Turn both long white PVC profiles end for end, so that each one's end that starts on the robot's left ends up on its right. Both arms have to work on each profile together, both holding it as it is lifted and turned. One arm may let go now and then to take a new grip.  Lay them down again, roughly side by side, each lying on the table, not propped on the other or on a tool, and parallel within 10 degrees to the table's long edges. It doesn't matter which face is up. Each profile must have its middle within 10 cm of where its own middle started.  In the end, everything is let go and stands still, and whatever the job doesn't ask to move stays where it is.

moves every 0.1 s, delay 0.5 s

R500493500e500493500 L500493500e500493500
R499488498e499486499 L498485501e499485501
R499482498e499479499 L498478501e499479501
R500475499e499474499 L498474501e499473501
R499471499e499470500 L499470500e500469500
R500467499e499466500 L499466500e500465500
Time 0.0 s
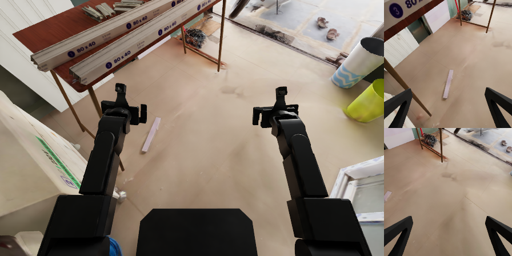C560 R573631348508556583599487499099e579605231 L442629351494553584599514499099e433605233

R500464499e499462500 L500462501e500462500
R500460500e499458500 L500457502e500458500
R500459500e499454499 L498457501e500454500
R500460500e499450499 L498457501e500450499
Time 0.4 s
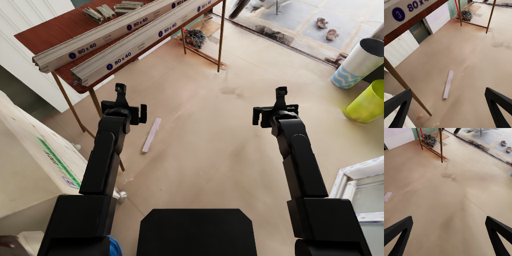C560 R572631350508556582599487499099e577605233 L440628352493554584599514499099e432604235

R501460500e498446499 L498457501e501446499
R502460500e497443499 L499457501e503442499
R501460500e496439498 L498457501e504439499
R501459500e495435498 L498457502e505435499
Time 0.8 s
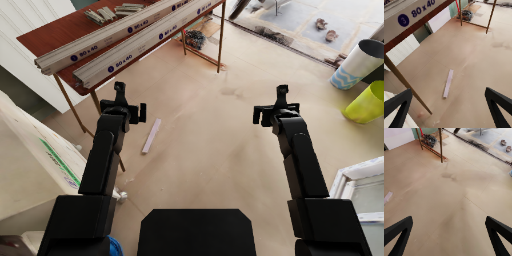C560 R571629346508557582599488499099e577606229 L439627348493555584599513499099e431606231

R500466501e494438498 L498463502e505438499
R501472501e493442498 L498469503e507442499
R501477501e492444498 L499473503e507444498
R501479500e492447498 L498477502e507447498
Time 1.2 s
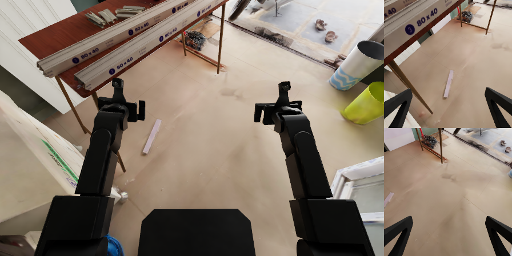C560 R573625345508557582599488498099e579605229 L442623348494555583599514499099e432604232

R501482500e492450498 L498479502e507450498
R500485499e492452498 L498483501e507452498
R500485499e493455498 L498484500e507455499
R500485498e493458498 L499483500e506458498
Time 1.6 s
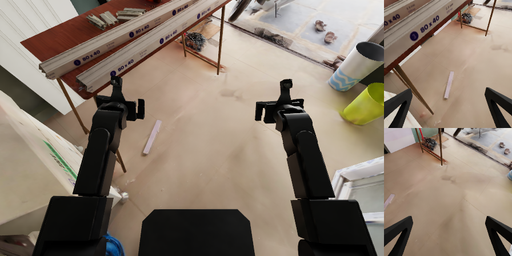C560 R571623349507556583599488499099e579605232 L440621350493554584599514499099e430605234

R500485498e493461498 L500483500e506461499
R500485499e494464498 L501484500e506464499
R499485500e494467499 L501484500e506467499
R498485499e495470499 L502484500e506470499
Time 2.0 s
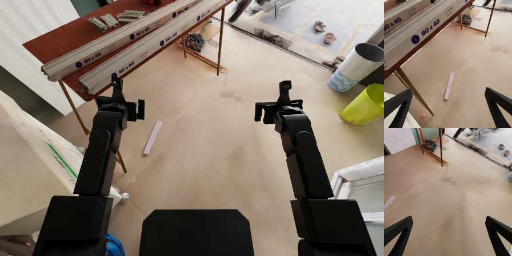C560 R574625346507555583599488500099e582605229 L442623348493554584599514499099e433605231

R499484499e496472499 L500484500e505473499
R500483500e497475500 L499483499e503475499
R500483500e498478500 L499484499e501478499
R500483500e499480500 L500483500e501481500
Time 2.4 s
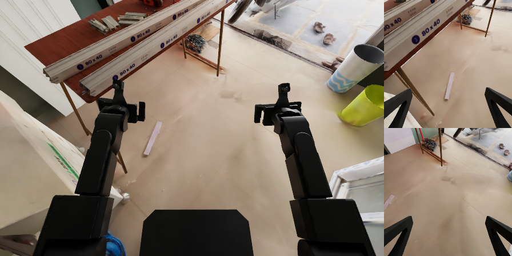C559 R568629346507556582599488500099e575605229 L436627347493554584599514499099e427605230

R500485500e500483500 L501486500e501484500
R500488501e500486500 L500489500e501487500
R500491500e500489500 L501492500e501490500
R500494500 L501495500
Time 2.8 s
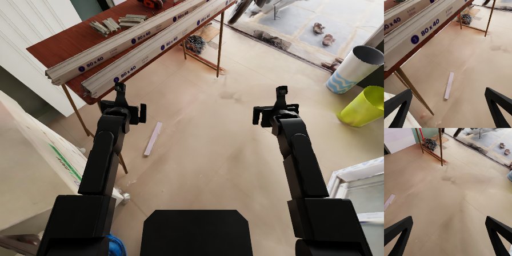C560 R573632348508556582599488499099e578607231 L441630351494554584599514498099e432606233

R500496501 L501497501
L501497501
L501498501
L501498500
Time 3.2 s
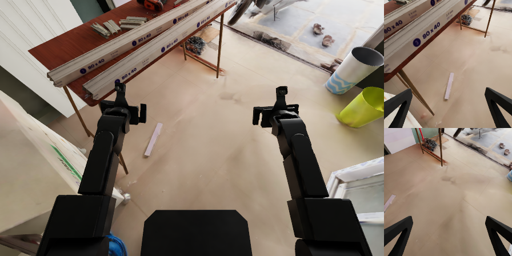C560 R572633341508557582599488498099e576607224 L440630345495554584599514498099e430607228

L501498500
L501498501
L501498501
hold
R499496500497494497500 L508496498497505502500
R498493500494489495500 L515493497494510504500
R502484500491482490500 L523484497492517507500
R502475504489476487500 L527477497491522510500
R502470509491474486500 L528472500492524510500
R501473508490474486500 L531474500491524509500
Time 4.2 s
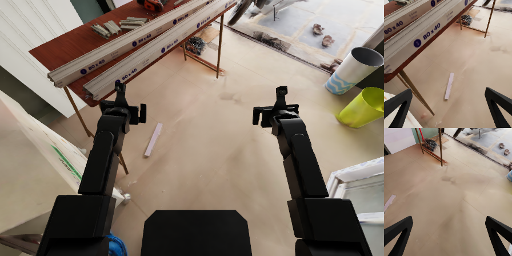C560 R570634341506559581599487502099e579607225 L441632344496556582599514495099e429607229

R499482504488474486500 L531480499490523510500
R501487504488474486500 L531484498490523510500
R503493504487475486500 L531489498489523510500
R505498504486476486500 L528495497489523510500
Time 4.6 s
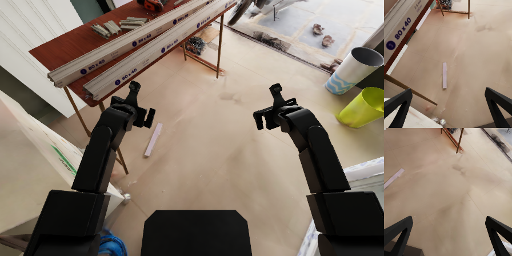C560 R569630339491573568590477536099e591601231 L454629341512570570591520463099e424604234

R504502503486476486500 L527503497487523510500
R505505503486476486500 L526510496486522511500
R505509502485476486500 L529513497486522510500
R506511502484477485500 L535513495485522509500
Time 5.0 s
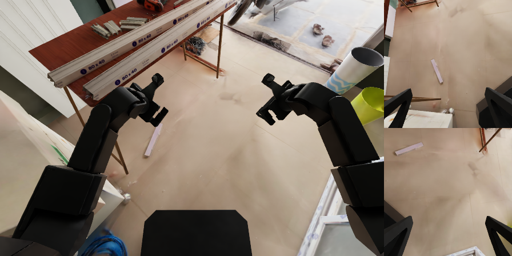C560 R566625339482586547563473573099e603590246 L469623338524583550569522431099e421599247

R504510502486480488500 L531513496487519509500e514474543
R498510503488483491500 L526513497489516507500e510471541
R494509501491487493500e490475530 L512512499492513508500
R496507501493490495500e493475525 L507511499493508506500
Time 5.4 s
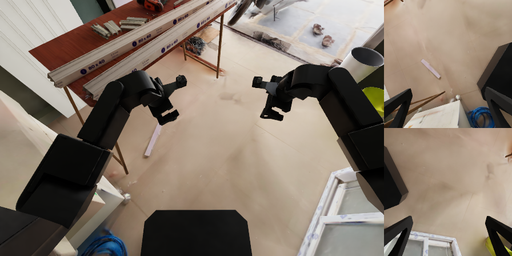C560 R565626339486597522524482595099e606579262 L481625335525594525537515408099e423592263

R505502501497494494500 L506506498496504503500
R505500503499500497500 L502503499e499491508
L498501501e495492506
L493499503
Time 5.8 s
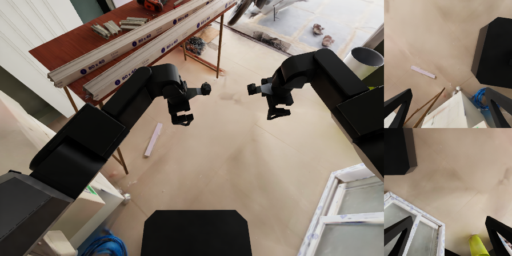C560 R566629338496600504499496600099e603571274 L493628333520598507513504401099e428585276

L489500503
L490500503
L493500503
R500498502 L498499502
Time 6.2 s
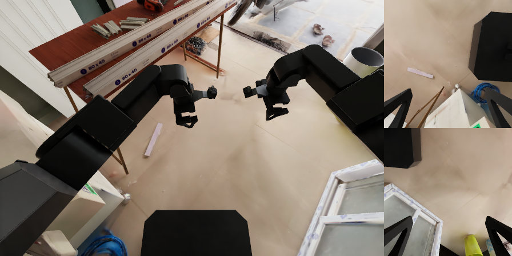C560 R566631339500600500492500600099e602566279 L497631331517598501507500400099e431582280

R499498501 L499499501
R499498501
hold
hold
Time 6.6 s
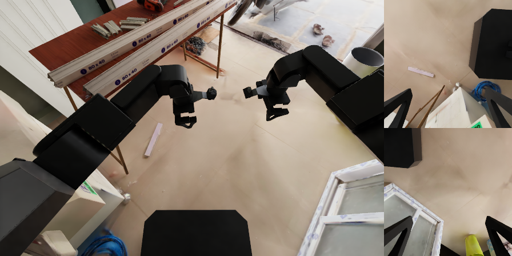C560 R566631338500600499492501600099e602566279 L495631332516599501507500400099e430581281

hold
B504497504
B508494508
B512491511
B515489512
B517488512
B517488512
B517488512
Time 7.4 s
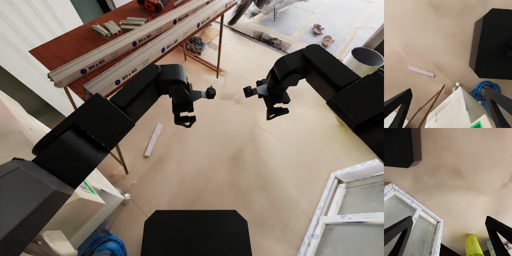C560 R566631339500600500492500600099e602566281 L495631332516599502507500400099e430581282

B517488512
B516488512
B516488512
B516488512
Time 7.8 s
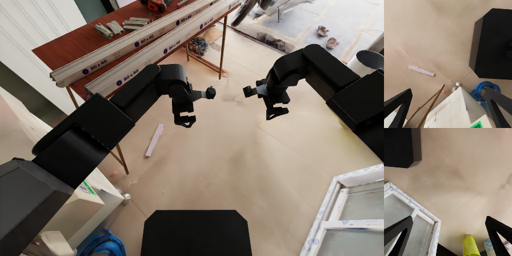C560 R566634350500600500490500600099e603569292 L495634342516599502509500400099e431585290

B516487512
B517487512
B517487512
B517488512
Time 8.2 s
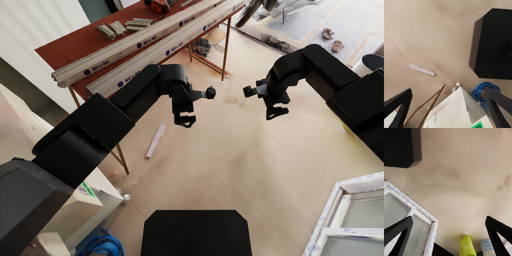C560 R564630347500600500490500599099e601566288 L493631338516599502509500400099e429581286

B517488512
B516488512
B516488512
B516488512
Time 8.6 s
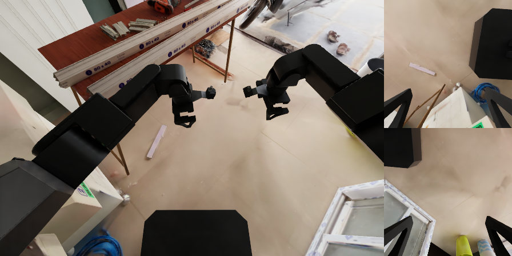C559 R567628348500600500492500600099e603563289 L496628341516599502507500400099e431579290

B516488512
B517488512
B517487512
B517487512
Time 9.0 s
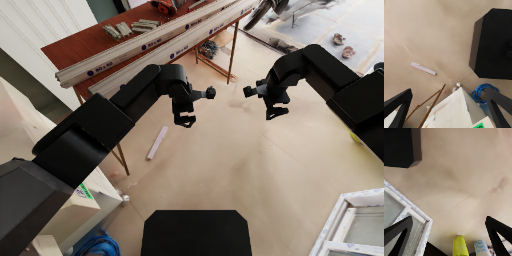C560 R567626345500600500490500600099e604562286 L496627337516599502509500400099e432577285

B517487512
B516487512
B516488512
B516488512
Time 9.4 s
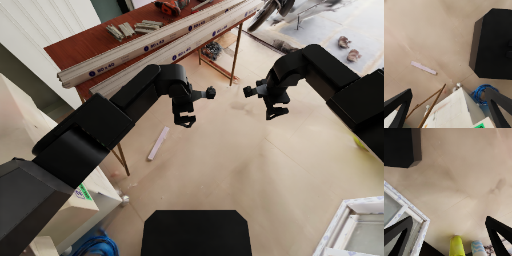C560 R569629347500600500490500599099e605564289 L498629339516599502509500400099e434579287

B516488512
B516488512
B517488512
B517488512
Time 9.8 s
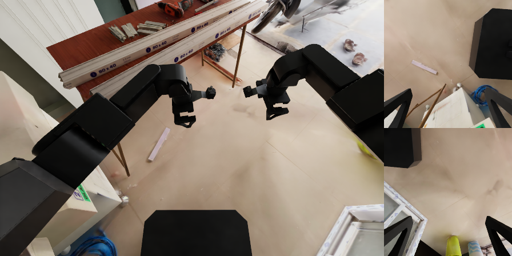C560 R569631348500600500491500600099e605566289 L498631340516599502508500400099e433581289

B517488512
B516487512
B516487512
B516487512
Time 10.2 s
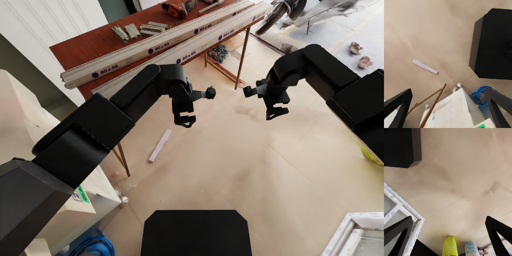C560 R571629346500600500489500599099e608564288 L500629338516599502510500400099e436580285

B516487512
B517488512
B517488512
B517488512
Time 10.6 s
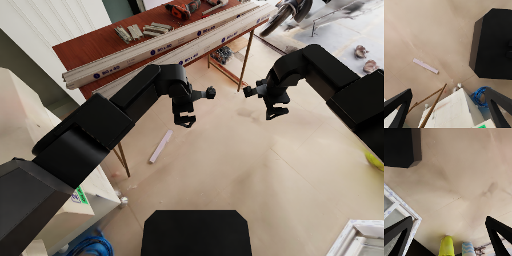C561 R563628349500600500487500599099e602563291 L493628339516599502512500401099e430579285

B516488512
B516487512
B516487512
B516487512
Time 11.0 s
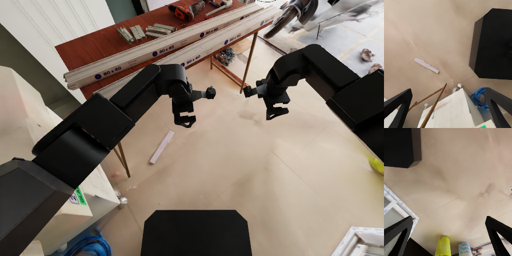C560 R569630346500600500491500600099e605565287 L498630338516599502508500400099e433581287

B516487512
B516488512
B516488512
B517488512
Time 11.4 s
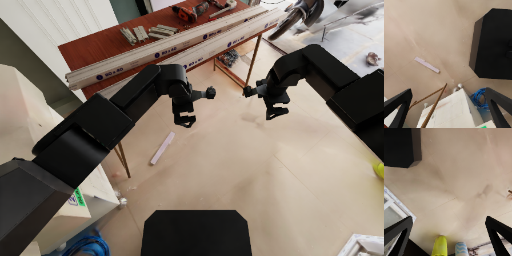C560 R565629347500600500491500600099e601565289 L493630340516599502508500400099e429580288

B517488512
B517487512
B516487512
B516487512
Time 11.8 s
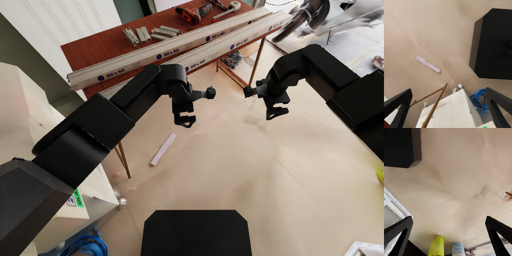C560 R566628348500600500490500599099e603563289 L495628340516599502509500400099e431578288

B516487512
B516488512
B516488512
B516488512
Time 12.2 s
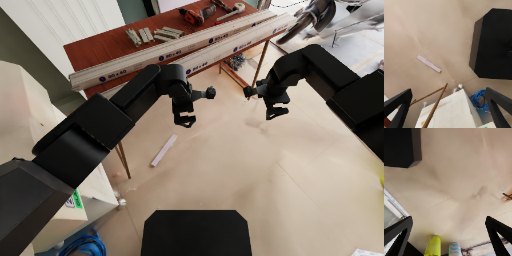C560 R568631345500600500489500599099e605567287 L497632337516599502510500400099e433582284

B516487512
B516487512
B517487512
B517487512
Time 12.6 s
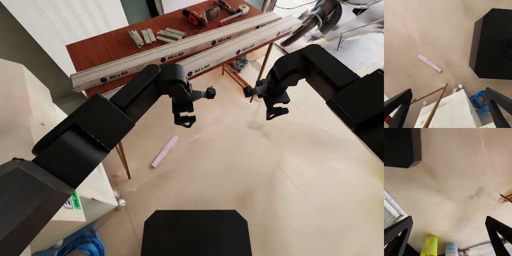C560 R564629352500600500490500599099e601565294 L493630344516599502509500400099e429580292

B517487512
B516488512
B516488512
B516488512
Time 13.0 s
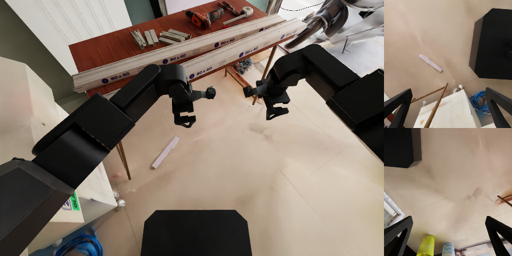C560 R568629346500600500490500599099e604565288 L497630338516599502509500400099e432580286

B516487512
B516487512
B516487512
B516487512
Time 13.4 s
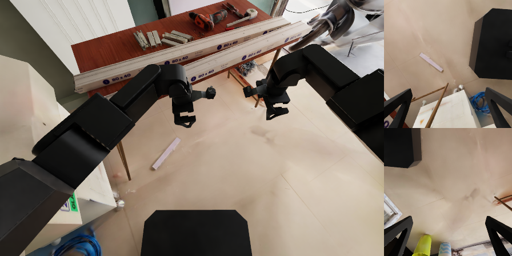C560 R567629347500600500489500599099e604564289 L496629339516599502510500400099e433579286

B516487512
B516487512
B516488512
B516488512
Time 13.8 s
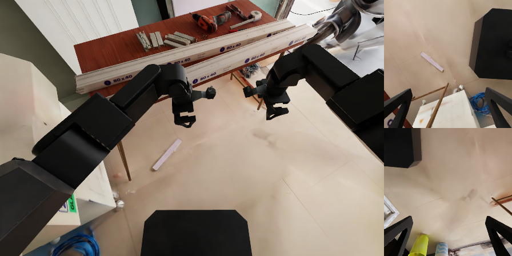C560 R565624347500600500490500600099e602559288 L494625339516599502509500400099e430575287

B516488512
B516487513
B516487512
B516487512
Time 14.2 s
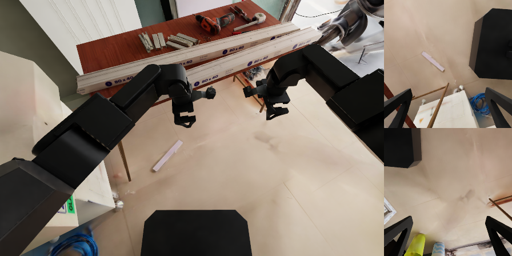C561 R565631347500600500490500599099e602566288 L494632339516599502509500400099e430582286

B517487512
B517487512
B517487512
B516487512
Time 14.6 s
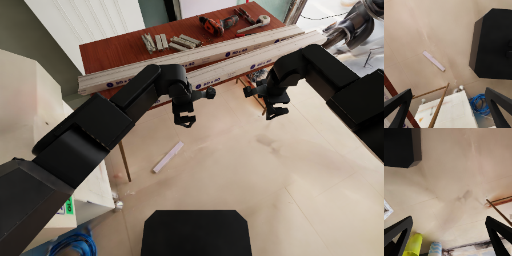C560 R569631346500600500491500600099e605566287 L498632339516599502508500400099e433582287

B516487512
B516488512
B516488512
B516488512
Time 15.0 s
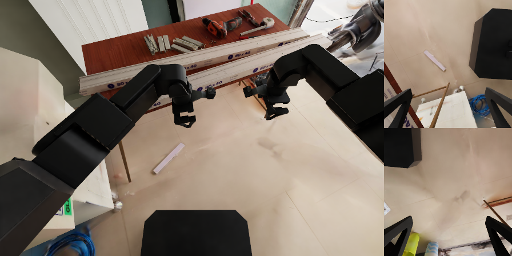C560 R566629346500600500490500599099e602564287 L494629338516599502509500400099e430579286

B516487513
B516487513
B516487512
B516487512
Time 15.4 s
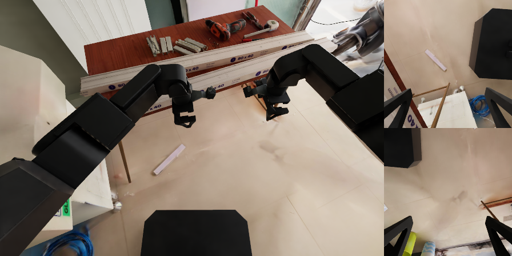C560 R568631344500600500491500600099e604566285 L496631337516599502508500400099e432582285

B516487512
B516487512
B516487512
B516487512
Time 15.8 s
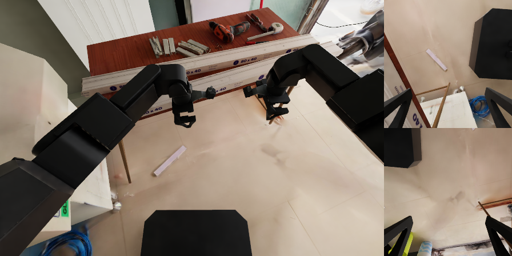C560 R569630346500600500489500599099e606566288 L498631338516599502510500400099e434581285

B516487512
B516487512
B516487512
B516487512
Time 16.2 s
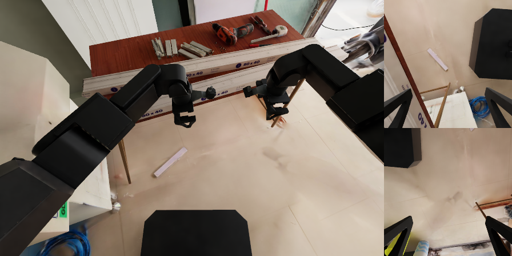C560 R566629345500600500490500599099e602565287 L494630337516599502509500400099e430580285

B516488512
B516488512
B516488512
B516487512
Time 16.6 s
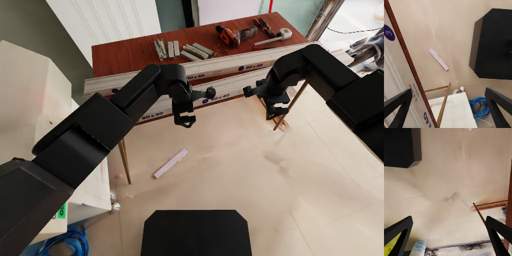C560 R567628347500600500490500599099e603563288 L496628338516599502509500400099e431578286

B516487512
B516487512
B516487512
B515487512
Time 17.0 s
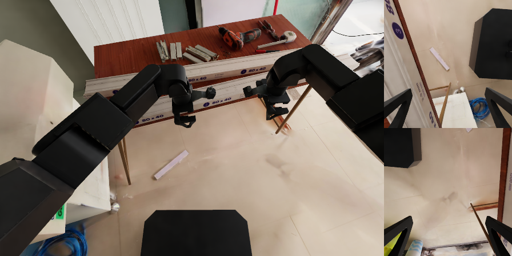C560 R567627347500600500491500600099e603563288 L496628339516599502508500400099e431578288

B515487512
B515487512
B516487512
B516487512
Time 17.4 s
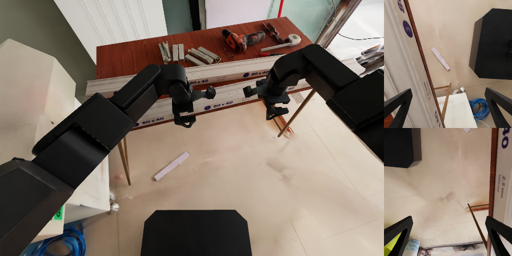C560 R566628347500600500489500599099e604563289 L495628339516599502510500400099e432578286

B516487512
B516487512
B516487512
B516487512
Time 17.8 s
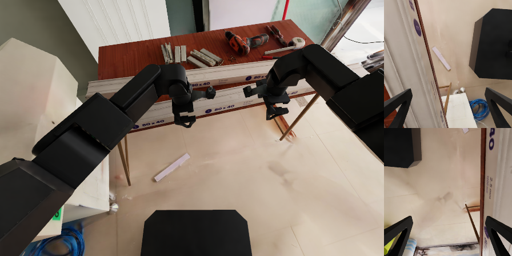C560 R567630344500600500492500600099e603565285 L496630337516599502507500400099e431580286

B516487512
B516488512
B516488512
B516488512
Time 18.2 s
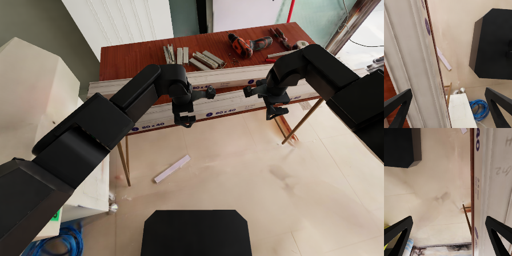C560 R568629348500600500490500599099e605564290 L497629340516599502509500400099e433580288

B516488512
B516488512
B517488512
B517488512
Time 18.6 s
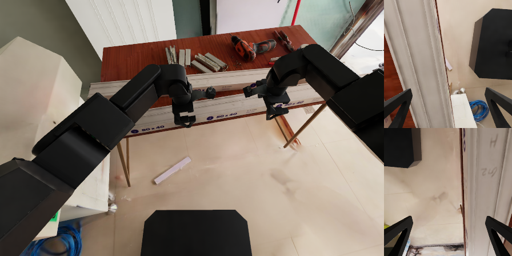C560 R564632344500600500490500599099e601568286 L493633336516599502509500400099e429583284

B517488512
B517488512
B517488512
B517488512
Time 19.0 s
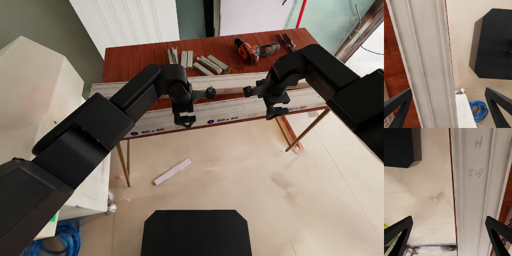C560 R567631343500600500491500600099e603566284 L495631335516599502508500400099e431581284

B517489512
B517489512
B517489512
B516488512
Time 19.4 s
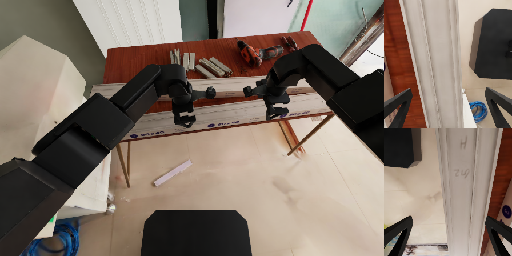C560 R565628350500600500490500600099e602563292 L494628343516599502509500400099e430579291

B516488512
B516488512
B513491509
B509494505
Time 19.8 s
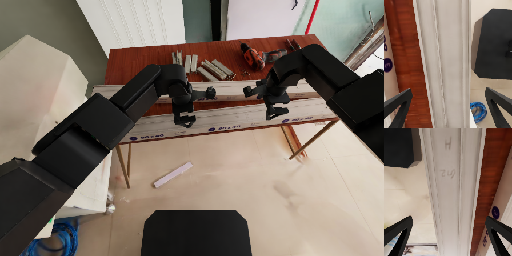C560 R566632346500600500490500599099e603567288 L495632338516599502509500400099e431583285

B505497502
hold
hold
hold
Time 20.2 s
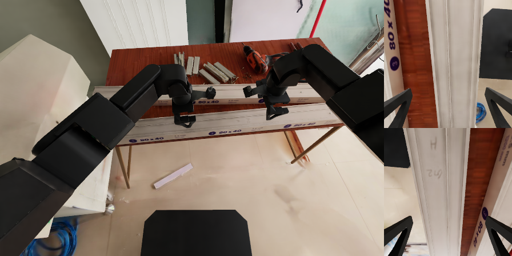C560 R569629348500600500490500599099e605564289 L498630340516599502509500400099e433580287

R497503493 L496502494
R493506487 L493505488499499500500
R489509482 L490506486
R493511480e510502490 L492508483e480495495
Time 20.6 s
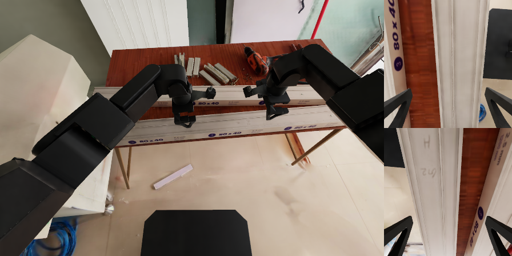C560 R567629348500600500490500600099e604564289 L496629340516599502508500400099e432579288

R497507486e511496494 L495504488e481489501
R503502491 L492501492502503502500
R501504496 L500499500
R500509497 L503503501
R502514496 L500509500e498491507
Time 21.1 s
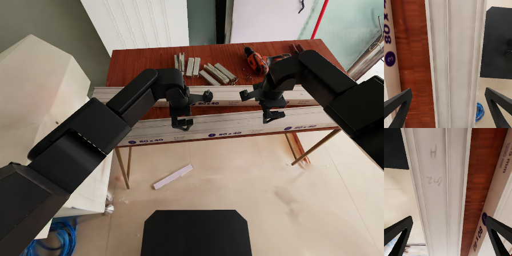C560 R563632343499600499492500600099e604566287 L494632336518598500513498401099e428580286

R499515496e500498501 L501511500e499491508
R499516496e499497502 L493513501500501503500
R503514497 L494512503
R502511501 L495512503
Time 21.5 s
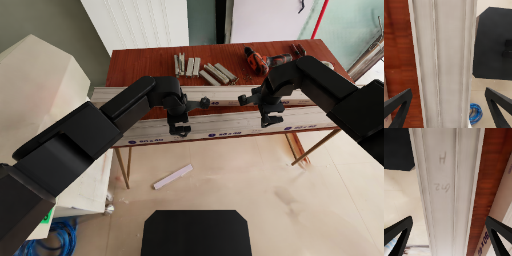C560 R564633342500600501490499600099e606566286 L492634334517599501510499401099e425579286

R499513501 L498514502
R496514500 L499514501
R494512500 L501513500
R496507500 L504507499
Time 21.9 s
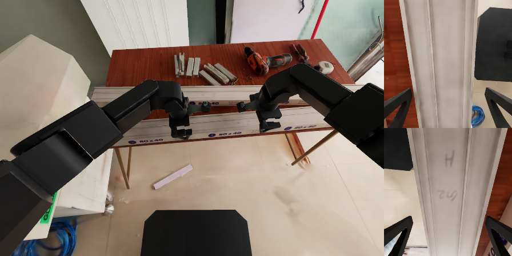C560 R564639340500600500490500599099e605566286 L493639333518598501510500400099e425577287

R497503500 L505503498
R497501500 L505500499
R496501500 L505500499
R496500500 L505500499
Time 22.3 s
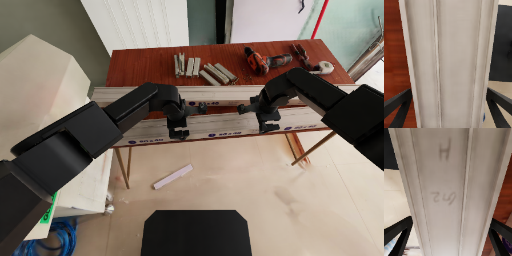C560 R565643341500600500490500600099e604566287 L491643334517599502511500401099e425577287

R496500500 L505500499
R497500500 L504500499
hold
hold
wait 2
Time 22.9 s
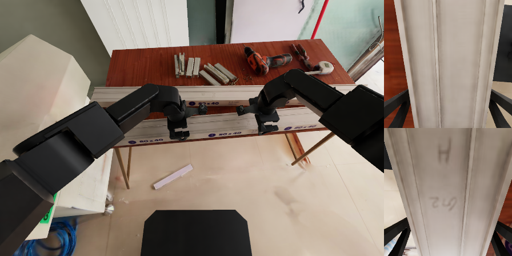C560 R564645341500600499490501600099e603567287 L492644334517599501510500401099e426578287

R499499500501500500460 L501499500500500500460
R499499500501500500460 L501499500500500500460
R499498500500500500460 L500499500500500500460
R500498500500500500460 L500499500500500500460
R500499500500500500460 L500500500500500500460
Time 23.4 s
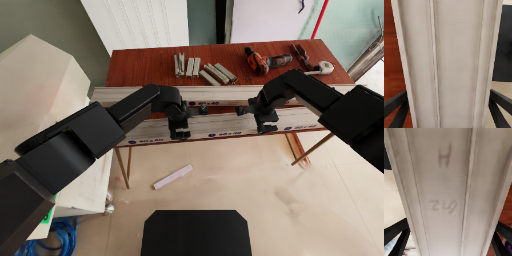C560 R564645341500600499490501600099e603567287 L492644334517599501510500401099e426578287

R500498500500500501460 L500499500500500500460
R500489501 L500490501
R501481502501500500490 L500481502501500500490
R500467504509499501490 L498467505509499501490
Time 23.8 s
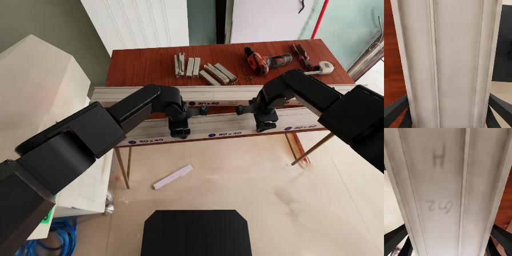C560 R564645341500600500491500600080e603567287 L492644334517599501510500400080e426578287

R498454508517499503490 L500455506516500500490
R497444512524499505490 L499447509522500499490
R496441514527498506490 L498444511525500499490
R496445513525503507490 L498442524524506500490
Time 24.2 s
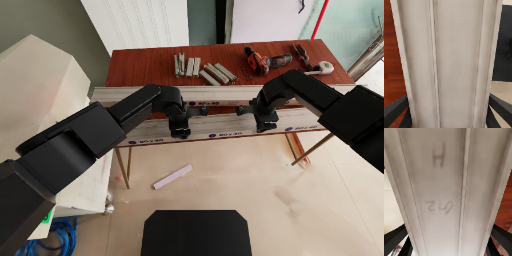C560 R564645340502600499491501600080e604567286 L492644333516599500510498400080e426578287

R496451512522509508490 L498442537521512503490e487467522
R497460511519514510490 L500440548517516506490e496454536
R498464511516516511490 L504437553515517507490
R496468509514516511490 L506442549513517509490
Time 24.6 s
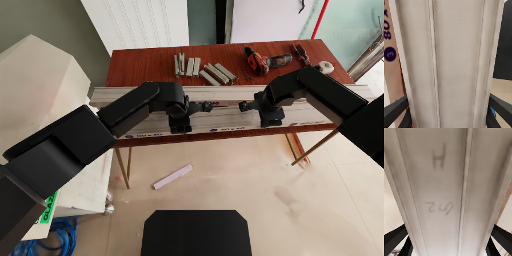C560 R564630343500597524492476597080e612567278 L492628336511596525509525403080e421575286

R495470508513516511490 L508442548512516510490
R486472508514515513490 L503439544512516511490
R478472508514515514490 L498436542513515512490
R469471507514515515490 L494435537512515513490
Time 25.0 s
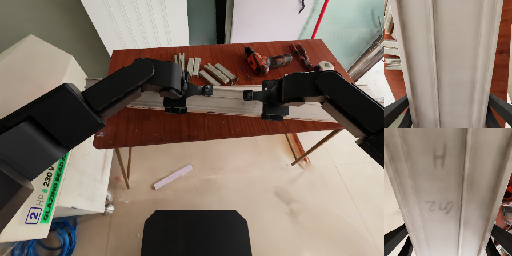C560 R562618346495589546514455588080e617570269 L491608352511589544486546412080e419563294

R465471506514515516490 L494433533513514514490
R461472505514514517490 L496431528513514516490
R460472504514514517490 L499433524512514516490
R459473503511514518490 L504438523509514517490
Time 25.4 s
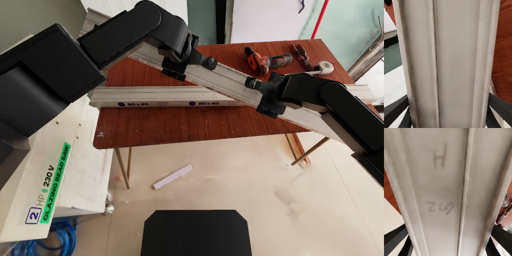C560 R559612348496580560543447573080e613578262 L494588368510583555457554427080e423544306

R457474501508513520490 L505442522506514518490
R456475500505514520490 L509449523504514519490
R455476498503514521490 L511454522502514519490
R454480498503514521490 L514464519502513520490
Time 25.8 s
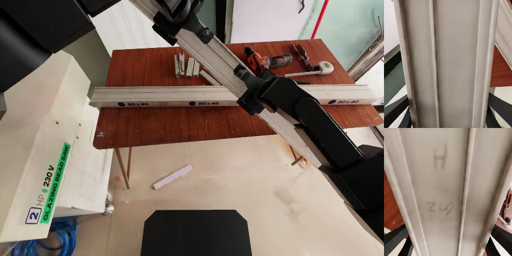C560 R545606350496568573569449551080e599590259 L493565379507575566431551449080e428521311

R455483499503514520490 L517471517502513520490
R463486500502512518490 L517482513502512518490
R468487501502510516490 L516485511502509515490
R480487502503508511490 L513490508502507511490
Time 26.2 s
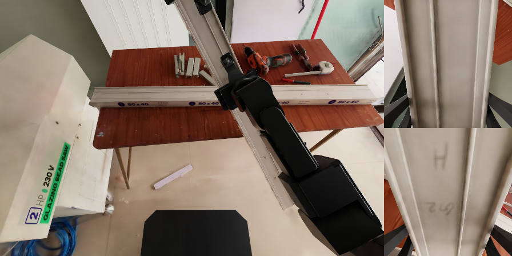C560 R528602349496565576590469531080e578600257 L497548387503575566410531469080e441496312

R484486502504506509490e492496509 L512489506503505508490
R491485503504503504490e503495512 L505490505503502504490
R495482506505499500490 L497487507503498500490
R499481507506499499490 L495486507503498499490
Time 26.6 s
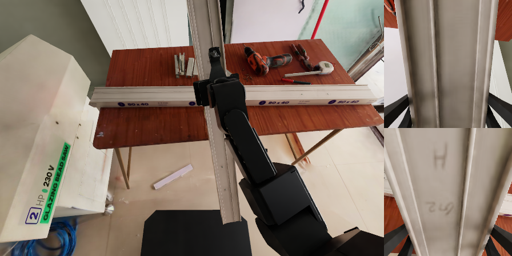C560 R516601348496565576599490514080e559604255 L505543390498576565401509487080e457482310

R499482506506499499490 L495486506503498499490
R499482506506499499490 L495487506503498499490
R499482506506499499490 L495487506503498499490
R498483505505499500490 L495488506502498499490
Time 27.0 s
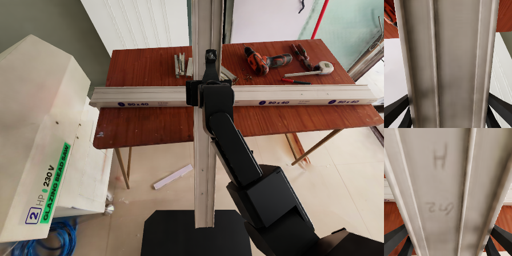C560 R511602347495566575600501505080e554604254 L510544390495576565400498495080e466480308

R498484504505499500490 L495490506
R498484504505499500490 L495490505502498499490e495499501
R498485504505499500490 L495490505502498499490e495499501
R498486503504499499490 L496492505
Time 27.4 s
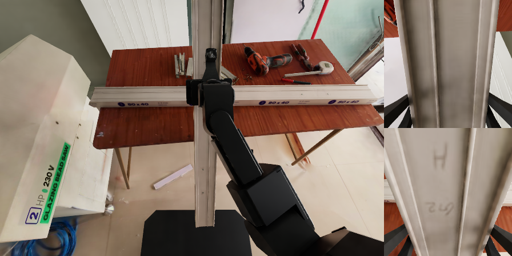C560 R511602347495566575600501505080e554604255 L510544391496576565400499495080e466480308

R498487503504499499490 L496494504
R498487503504499499490 L496494504
R498488502504499499490 L495494504
R498487503504499499490 L496494504
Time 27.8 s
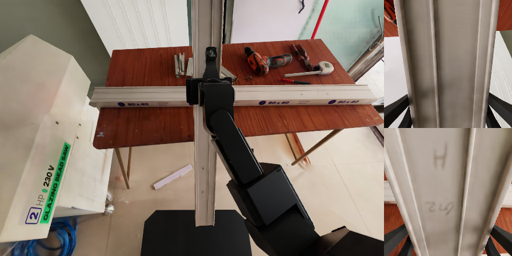C560 R511601348495565576600501505080e554604255 L510543391495575566400498495080e465480308

R498487503504499499490 L496494504
R498487503504499499490 L496494504
R498487503504499499490 L496494504
R498487503504499499490 L495494504
R498488503504499499490 L496494504
R498487503504499499490 L496494504
R498487503504499499490 L496494504502499499520
R498488503504499499490 L495494504502499499520
R498488502504499500490 L496494503501499499518
R501489504503500501490 L498499500
R502489504
R503489503
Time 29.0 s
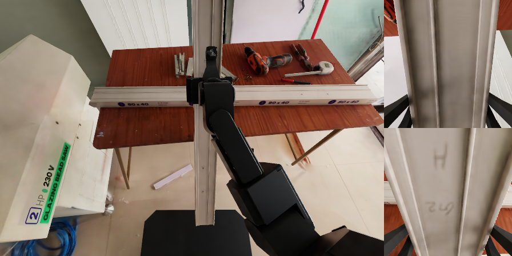C560 R511601348496565576600501505080e554604255 L510542391495575566400498495080e465480308

R502491503
R502494502 L500495492
R502498501 L500490485
L503481474
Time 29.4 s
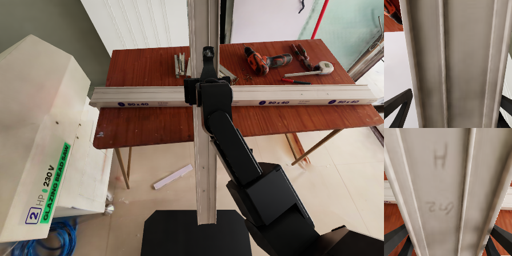C560 R510600348495564577600499507080e554604256 L509541393495574568400499493098e465480308

L507479466
L495489473499499495500
L479501483499495489500
L451515484498487481500
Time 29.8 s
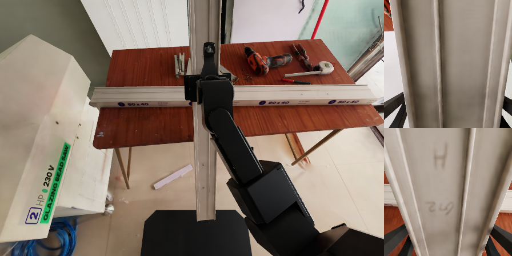C560 R510597349495562578600500507080e554604257 L508539392494574568400499492098e464479308

L438528478496483475500
L443539468495485473500
L450539464497485474500
L462542460499487473500
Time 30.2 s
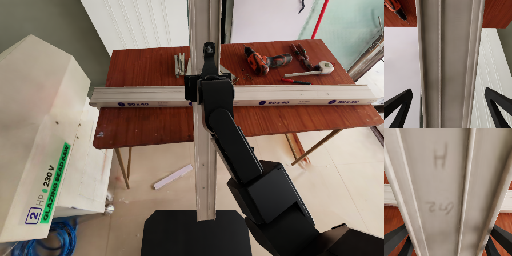C560 R510597349495562578600500507080e554604257 L504528383496571570401508487098e449477305

L464545460500487473500e437575464
L465549458500486474500e439550451
L457547456501484481500
L475553449500487478500
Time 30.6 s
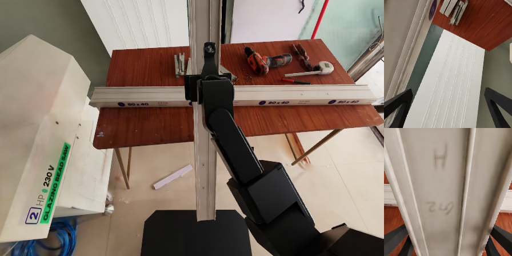C560 R510597349495562578600500507080e554604257 L479537376500573569416537461098e420496305

L485562445499489479500
L492561444499489478500
L494558445499487478500
L503560443499488478500
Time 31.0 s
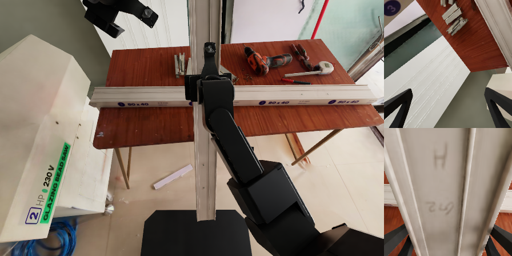C560 R510597349495562578600500507080e554604257 L462554363511568572449566445098e395527291

L510561443499488477500
L518561443498488476500
L523560445498487476500
L535558449499486474500e531565451
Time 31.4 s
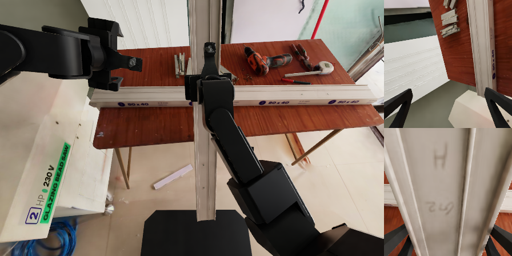C560 R510597349495562578600500507080e554604257 L453576345516562577489579439098e381545267

L542560451498486473500e543569447
L544561456497483472500
L544558460498482474500
L554553464499482474500
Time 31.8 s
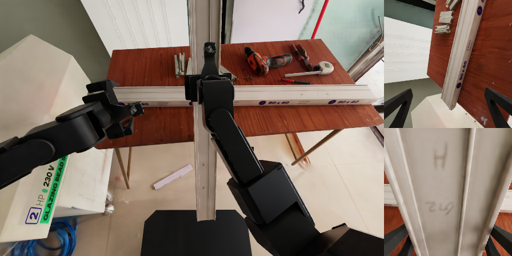C560 R510597349495562578600500507080e554604257 L453598327517553583529578445098e380561246

L560550466498482474500
L568543473498482473500
L571537476498481473500
L568527483498483476500
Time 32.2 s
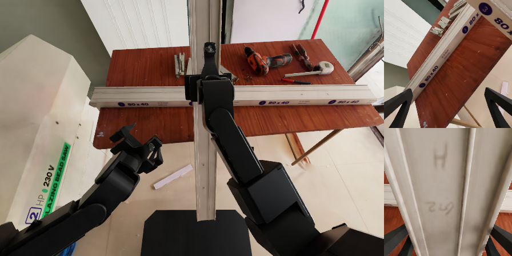C560 R510597349495562578600500507080e554604257 L470619310515540591573558463098e401588225

Re500499499 L542518488497492488500e551507491
Re500499500 L515509493497499498500e512501503
Re500499499 L498505496e491500509
Re500499500 L500504496e490500512
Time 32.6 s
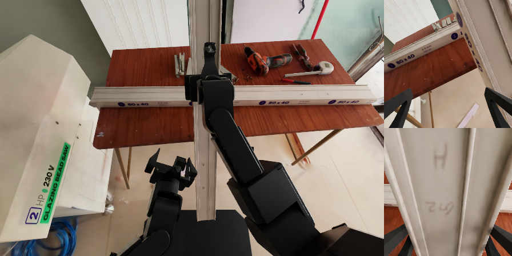C560 R510597349495562578600500507080e554604257 L492632302503531595596525489098e430603212

L527503498501495491500
Re500499500 L526503498501495491500e527503506
Re500499500 L522502496497498496500e516502510
L516499498500497496500
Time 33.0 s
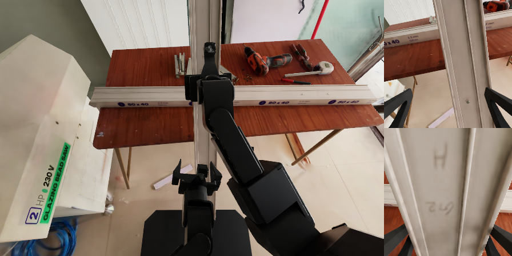C560 R510597349495562578600500507080e554604257 L502637298498534594599514497098e449607210

Re500499500 L510501500501497496500e509501510
Re500499500 L510502499499499497500e505501512
Re500499500 L507497501e497501516
L513499501500497496500
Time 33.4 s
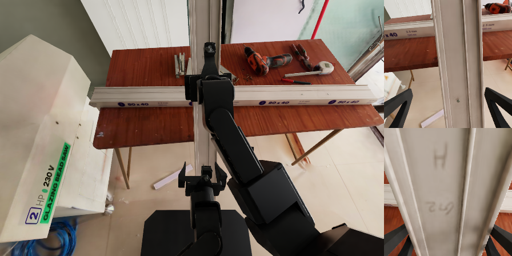C560 R510597349495562578600500507080e554604257 L508638298497533594600506501098e453608212

L512500499500497497500
L511501497498498498500
L505499497
L501501497
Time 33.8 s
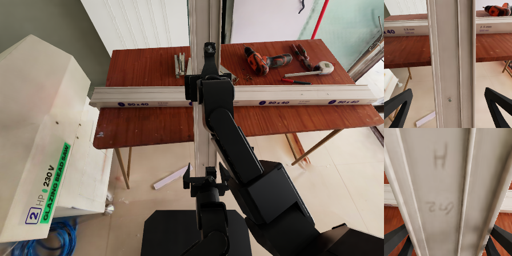C560 R510597349495562578600500507080e554604257 L511638298495533594600502505098e455608215

L502500497
L502500498
L502500499
L502500499
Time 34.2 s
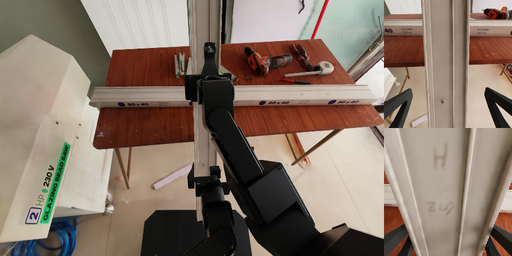C560 R510597349495562578600500507080e554604257 L514638299494532595600499506098e457608217

hold
hold
hold
hold
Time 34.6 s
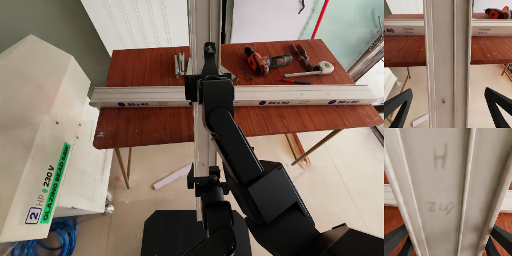C560 R510597349495562578600500507080e554604257 L514638298493532594600500507098e458608217

hold
L499507511
L498516522
L495515525
L494510522
L497510515
L498511515e500499517
L497509516e499499519
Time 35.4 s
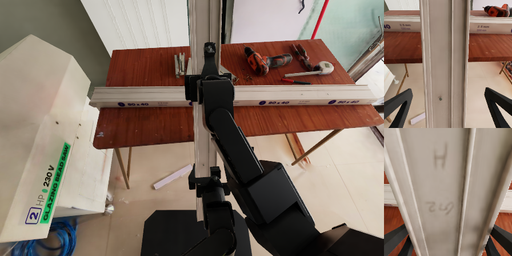C560 R510597349495562578600500507080e554604257 L515642300495534594600498506098e458609218

L498504518
L498504508
L499502502
hold
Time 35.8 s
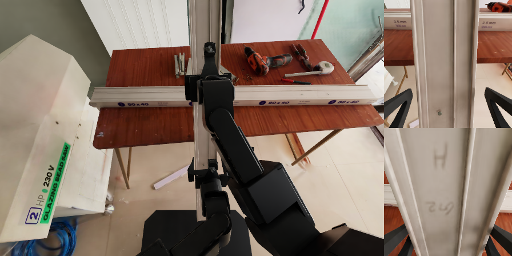C560 R510597349495562578600500507080e554604257 L514647307493535594600498508098e460609224

hold
hold
L500498501
L500498501
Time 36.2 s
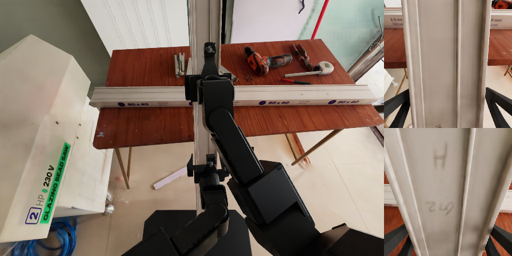C560 R510597349495562578600500507080e554604257 L513649311493533594600500507098e460609228

L500498501
hold
L500499501
L500498501
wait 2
L500499501500500500460
L500499501500500500460
L500499500500500500460
L500499501500501500460
L500499500500501500460
L499499501501500499460
R504499500500502503490 L495499501500503502490
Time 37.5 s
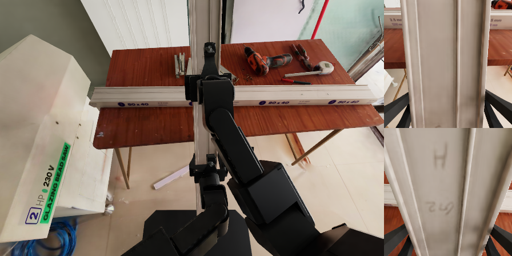C560 R510597349495562578600500507080e554604257 L513649311493533594600500508080e460609228

R508500500499505506490 L492499499499505506490
R517499501499509511490 L482496500500508511490
R520497501499511514490e508499500 L478493502501511514490
R529498502500514517490e511500498 L477489506502514517490
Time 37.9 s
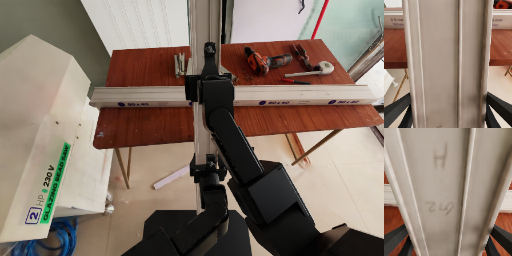C560 R510597349495562578600500507080e554604256 L513649311493533594600500507080e459609228

R537496504501516518490 L481484510501516518490
R542499504500517519490 L486480515501517518490
R542503503500517520490e506502490 L487479516502517519490
R540507502497517519490e507500495 L489476513499517518490
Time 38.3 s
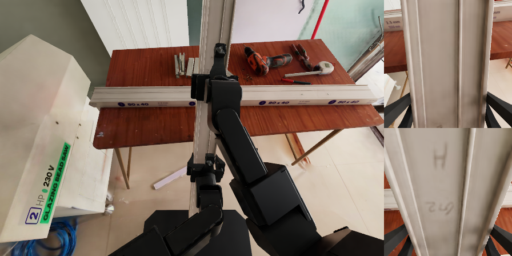C560 R517599349496563577599513495080e556604254 L509649311500535594599513495080e451608233

R542507501495517517490 L494472511496517517490
R540507502492516516490 L500466511493517515490
R537507502490516516490 L501462511491517513490
R532507505489516515490e509492520 L500460517491516512490
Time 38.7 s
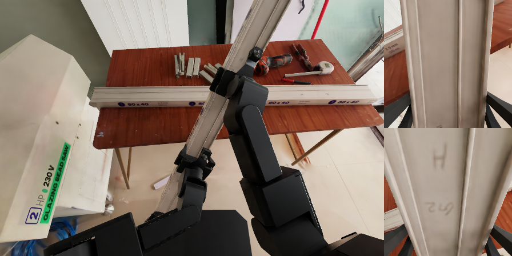C560 R533600350496563578588540473080e558605252 L502645316511538592588540473080e434603245

R529508507488516514490e513490525 L501461520490516511490
R526509507488516512490 L504463523490517509490
R524511505488517511490 L503466527490518509490
R513512504488517511490 L498469530490518508490
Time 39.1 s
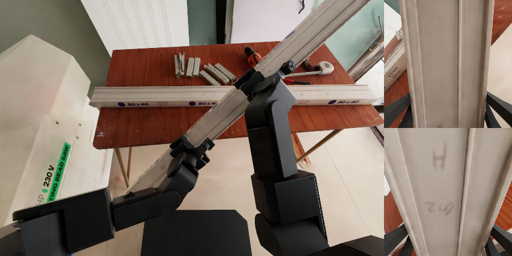C560 R549606348498571571568553449080e560605251 L502638319521552583568553449080e422595259

R507513505488518510490 L495473533490519508490
R500516505487517509490 L492485539488518508490
R496519505486516509490 L491494541487517507490
R497529502481510504490 L493516528482509504490
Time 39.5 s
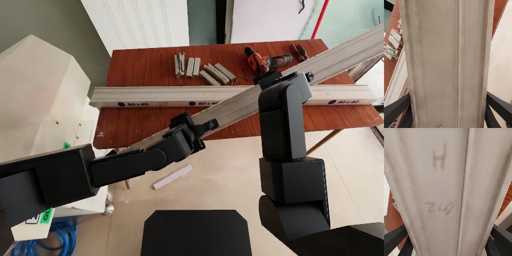C560 R561612347499584555536551422080e562603259 L502627329527574561536551422080e414577280

R499538500476504501490 L498535513477503503490
R501542499475499499490e493485525 L501545503478499501490e533509511
R500541498477499500490e486484524 L500543502480498500490e533512508
R496533500484498500490 L495535501486497501490
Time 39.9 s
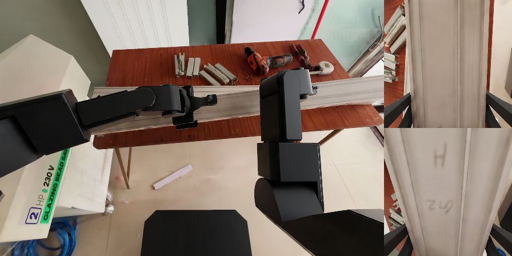C560 R563620346499592539505539408080e560599266 L499619342534586537505538408080e415560294

R495528499488498501490 L492529501491497502490
R496521497492499500490 L496522500495498501490
R496517498494499501490 L496519499497498501490
R496512499496499501490 L496515499
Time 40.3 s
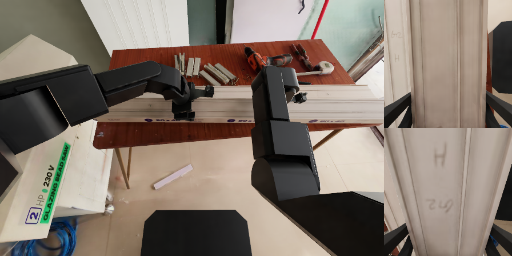C560 R564633345500599511499511401080e558595274 L501631345534594509499510400080e425556302

R496509500e488496503 L495513500
R496508499e487497502 L496510500
R494507499 L495509500
R494504499 L496507499
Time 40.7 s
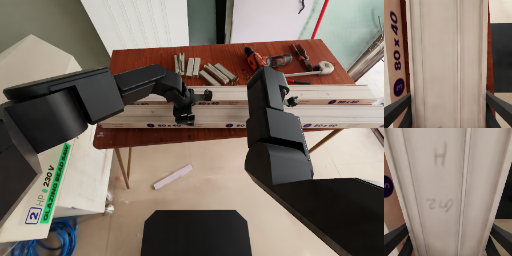C560 R564641345501600502500502400080e554592278 L500639345534594501501501400080e431558303

R495503499 L496506499
R495503499 L497505499
R495503499 L496505499
R496503499 L496505500
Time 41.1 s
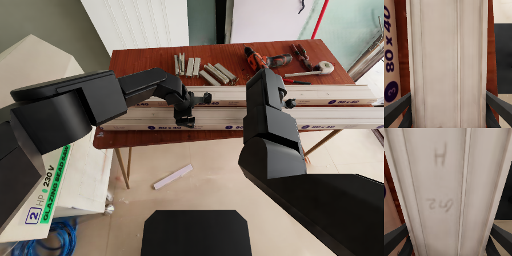C560 R564644345501600501501501400080e551592279 L500642345535594500501500400080e433559303

R496503498 L497504499
R497502498 L498503500
R498501498 L498501501
L498501501
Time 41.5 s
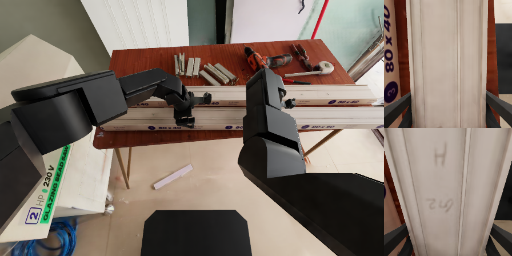C560 R564644346501600501501501400080e550592279 L500642345535594500501500400080e433560303

hold
R499500499500500500520 L499500501500500501520
R499500499500500500520 L499500501500500501520
R499500499500500500518 L499501500499500501518
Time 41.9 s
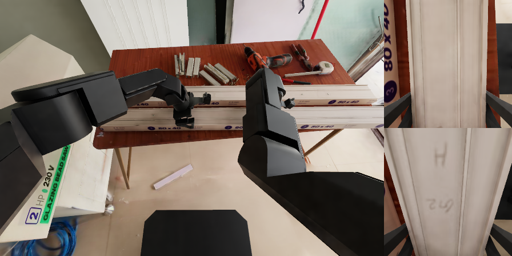C560 R564645346501600500501500400080e550591279 L500643345535594500502500400080e433560303

R499504496 L502499497
R499505495 L503498498
R499504495 L504498498
R499502497 L503498498
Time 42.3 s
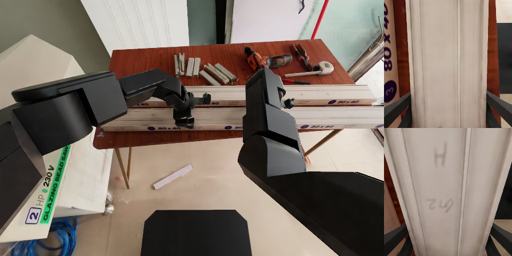C560 R564644346501600500501500400088e550591280 L500643345534594501502500400088e433560303

R499498498 L502494500
R499493499 L500489502
R500487501 L500484503
R503483502 L500478505
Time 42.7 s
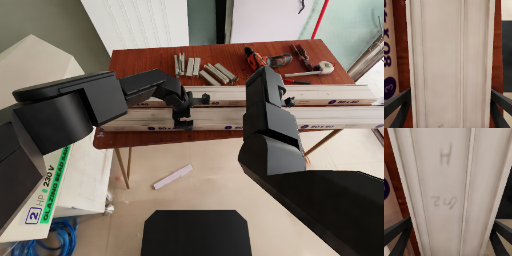C560 R564644346500600501501501400098e550591280 L499644345533594500502500400098e433560303

R505480503 L500471504
R510479502e496498501 L497467504
R516482527e498478525 L499475529
R506486553501503504500 L505483555
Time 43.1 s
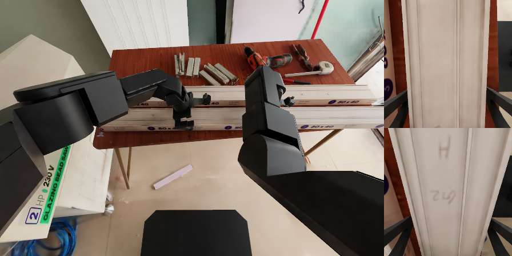C560 R561641346499600499502499400098e551591280 L499643344532595498502497400098e433559303

R502480545 L502491550503497502500
R501484520501500503500 L497494524502496502500
R509508492 L488503503
R506515487496501500500 L486508498499498502500
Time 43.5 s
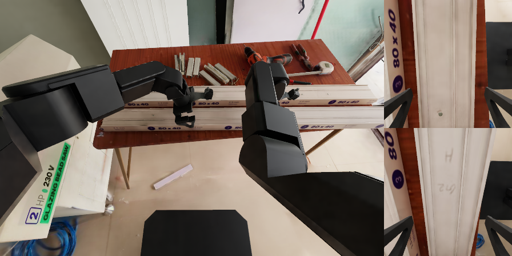C560 R565637348501600499500499400098e551587284 L500634345534594496498496400098e434555305

R507505495 L488506499
R507500500 L490504500
R507499500 L493502500
R503499501 L496502500
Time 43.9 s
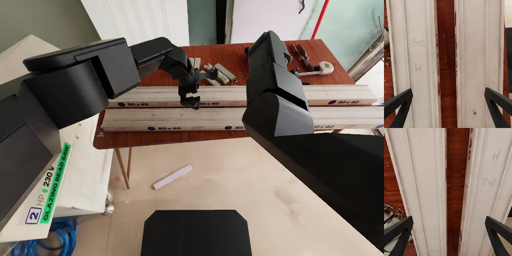C560 R563629362501600503502503400098e551577295 L505629359535594501500501400098e443549310

R501498501
R500498501
R501497502
R501497502
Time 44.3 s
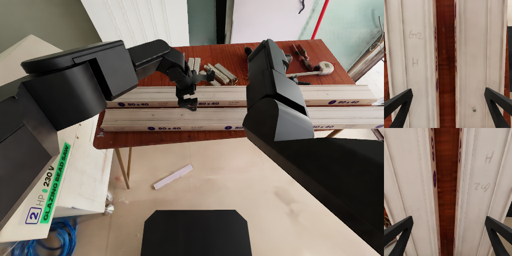C560 R564632359501600500502500400098e552579293 L502630359534594500501500400098e442550310

R501498501
hold
hold
hold
B503504500
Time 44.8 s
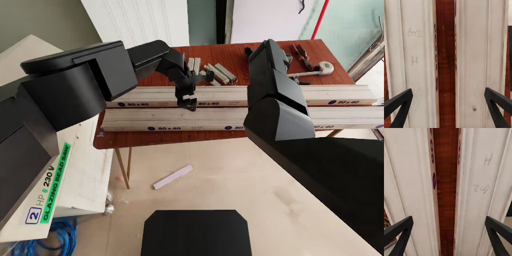C560 R565632359501600500502500400098e552579293 L502631359534594500501500400098e442550310

B506508500
B509512500
B511515501
B511517500
B511517500
B510517500
B510517500
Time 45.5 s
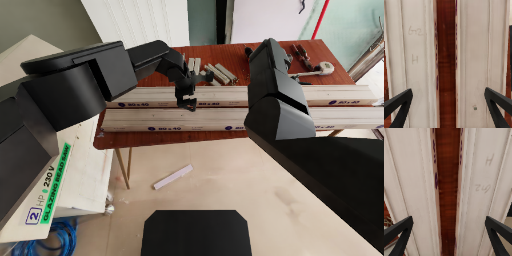C560 R564632360501600500501500400098e551579294 L501631359534594500501500400098e441550310

B510517500
B510517500
B511517500
B511517500
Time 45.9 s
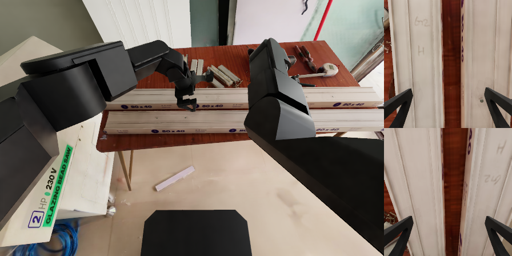C560 R564632361501600500501500400098e551579295 L501631360534594500501500400098e441550312

B511517500
B510517500
B510517500
B510517500
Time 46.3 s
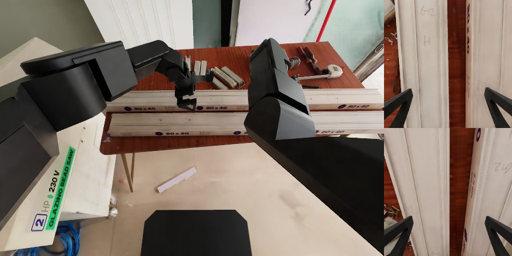C560 R569634361501600500500500400098e555581296 L505634361534594500500500400098e445553313

B510517500
B510517500
B511517500
B511517500
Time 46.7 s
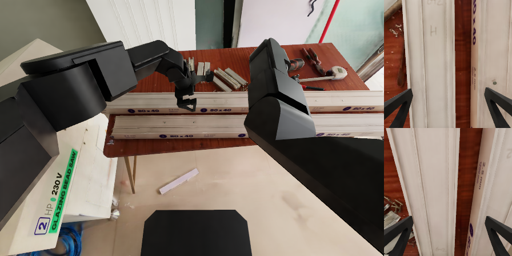C561 R564632355501600500501500400098e551579289 L501632354534594500501500400098e441551306

B511517500
B508513500
B505509500
B502505500
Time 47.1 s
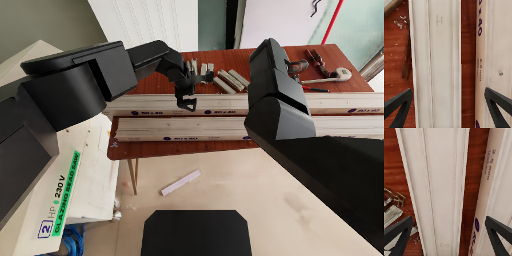C560 R566633358501600500501500400098e553580292 L502632357534594500501500400098e442551308

hold
hold
hold
R497501501 L499501500
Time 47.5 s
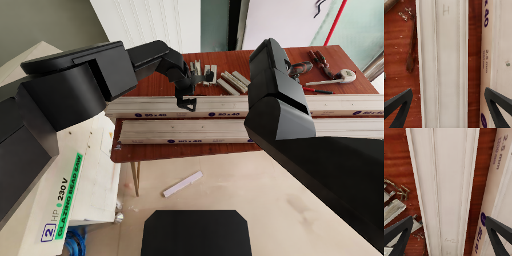C560 R565632361501600500501500400098e552579294 L501631360534594500501500400098e442550311

R494503501501499501500 L497503500
R493508500 L498507500
R494511500 L499511500
R493512499 L501513498
R492514498 L505514496
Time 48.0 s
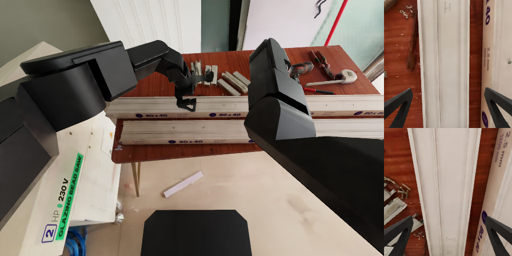C560 R566632360502600500501500400098e552579294 L501631359534594500501500400098e442550311

R491513499 L510515494
R492512500 L511515495
R492511502 L508515496
R493511504 L507515497
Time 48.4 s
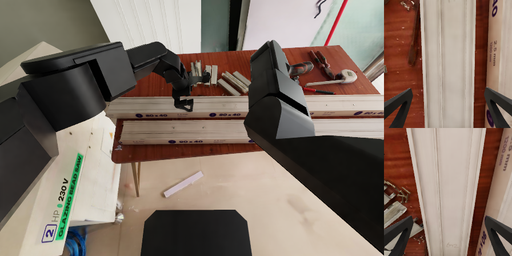C560 R566635360502600501501501400098e552579294 L498634361533594502502501400098e442550311

R495510503 L506515497
R496509502 L507514496
R500505502 L507509496
R503500501 L507504496
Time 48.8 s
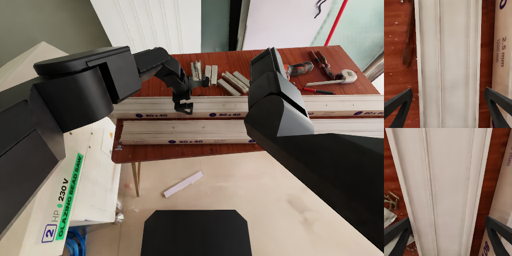C560 R566641360502600501501500400098e551580294 L499639361533594501502501400098e447551311

R505497503 L507502497
R505497503 L507501496
R504497503 L508501496
R505496503 L510500496
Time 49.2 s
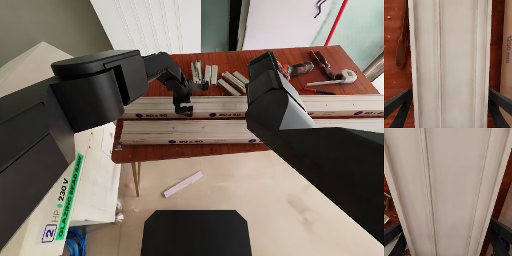C560 R562646360500600500503500400098e551578295 L499644361533594501502500400098e452552311

R503497502 L510500496
R502499501 L507500497
L501500498
hold
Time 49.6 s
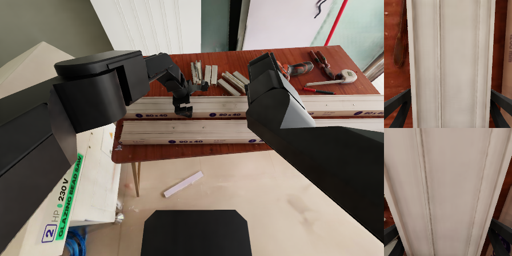C560 R563646360500600500502500400098e551578295 L498645361533594501503500400098e453552311

hold
hold
R500499500500500500460 L500499500500500500460
R501499500500500500460 L500499500500500500460
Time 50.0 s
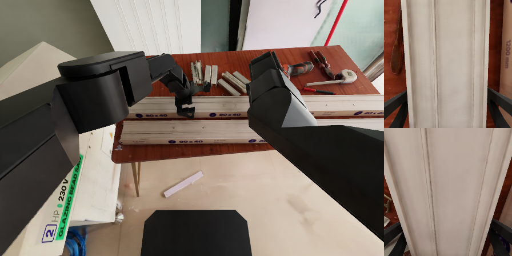C560 R564645361500600500502500400098e552578295 L500645360533594500501500400098e454553311

R501499500499500499460 L500499500500500500460
R501500499499500499460 L500499500500500500460
R500499500500500500460 L500499500500500500460
R500499500500500500460 L500499500500500500460
R500491500 L500490501
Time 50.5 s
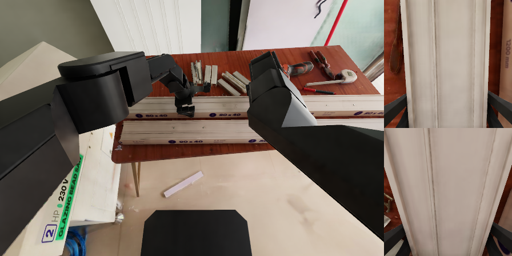C560 R563645361500600501502501400080e552578295 L500645360533594500501500400080e454553311

R500481501 L500481502501500500490
R500466505508500499490 L501465505508500499490
R502452509515500497490 L501455505514501498490
R499442503523501496490 L499444499521501498490
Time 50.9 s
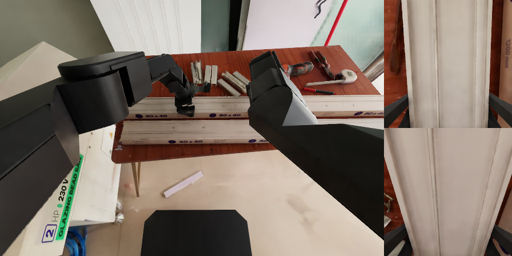C560 R563645361500600500502500400080e552578295 L500645360533594500501500400080e453553311

R500438495528501496490 L501439492525501499490
R504457495520502496490e494522471 L505459491516503497490e463501486
R505458485520499496490 L507465477516501496490e466511480
R507452480523494495490 L507463464521494495490
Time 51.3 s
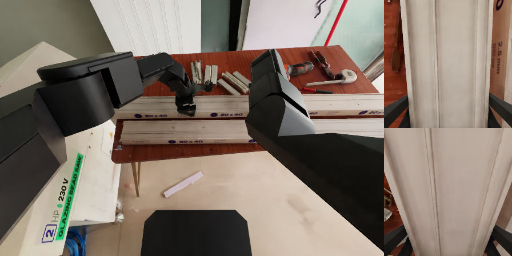C560 R564637359495600505502505400080e551583290 L501637358531595506502506400080e440553308

R504450481524488491490 L509469451521489491490
R501460481521485490490 L509485443516487490490
R500466483518484488490e528517466 L512494446515485487490
R499466482517484487490e538514468 L514499447514486486490
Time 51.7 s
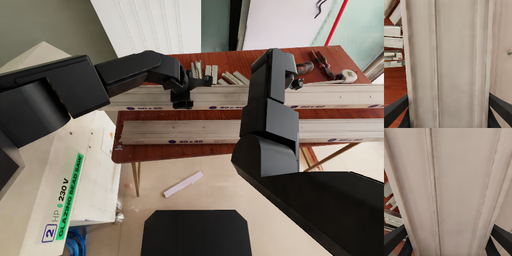C560 R562622356496596529503529404080e547593277 L499622354530590531503531405080e421557300

R495465483518484484490 L512505452514486485490
R487467482518485484490 L509510456514486484490
R481470480517487485490e518507471 L504516462513486484490
R476471481517487485490e522505474 L502519467513487484490
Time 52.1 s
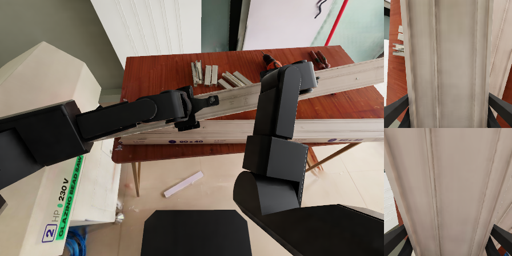C559 R559608347496585552527551419080e548600261 L499616332527576560528553420080e411570283

R473471482517487483490 L503522475512487484490
R469471483517487483490 L502524482512486484490
R464472485513486483490 L503523487510485483490
R462472488511485482490e513498505 L504521489507484482490
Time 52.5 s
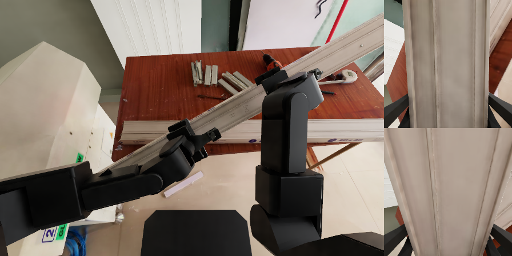C559 R553600341496575566552558437080e556604250 L500620315526558578552559439080e412586265

R460475493507484482490e512495518 L507516493504484482490
R457476496505483481490 L509512493501483481490
R453476502505483481490 L509508500501482481490
R453481501504483481490 L510508502501483481490
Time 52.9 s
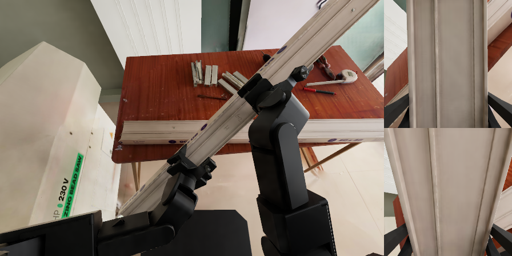C559 R540593334500561579579549462080e562605242 L501629301522535591578549462080e421598242

R461485500503485484490 L511507504500485484490
R467488499503487487490 L510505506500487487490
R476488500503491491490 L509502508501490490490
R481488499503492493490 L505502509501492493490
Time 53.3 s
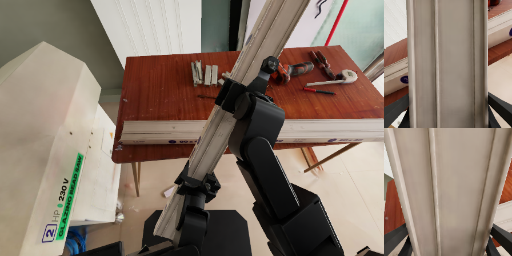C559 R526588332501558581595524482080e564604247 L506635294512527596595524481080e435605229

R489488500503496497490 L501500509501495497490
R493487499503498501490 L498500508
R495487499503499502490 L497499508
R495488499503499502490 L497499508
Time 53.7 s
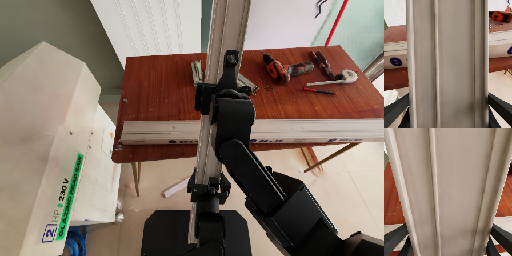C559 R515588332500558581600502498080e563603253 L512637293502526596600502497080e448607220

R496488499503499502490 L497499508
R496488499503498502490 L497499508
R496488499503499502490 L497498508
R496488499503499502490 L497498508
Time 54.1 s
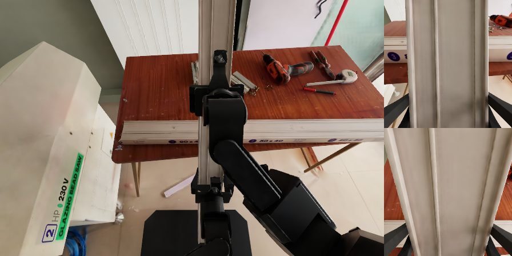C559 R513588332500558581600498501080e563602255 L514637293500526597600499501080e452607218

R496488499503499502490 L497498508
R496488499503499502490 L498498508
R496488499502499502490 L498498508
R496488499503499502490 L497498508
R496487500503499502490 L497498508
R496488499503499502490 L497498508
R497489499503499502490 L498498507
R497489499502499502490 L498498507
R497489499502499502490 L498498507
R497490500 L498498506
R497491500 L498499505
R497492500 L498499504
R497492499 L498498504
R497492499 L498498504
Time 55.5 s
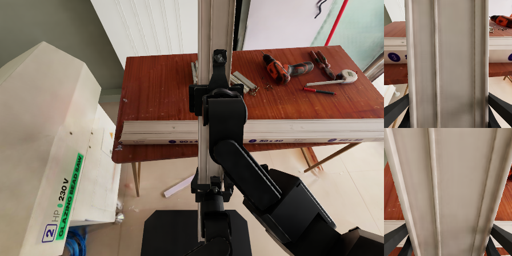C559 R512587332500557582600498501080e563602255 L513637294499525597600499501080e452607218

R498492499 L498499504
R497492499 L498499504
R497492499 L498499504
R497492500 L498499504
R497492500 L498499504
R498492499 L498499504
R498492500 L498499504500500500520
R497492500 L498499504500500500520
R497492500 L498498504501500501518
R498493501 L503500497
R498494501 L504502493
R498496501 L502501495
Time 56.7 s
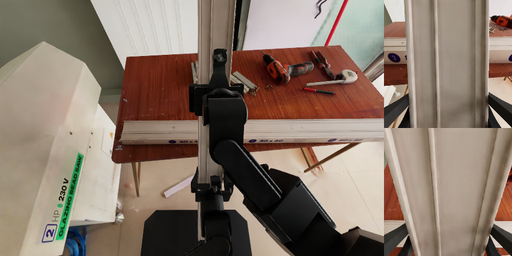C559 R512587332500558582600499502080e563602255 L513637294499526597600499501080e452607219

R499497501 L502500497
R499497501 L502495490
L501490483
R500498501e500499501 L501494485e496499496
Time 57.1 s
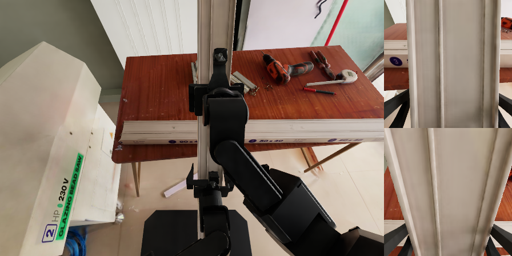C559 R512586331499557582600499502080e562602255 L512637297497525597600499503098e452607220

Re500499501 L499498492e495500505
Re500499501 L498500499e494500512
L499488489
Re500499500 L500486491e495499503
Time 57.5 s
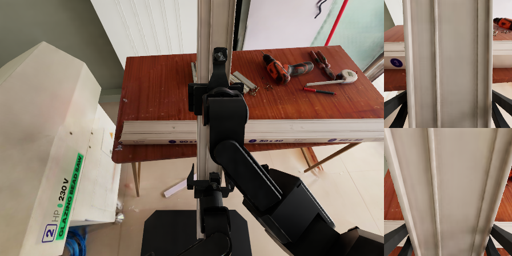C559 R512585331498557582600500502080e562602255 L513635295497524597600500502098e452607220

L502483481
L485490485499504505500
L471493491499508510500
L446494500499513520500
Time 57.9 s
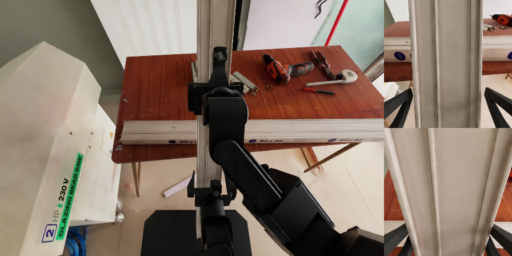C559 R512585332498557582600500502080e562602255 L512634291497525597600501503098e450607219

L434484510500517526500e412475532
L433473517500520526500e405462528
L429470516498515526500
L441457522500517525500
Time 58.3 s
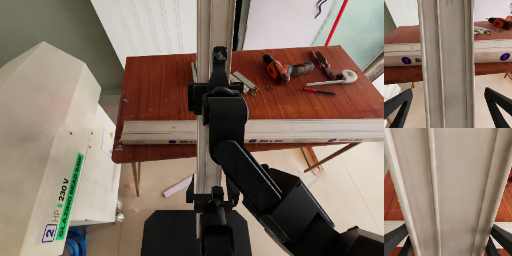C559 R512585332498557582600500502080e562602255 L508631284501528596600508497098e440605223

L446447533501516524500
L455438535502516523500
L460437534501516523500
L470434535501515523500
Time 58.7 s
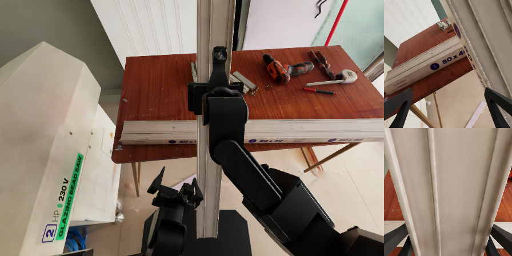C559 R511585332498557582600500502080e562602255 L482626287514535593583546470098e408592235

L476430537502515523500
L486427539502515522500
L488424542504515523500
L498423544506515521500
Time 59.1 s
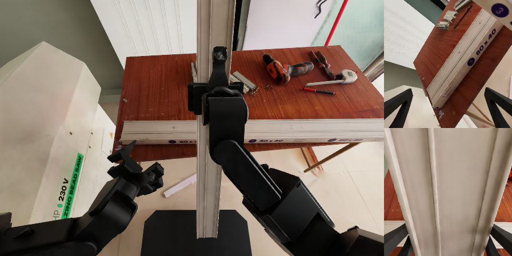C559 R511585332498557582600500502080e562602255 L463608300522544587549572451098e382565247

L502425544506514522500
L511428543505514522500
L519429548506515521500
L525433549505514521500
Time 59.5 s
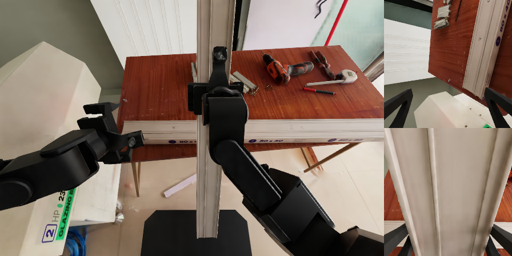C559 R511585332498557582600500502080e562602255 L455589312523556580512579441098e372539255

L526436548504512522500
L535439545503514523500
L539444543502513523500
L546450539502513524500
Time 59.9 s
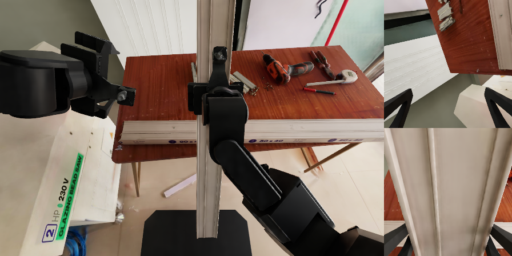C559 R511585332498557582600500502080e562602255 L457563326521563575469577444098e374521266

L551455535501513524500
L559461530502514525500
L563465526501515524500
L565475517499514520500e580439502
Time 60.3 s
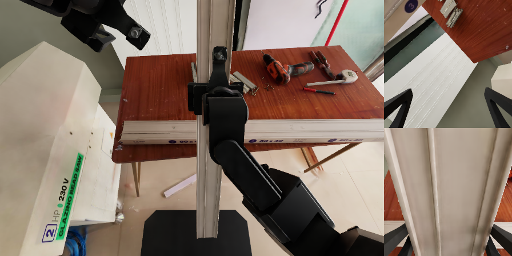C559 R511585332498557582600500502080e562602255 L468539343515566574432561459098e390504287

L556478506501513521500
L538485509505510519500
L525497505501505515500e554459477
L512499505502502508500e530479486
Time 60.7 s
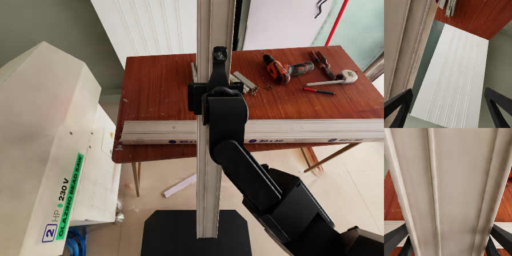C559 R511585332498557582600500502080e562602255 L492522358505568573405527482098e423481301

L500499504501498504500
L499497502
L499496502
L500496501
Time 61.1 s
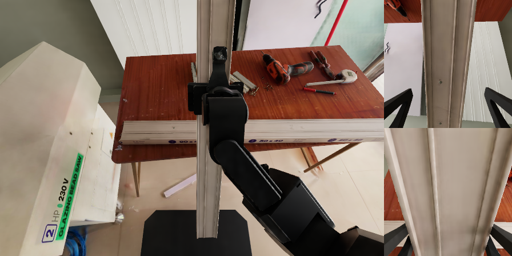C559 R511585332498557582600500502080e562602255 L512517359503568573400503500098e447462298

L500496501
L499497500
hold
hold
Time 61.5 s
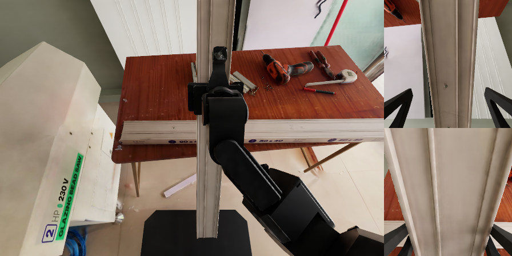C559 R511585332498557582600500502080e562602255 L512518359498568573400498499098e453458296

hold
L498502505
L495505510
L494508513
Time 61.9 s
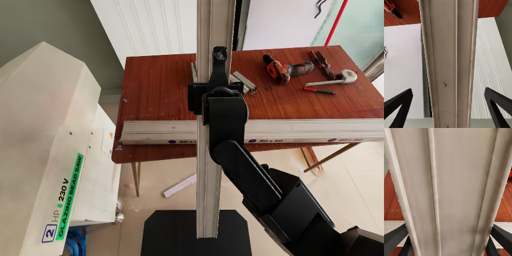C559 R511585332498557582600500502080e562602255 L512517360498568573400499499098e453458296

L493510515
L495510516e505501501
L496514516e507503503
L495515516
L501515515
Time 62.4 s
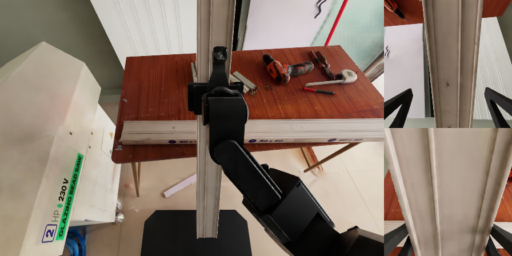C559 R511585332498557582600500502080e562602255 L512517361500568574400500500098e453458296

L502518513
L502517512
L502511507
L502507502
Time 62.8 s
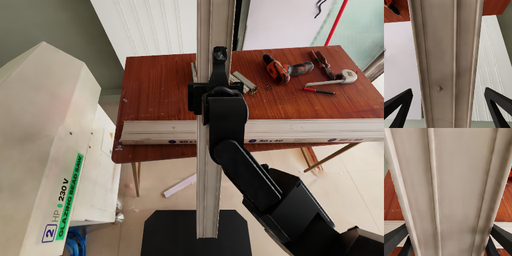C559 R511585332498557582600500502080e562602255 L510519367499567574400501498098e454459296

L503506500
L503506500
L503506500
L503506500
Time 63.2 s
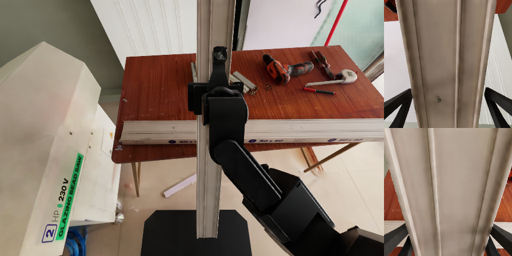C559 R511585332498557582600500502080e562602255 L510523372499567574400501498098e456461298

L502506499
L500504500
hold
hold
hold
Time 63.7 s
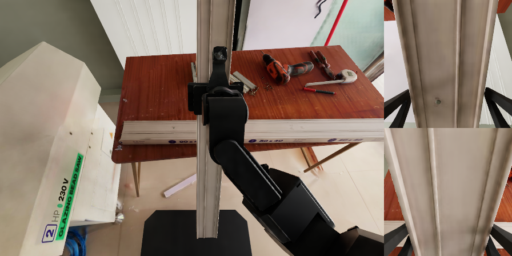C559 R511585332498557582600500502080e562602255 L510523372499567574400501498098e456461298

hold
L501500499500501500460
L500500500500501500460
L500500499500500500460
L500499500500500500460
L500500499499500500460
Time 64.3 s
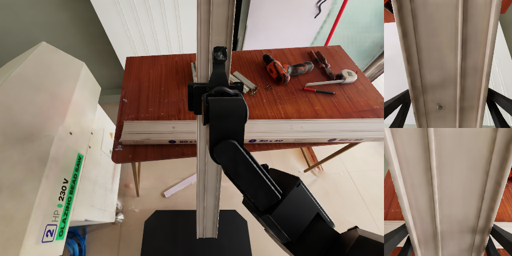C559 R511585332498557582600500502080e562602255 L511524372499568574400500498098e457462299

L500500499500500500460
R504500500500498497490 L495500499500498497490
R508500500500496494490 L490500499500496493490
R518500501501493488490 L482503497499493488490
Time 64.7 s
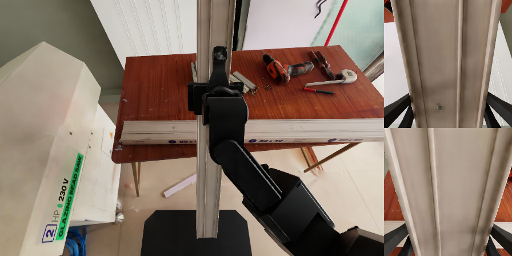C559 R511585332498557582600500502080e562602255 L511524373499568574400500498080e457462299

R525499501502491484490 L478505495499491485490
R535500501502489480490e548490499 L479511491499490481490
R540502501502487478490e555486495 L480517488499488478490
R546507500501487478490 L485529484498489477490
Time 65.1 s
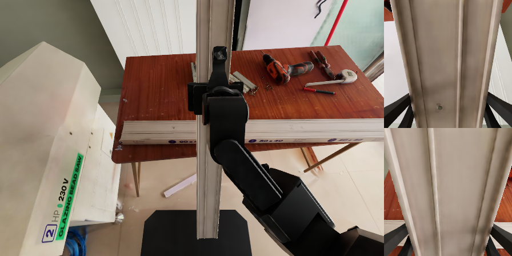C559 R511585331497557582600499504080e564602255 L509525373498567574400501496080e455463299

R548510499501487478490 L489535482498489477490e458547507
R547508505500487478490 L493540485496489477490e466542503
R544507508497487479490 L493544489494489479490
R540508513494487480490 L497549495492488480490
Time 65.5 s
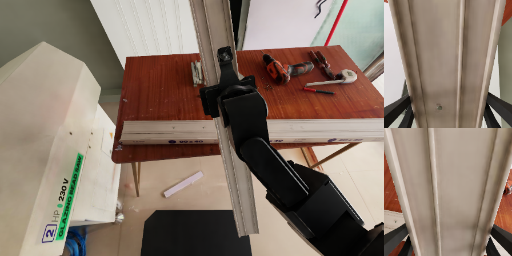C559 R521585332497557582596477519080e578598257 L500527371500565576404522481080e439473304

R540513514490487481490e539461509 L500558498488488481490
R538516517488487482490 L505560497487488483490
R538516518488487483490 L508558496487488484490
R534516519488486484490 L509557491487487484490
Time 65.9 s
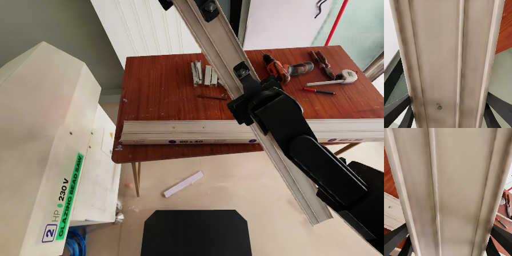C559 R540590333498560580576449540080e605585256 L493545367506567574424551460080e423496308

R529519519488486485490 L507558486487486485490e499554495
R520521518487485485490 L503558480486485486490e495555490
R513523516486484486490 L499557476485485486490
R507523518486484488490 L499552475486484487490
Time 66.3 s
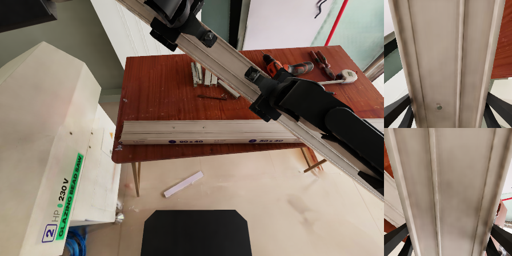C559 R553596338498571570554442560080e618572260 L491568367509575565446559440080e418514308

R503524519486484489490 L498548473486484488490
R499534523482488493490 L498547487482488492490
R498543526478492496490 L500547501478492495490
R502547526477499497490 L504544515478496498490
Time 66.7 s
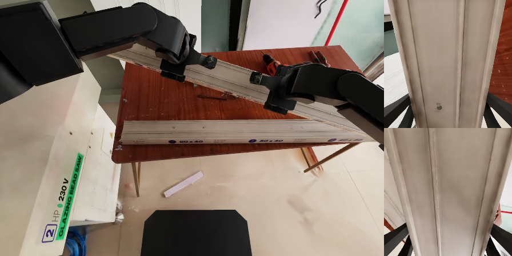C559 R562604346499584554521447582080e621559270 L491596360512585551478553418080e416536305

R505547521476502497490 L508544518478498499490e553505519
R504542511481503498490 L506536513483499501490e551503516
R504533505486503497490 L506529507487499500490
R505524502491503499490 L507519505493500499490
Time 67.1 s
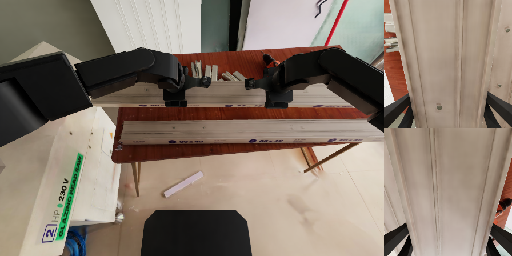C559 R561617353498595531498469595080e612554284 L488618352515594530501530405080e419549302

R503519502494503499490 L506514505496500500490
R504512503497502499490 L506508505
R505510502498502498490 L507506504
R505507501498502498490 L508505502
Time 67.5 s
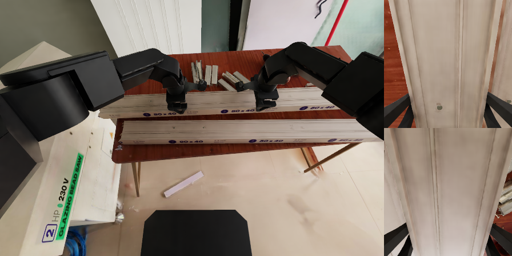C559 R562634357500600505496495600080e596552298 L489635355516599504502504400080e433551306

R505506500498502498490 L508504503
R505505500 L508504502
R504505499 L508504501
R503502499 L507503500
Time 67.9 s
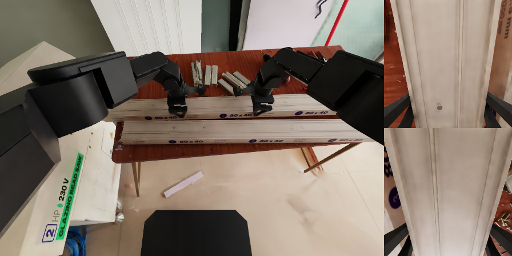C559 R561640358500600501497499600080e589552302 L488640356516599500502499400080e441551308

R503501499 L507502500
R503500499 L507501500
R503500499 L507501500
R503499499 L507501500
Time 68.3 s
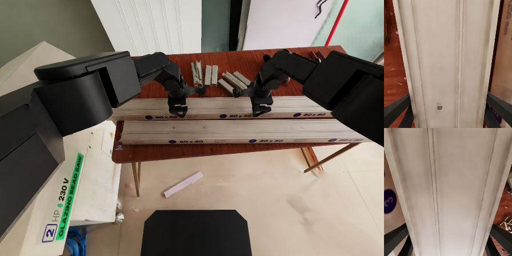C559 R562642358500600501498499600080e586552303 L489641357516599500502500400080e443551309

R503499499 L507501500
R502499499 L507501500
R502499499 L507501500
R502500499 L507501500
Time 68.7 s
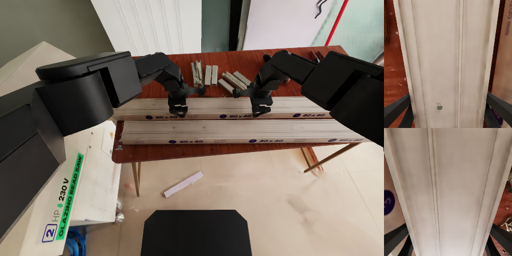C559 R562643358501600501498499600080e586552303 L489642357516599500502500400080e444551309

R502500500 L507501500
R502500500 L507501500
R503500500 L507501500
R503500500 L507501500
R503500500500500500520 L506501500500500500520
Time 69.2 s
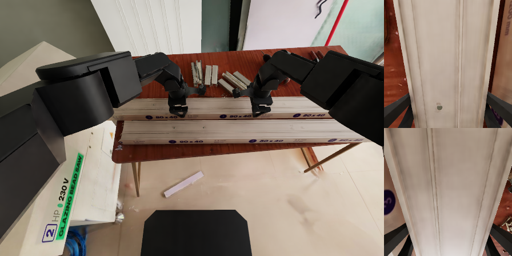C559 R562643358501600500498500600080e585552304 L489642357516599500502500400080e444551309

R503500500500500500520 L507501500500500500520
R502500500501501500518 L506501500500500500518
R503508495
R504510492 L493500501
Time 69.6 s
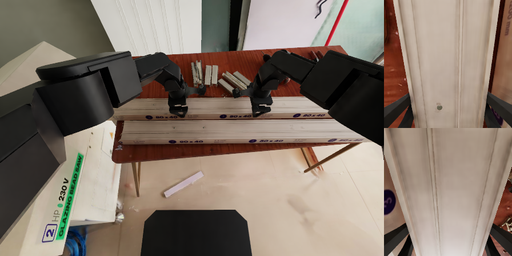C559 R562643358501600500498500600080e585552304 L489642357516599500501500400080e445551309

R505509492 L494500501
R504507494 L496500501
R504498498 L497494502
R504491501 L498489503
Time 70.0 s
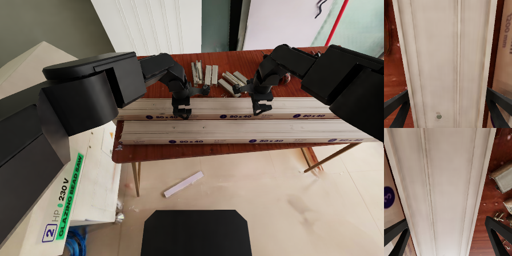C559 R561639360501600501497499600099e585551304 L492642357517599501501500400098e446551309

R503485503 L500483504
R505481504 L501479503
R504478504 L504472503501501497500
R504475505 L505466504502501497500
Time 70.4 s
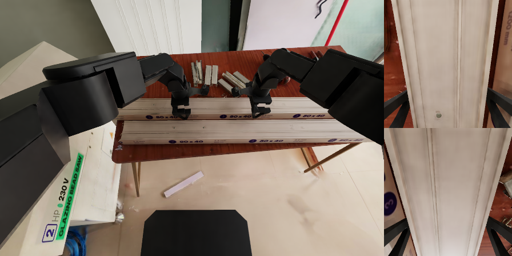C559 R561641359501600500498500600099e585552304 L491642357516599500501500400098e446551309

R504466496 L506460495502501497500
R505458487 L508458486502501497500
R507463473503498501500 L510461471502503497500
R507477457 L513465459501504497500
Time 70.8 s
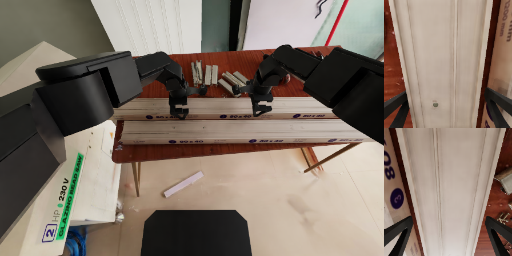C559 R561638358501600499498501600099e588551303 L489640356513599498502498400098e442551308

R504487458 L515476456501505496500
R502487469501497500500e527489483 L513485460500505496500e478511486
R499490485e514487495 L509489476500504497500
R504496495501497497500 L506491492501502497500
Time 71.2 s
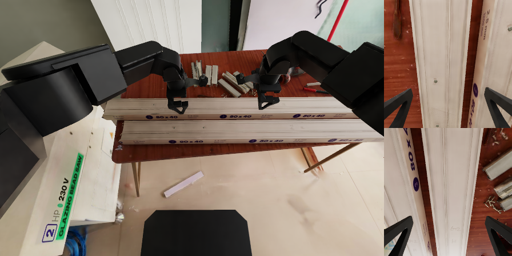C559 R562621354500600500500500600099e600551296 L488624353512599500506500400098e430550306

R501495503 L502493500
R502495504 L501494500
R502496504 L501494499
R502496504 L501494499
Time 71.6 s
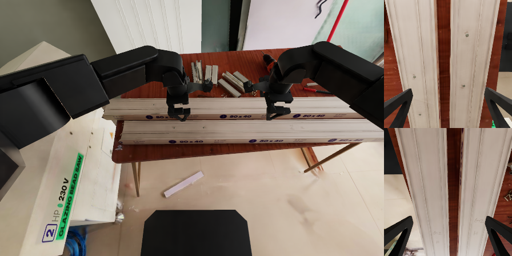C559 R563618339499600498498502600099e611552288 L492619339514599500502500400098e421552302

R502497502 L500496500
R502499500 L500497500
L501498500
hold
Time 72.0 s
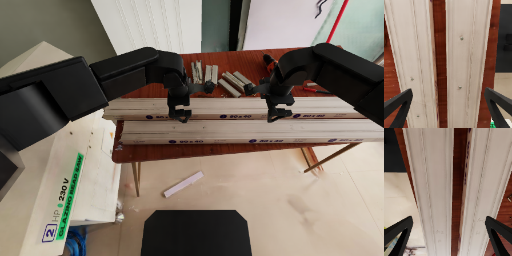C559 R563618339499600499498501600099e612551288 L492618339515599500502500400098e420553301

hold
hold
hold
hold
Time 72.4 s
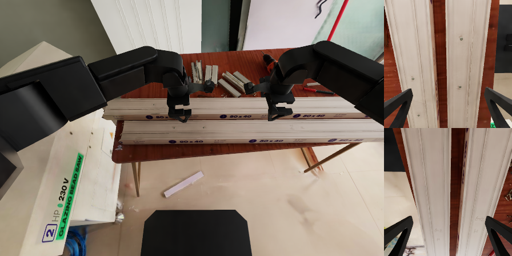C559 R563617340500600499498501600099e612551288 L492618339515599501501501400098e420552301

hold
hold
hold
hold
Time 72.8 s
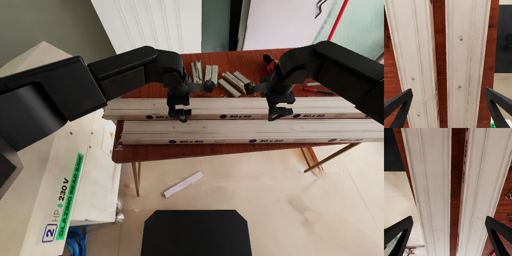C559 R563617340500600499498501600099e612551288 L492618339515599501501501400098e420552301

hold
hold
hold
hold
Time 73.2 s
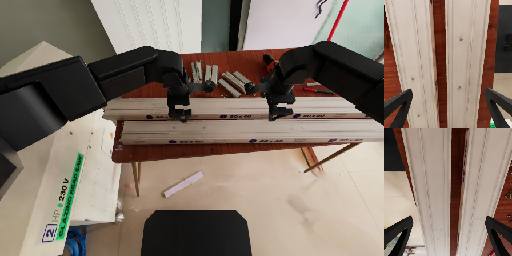C559 R563617340500600499498501600099e612551288 L492618339515599501501500400098e420552301

hold
hold
hold
hold
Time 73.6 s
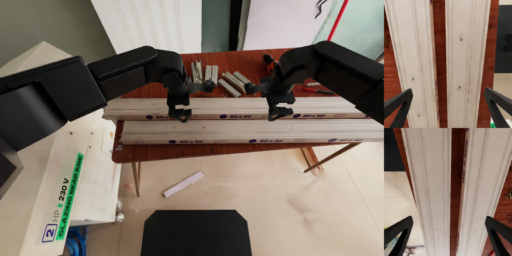C559 R563617340500600499498501600099e612551288 L492618339515599501502500400098e420552301

done
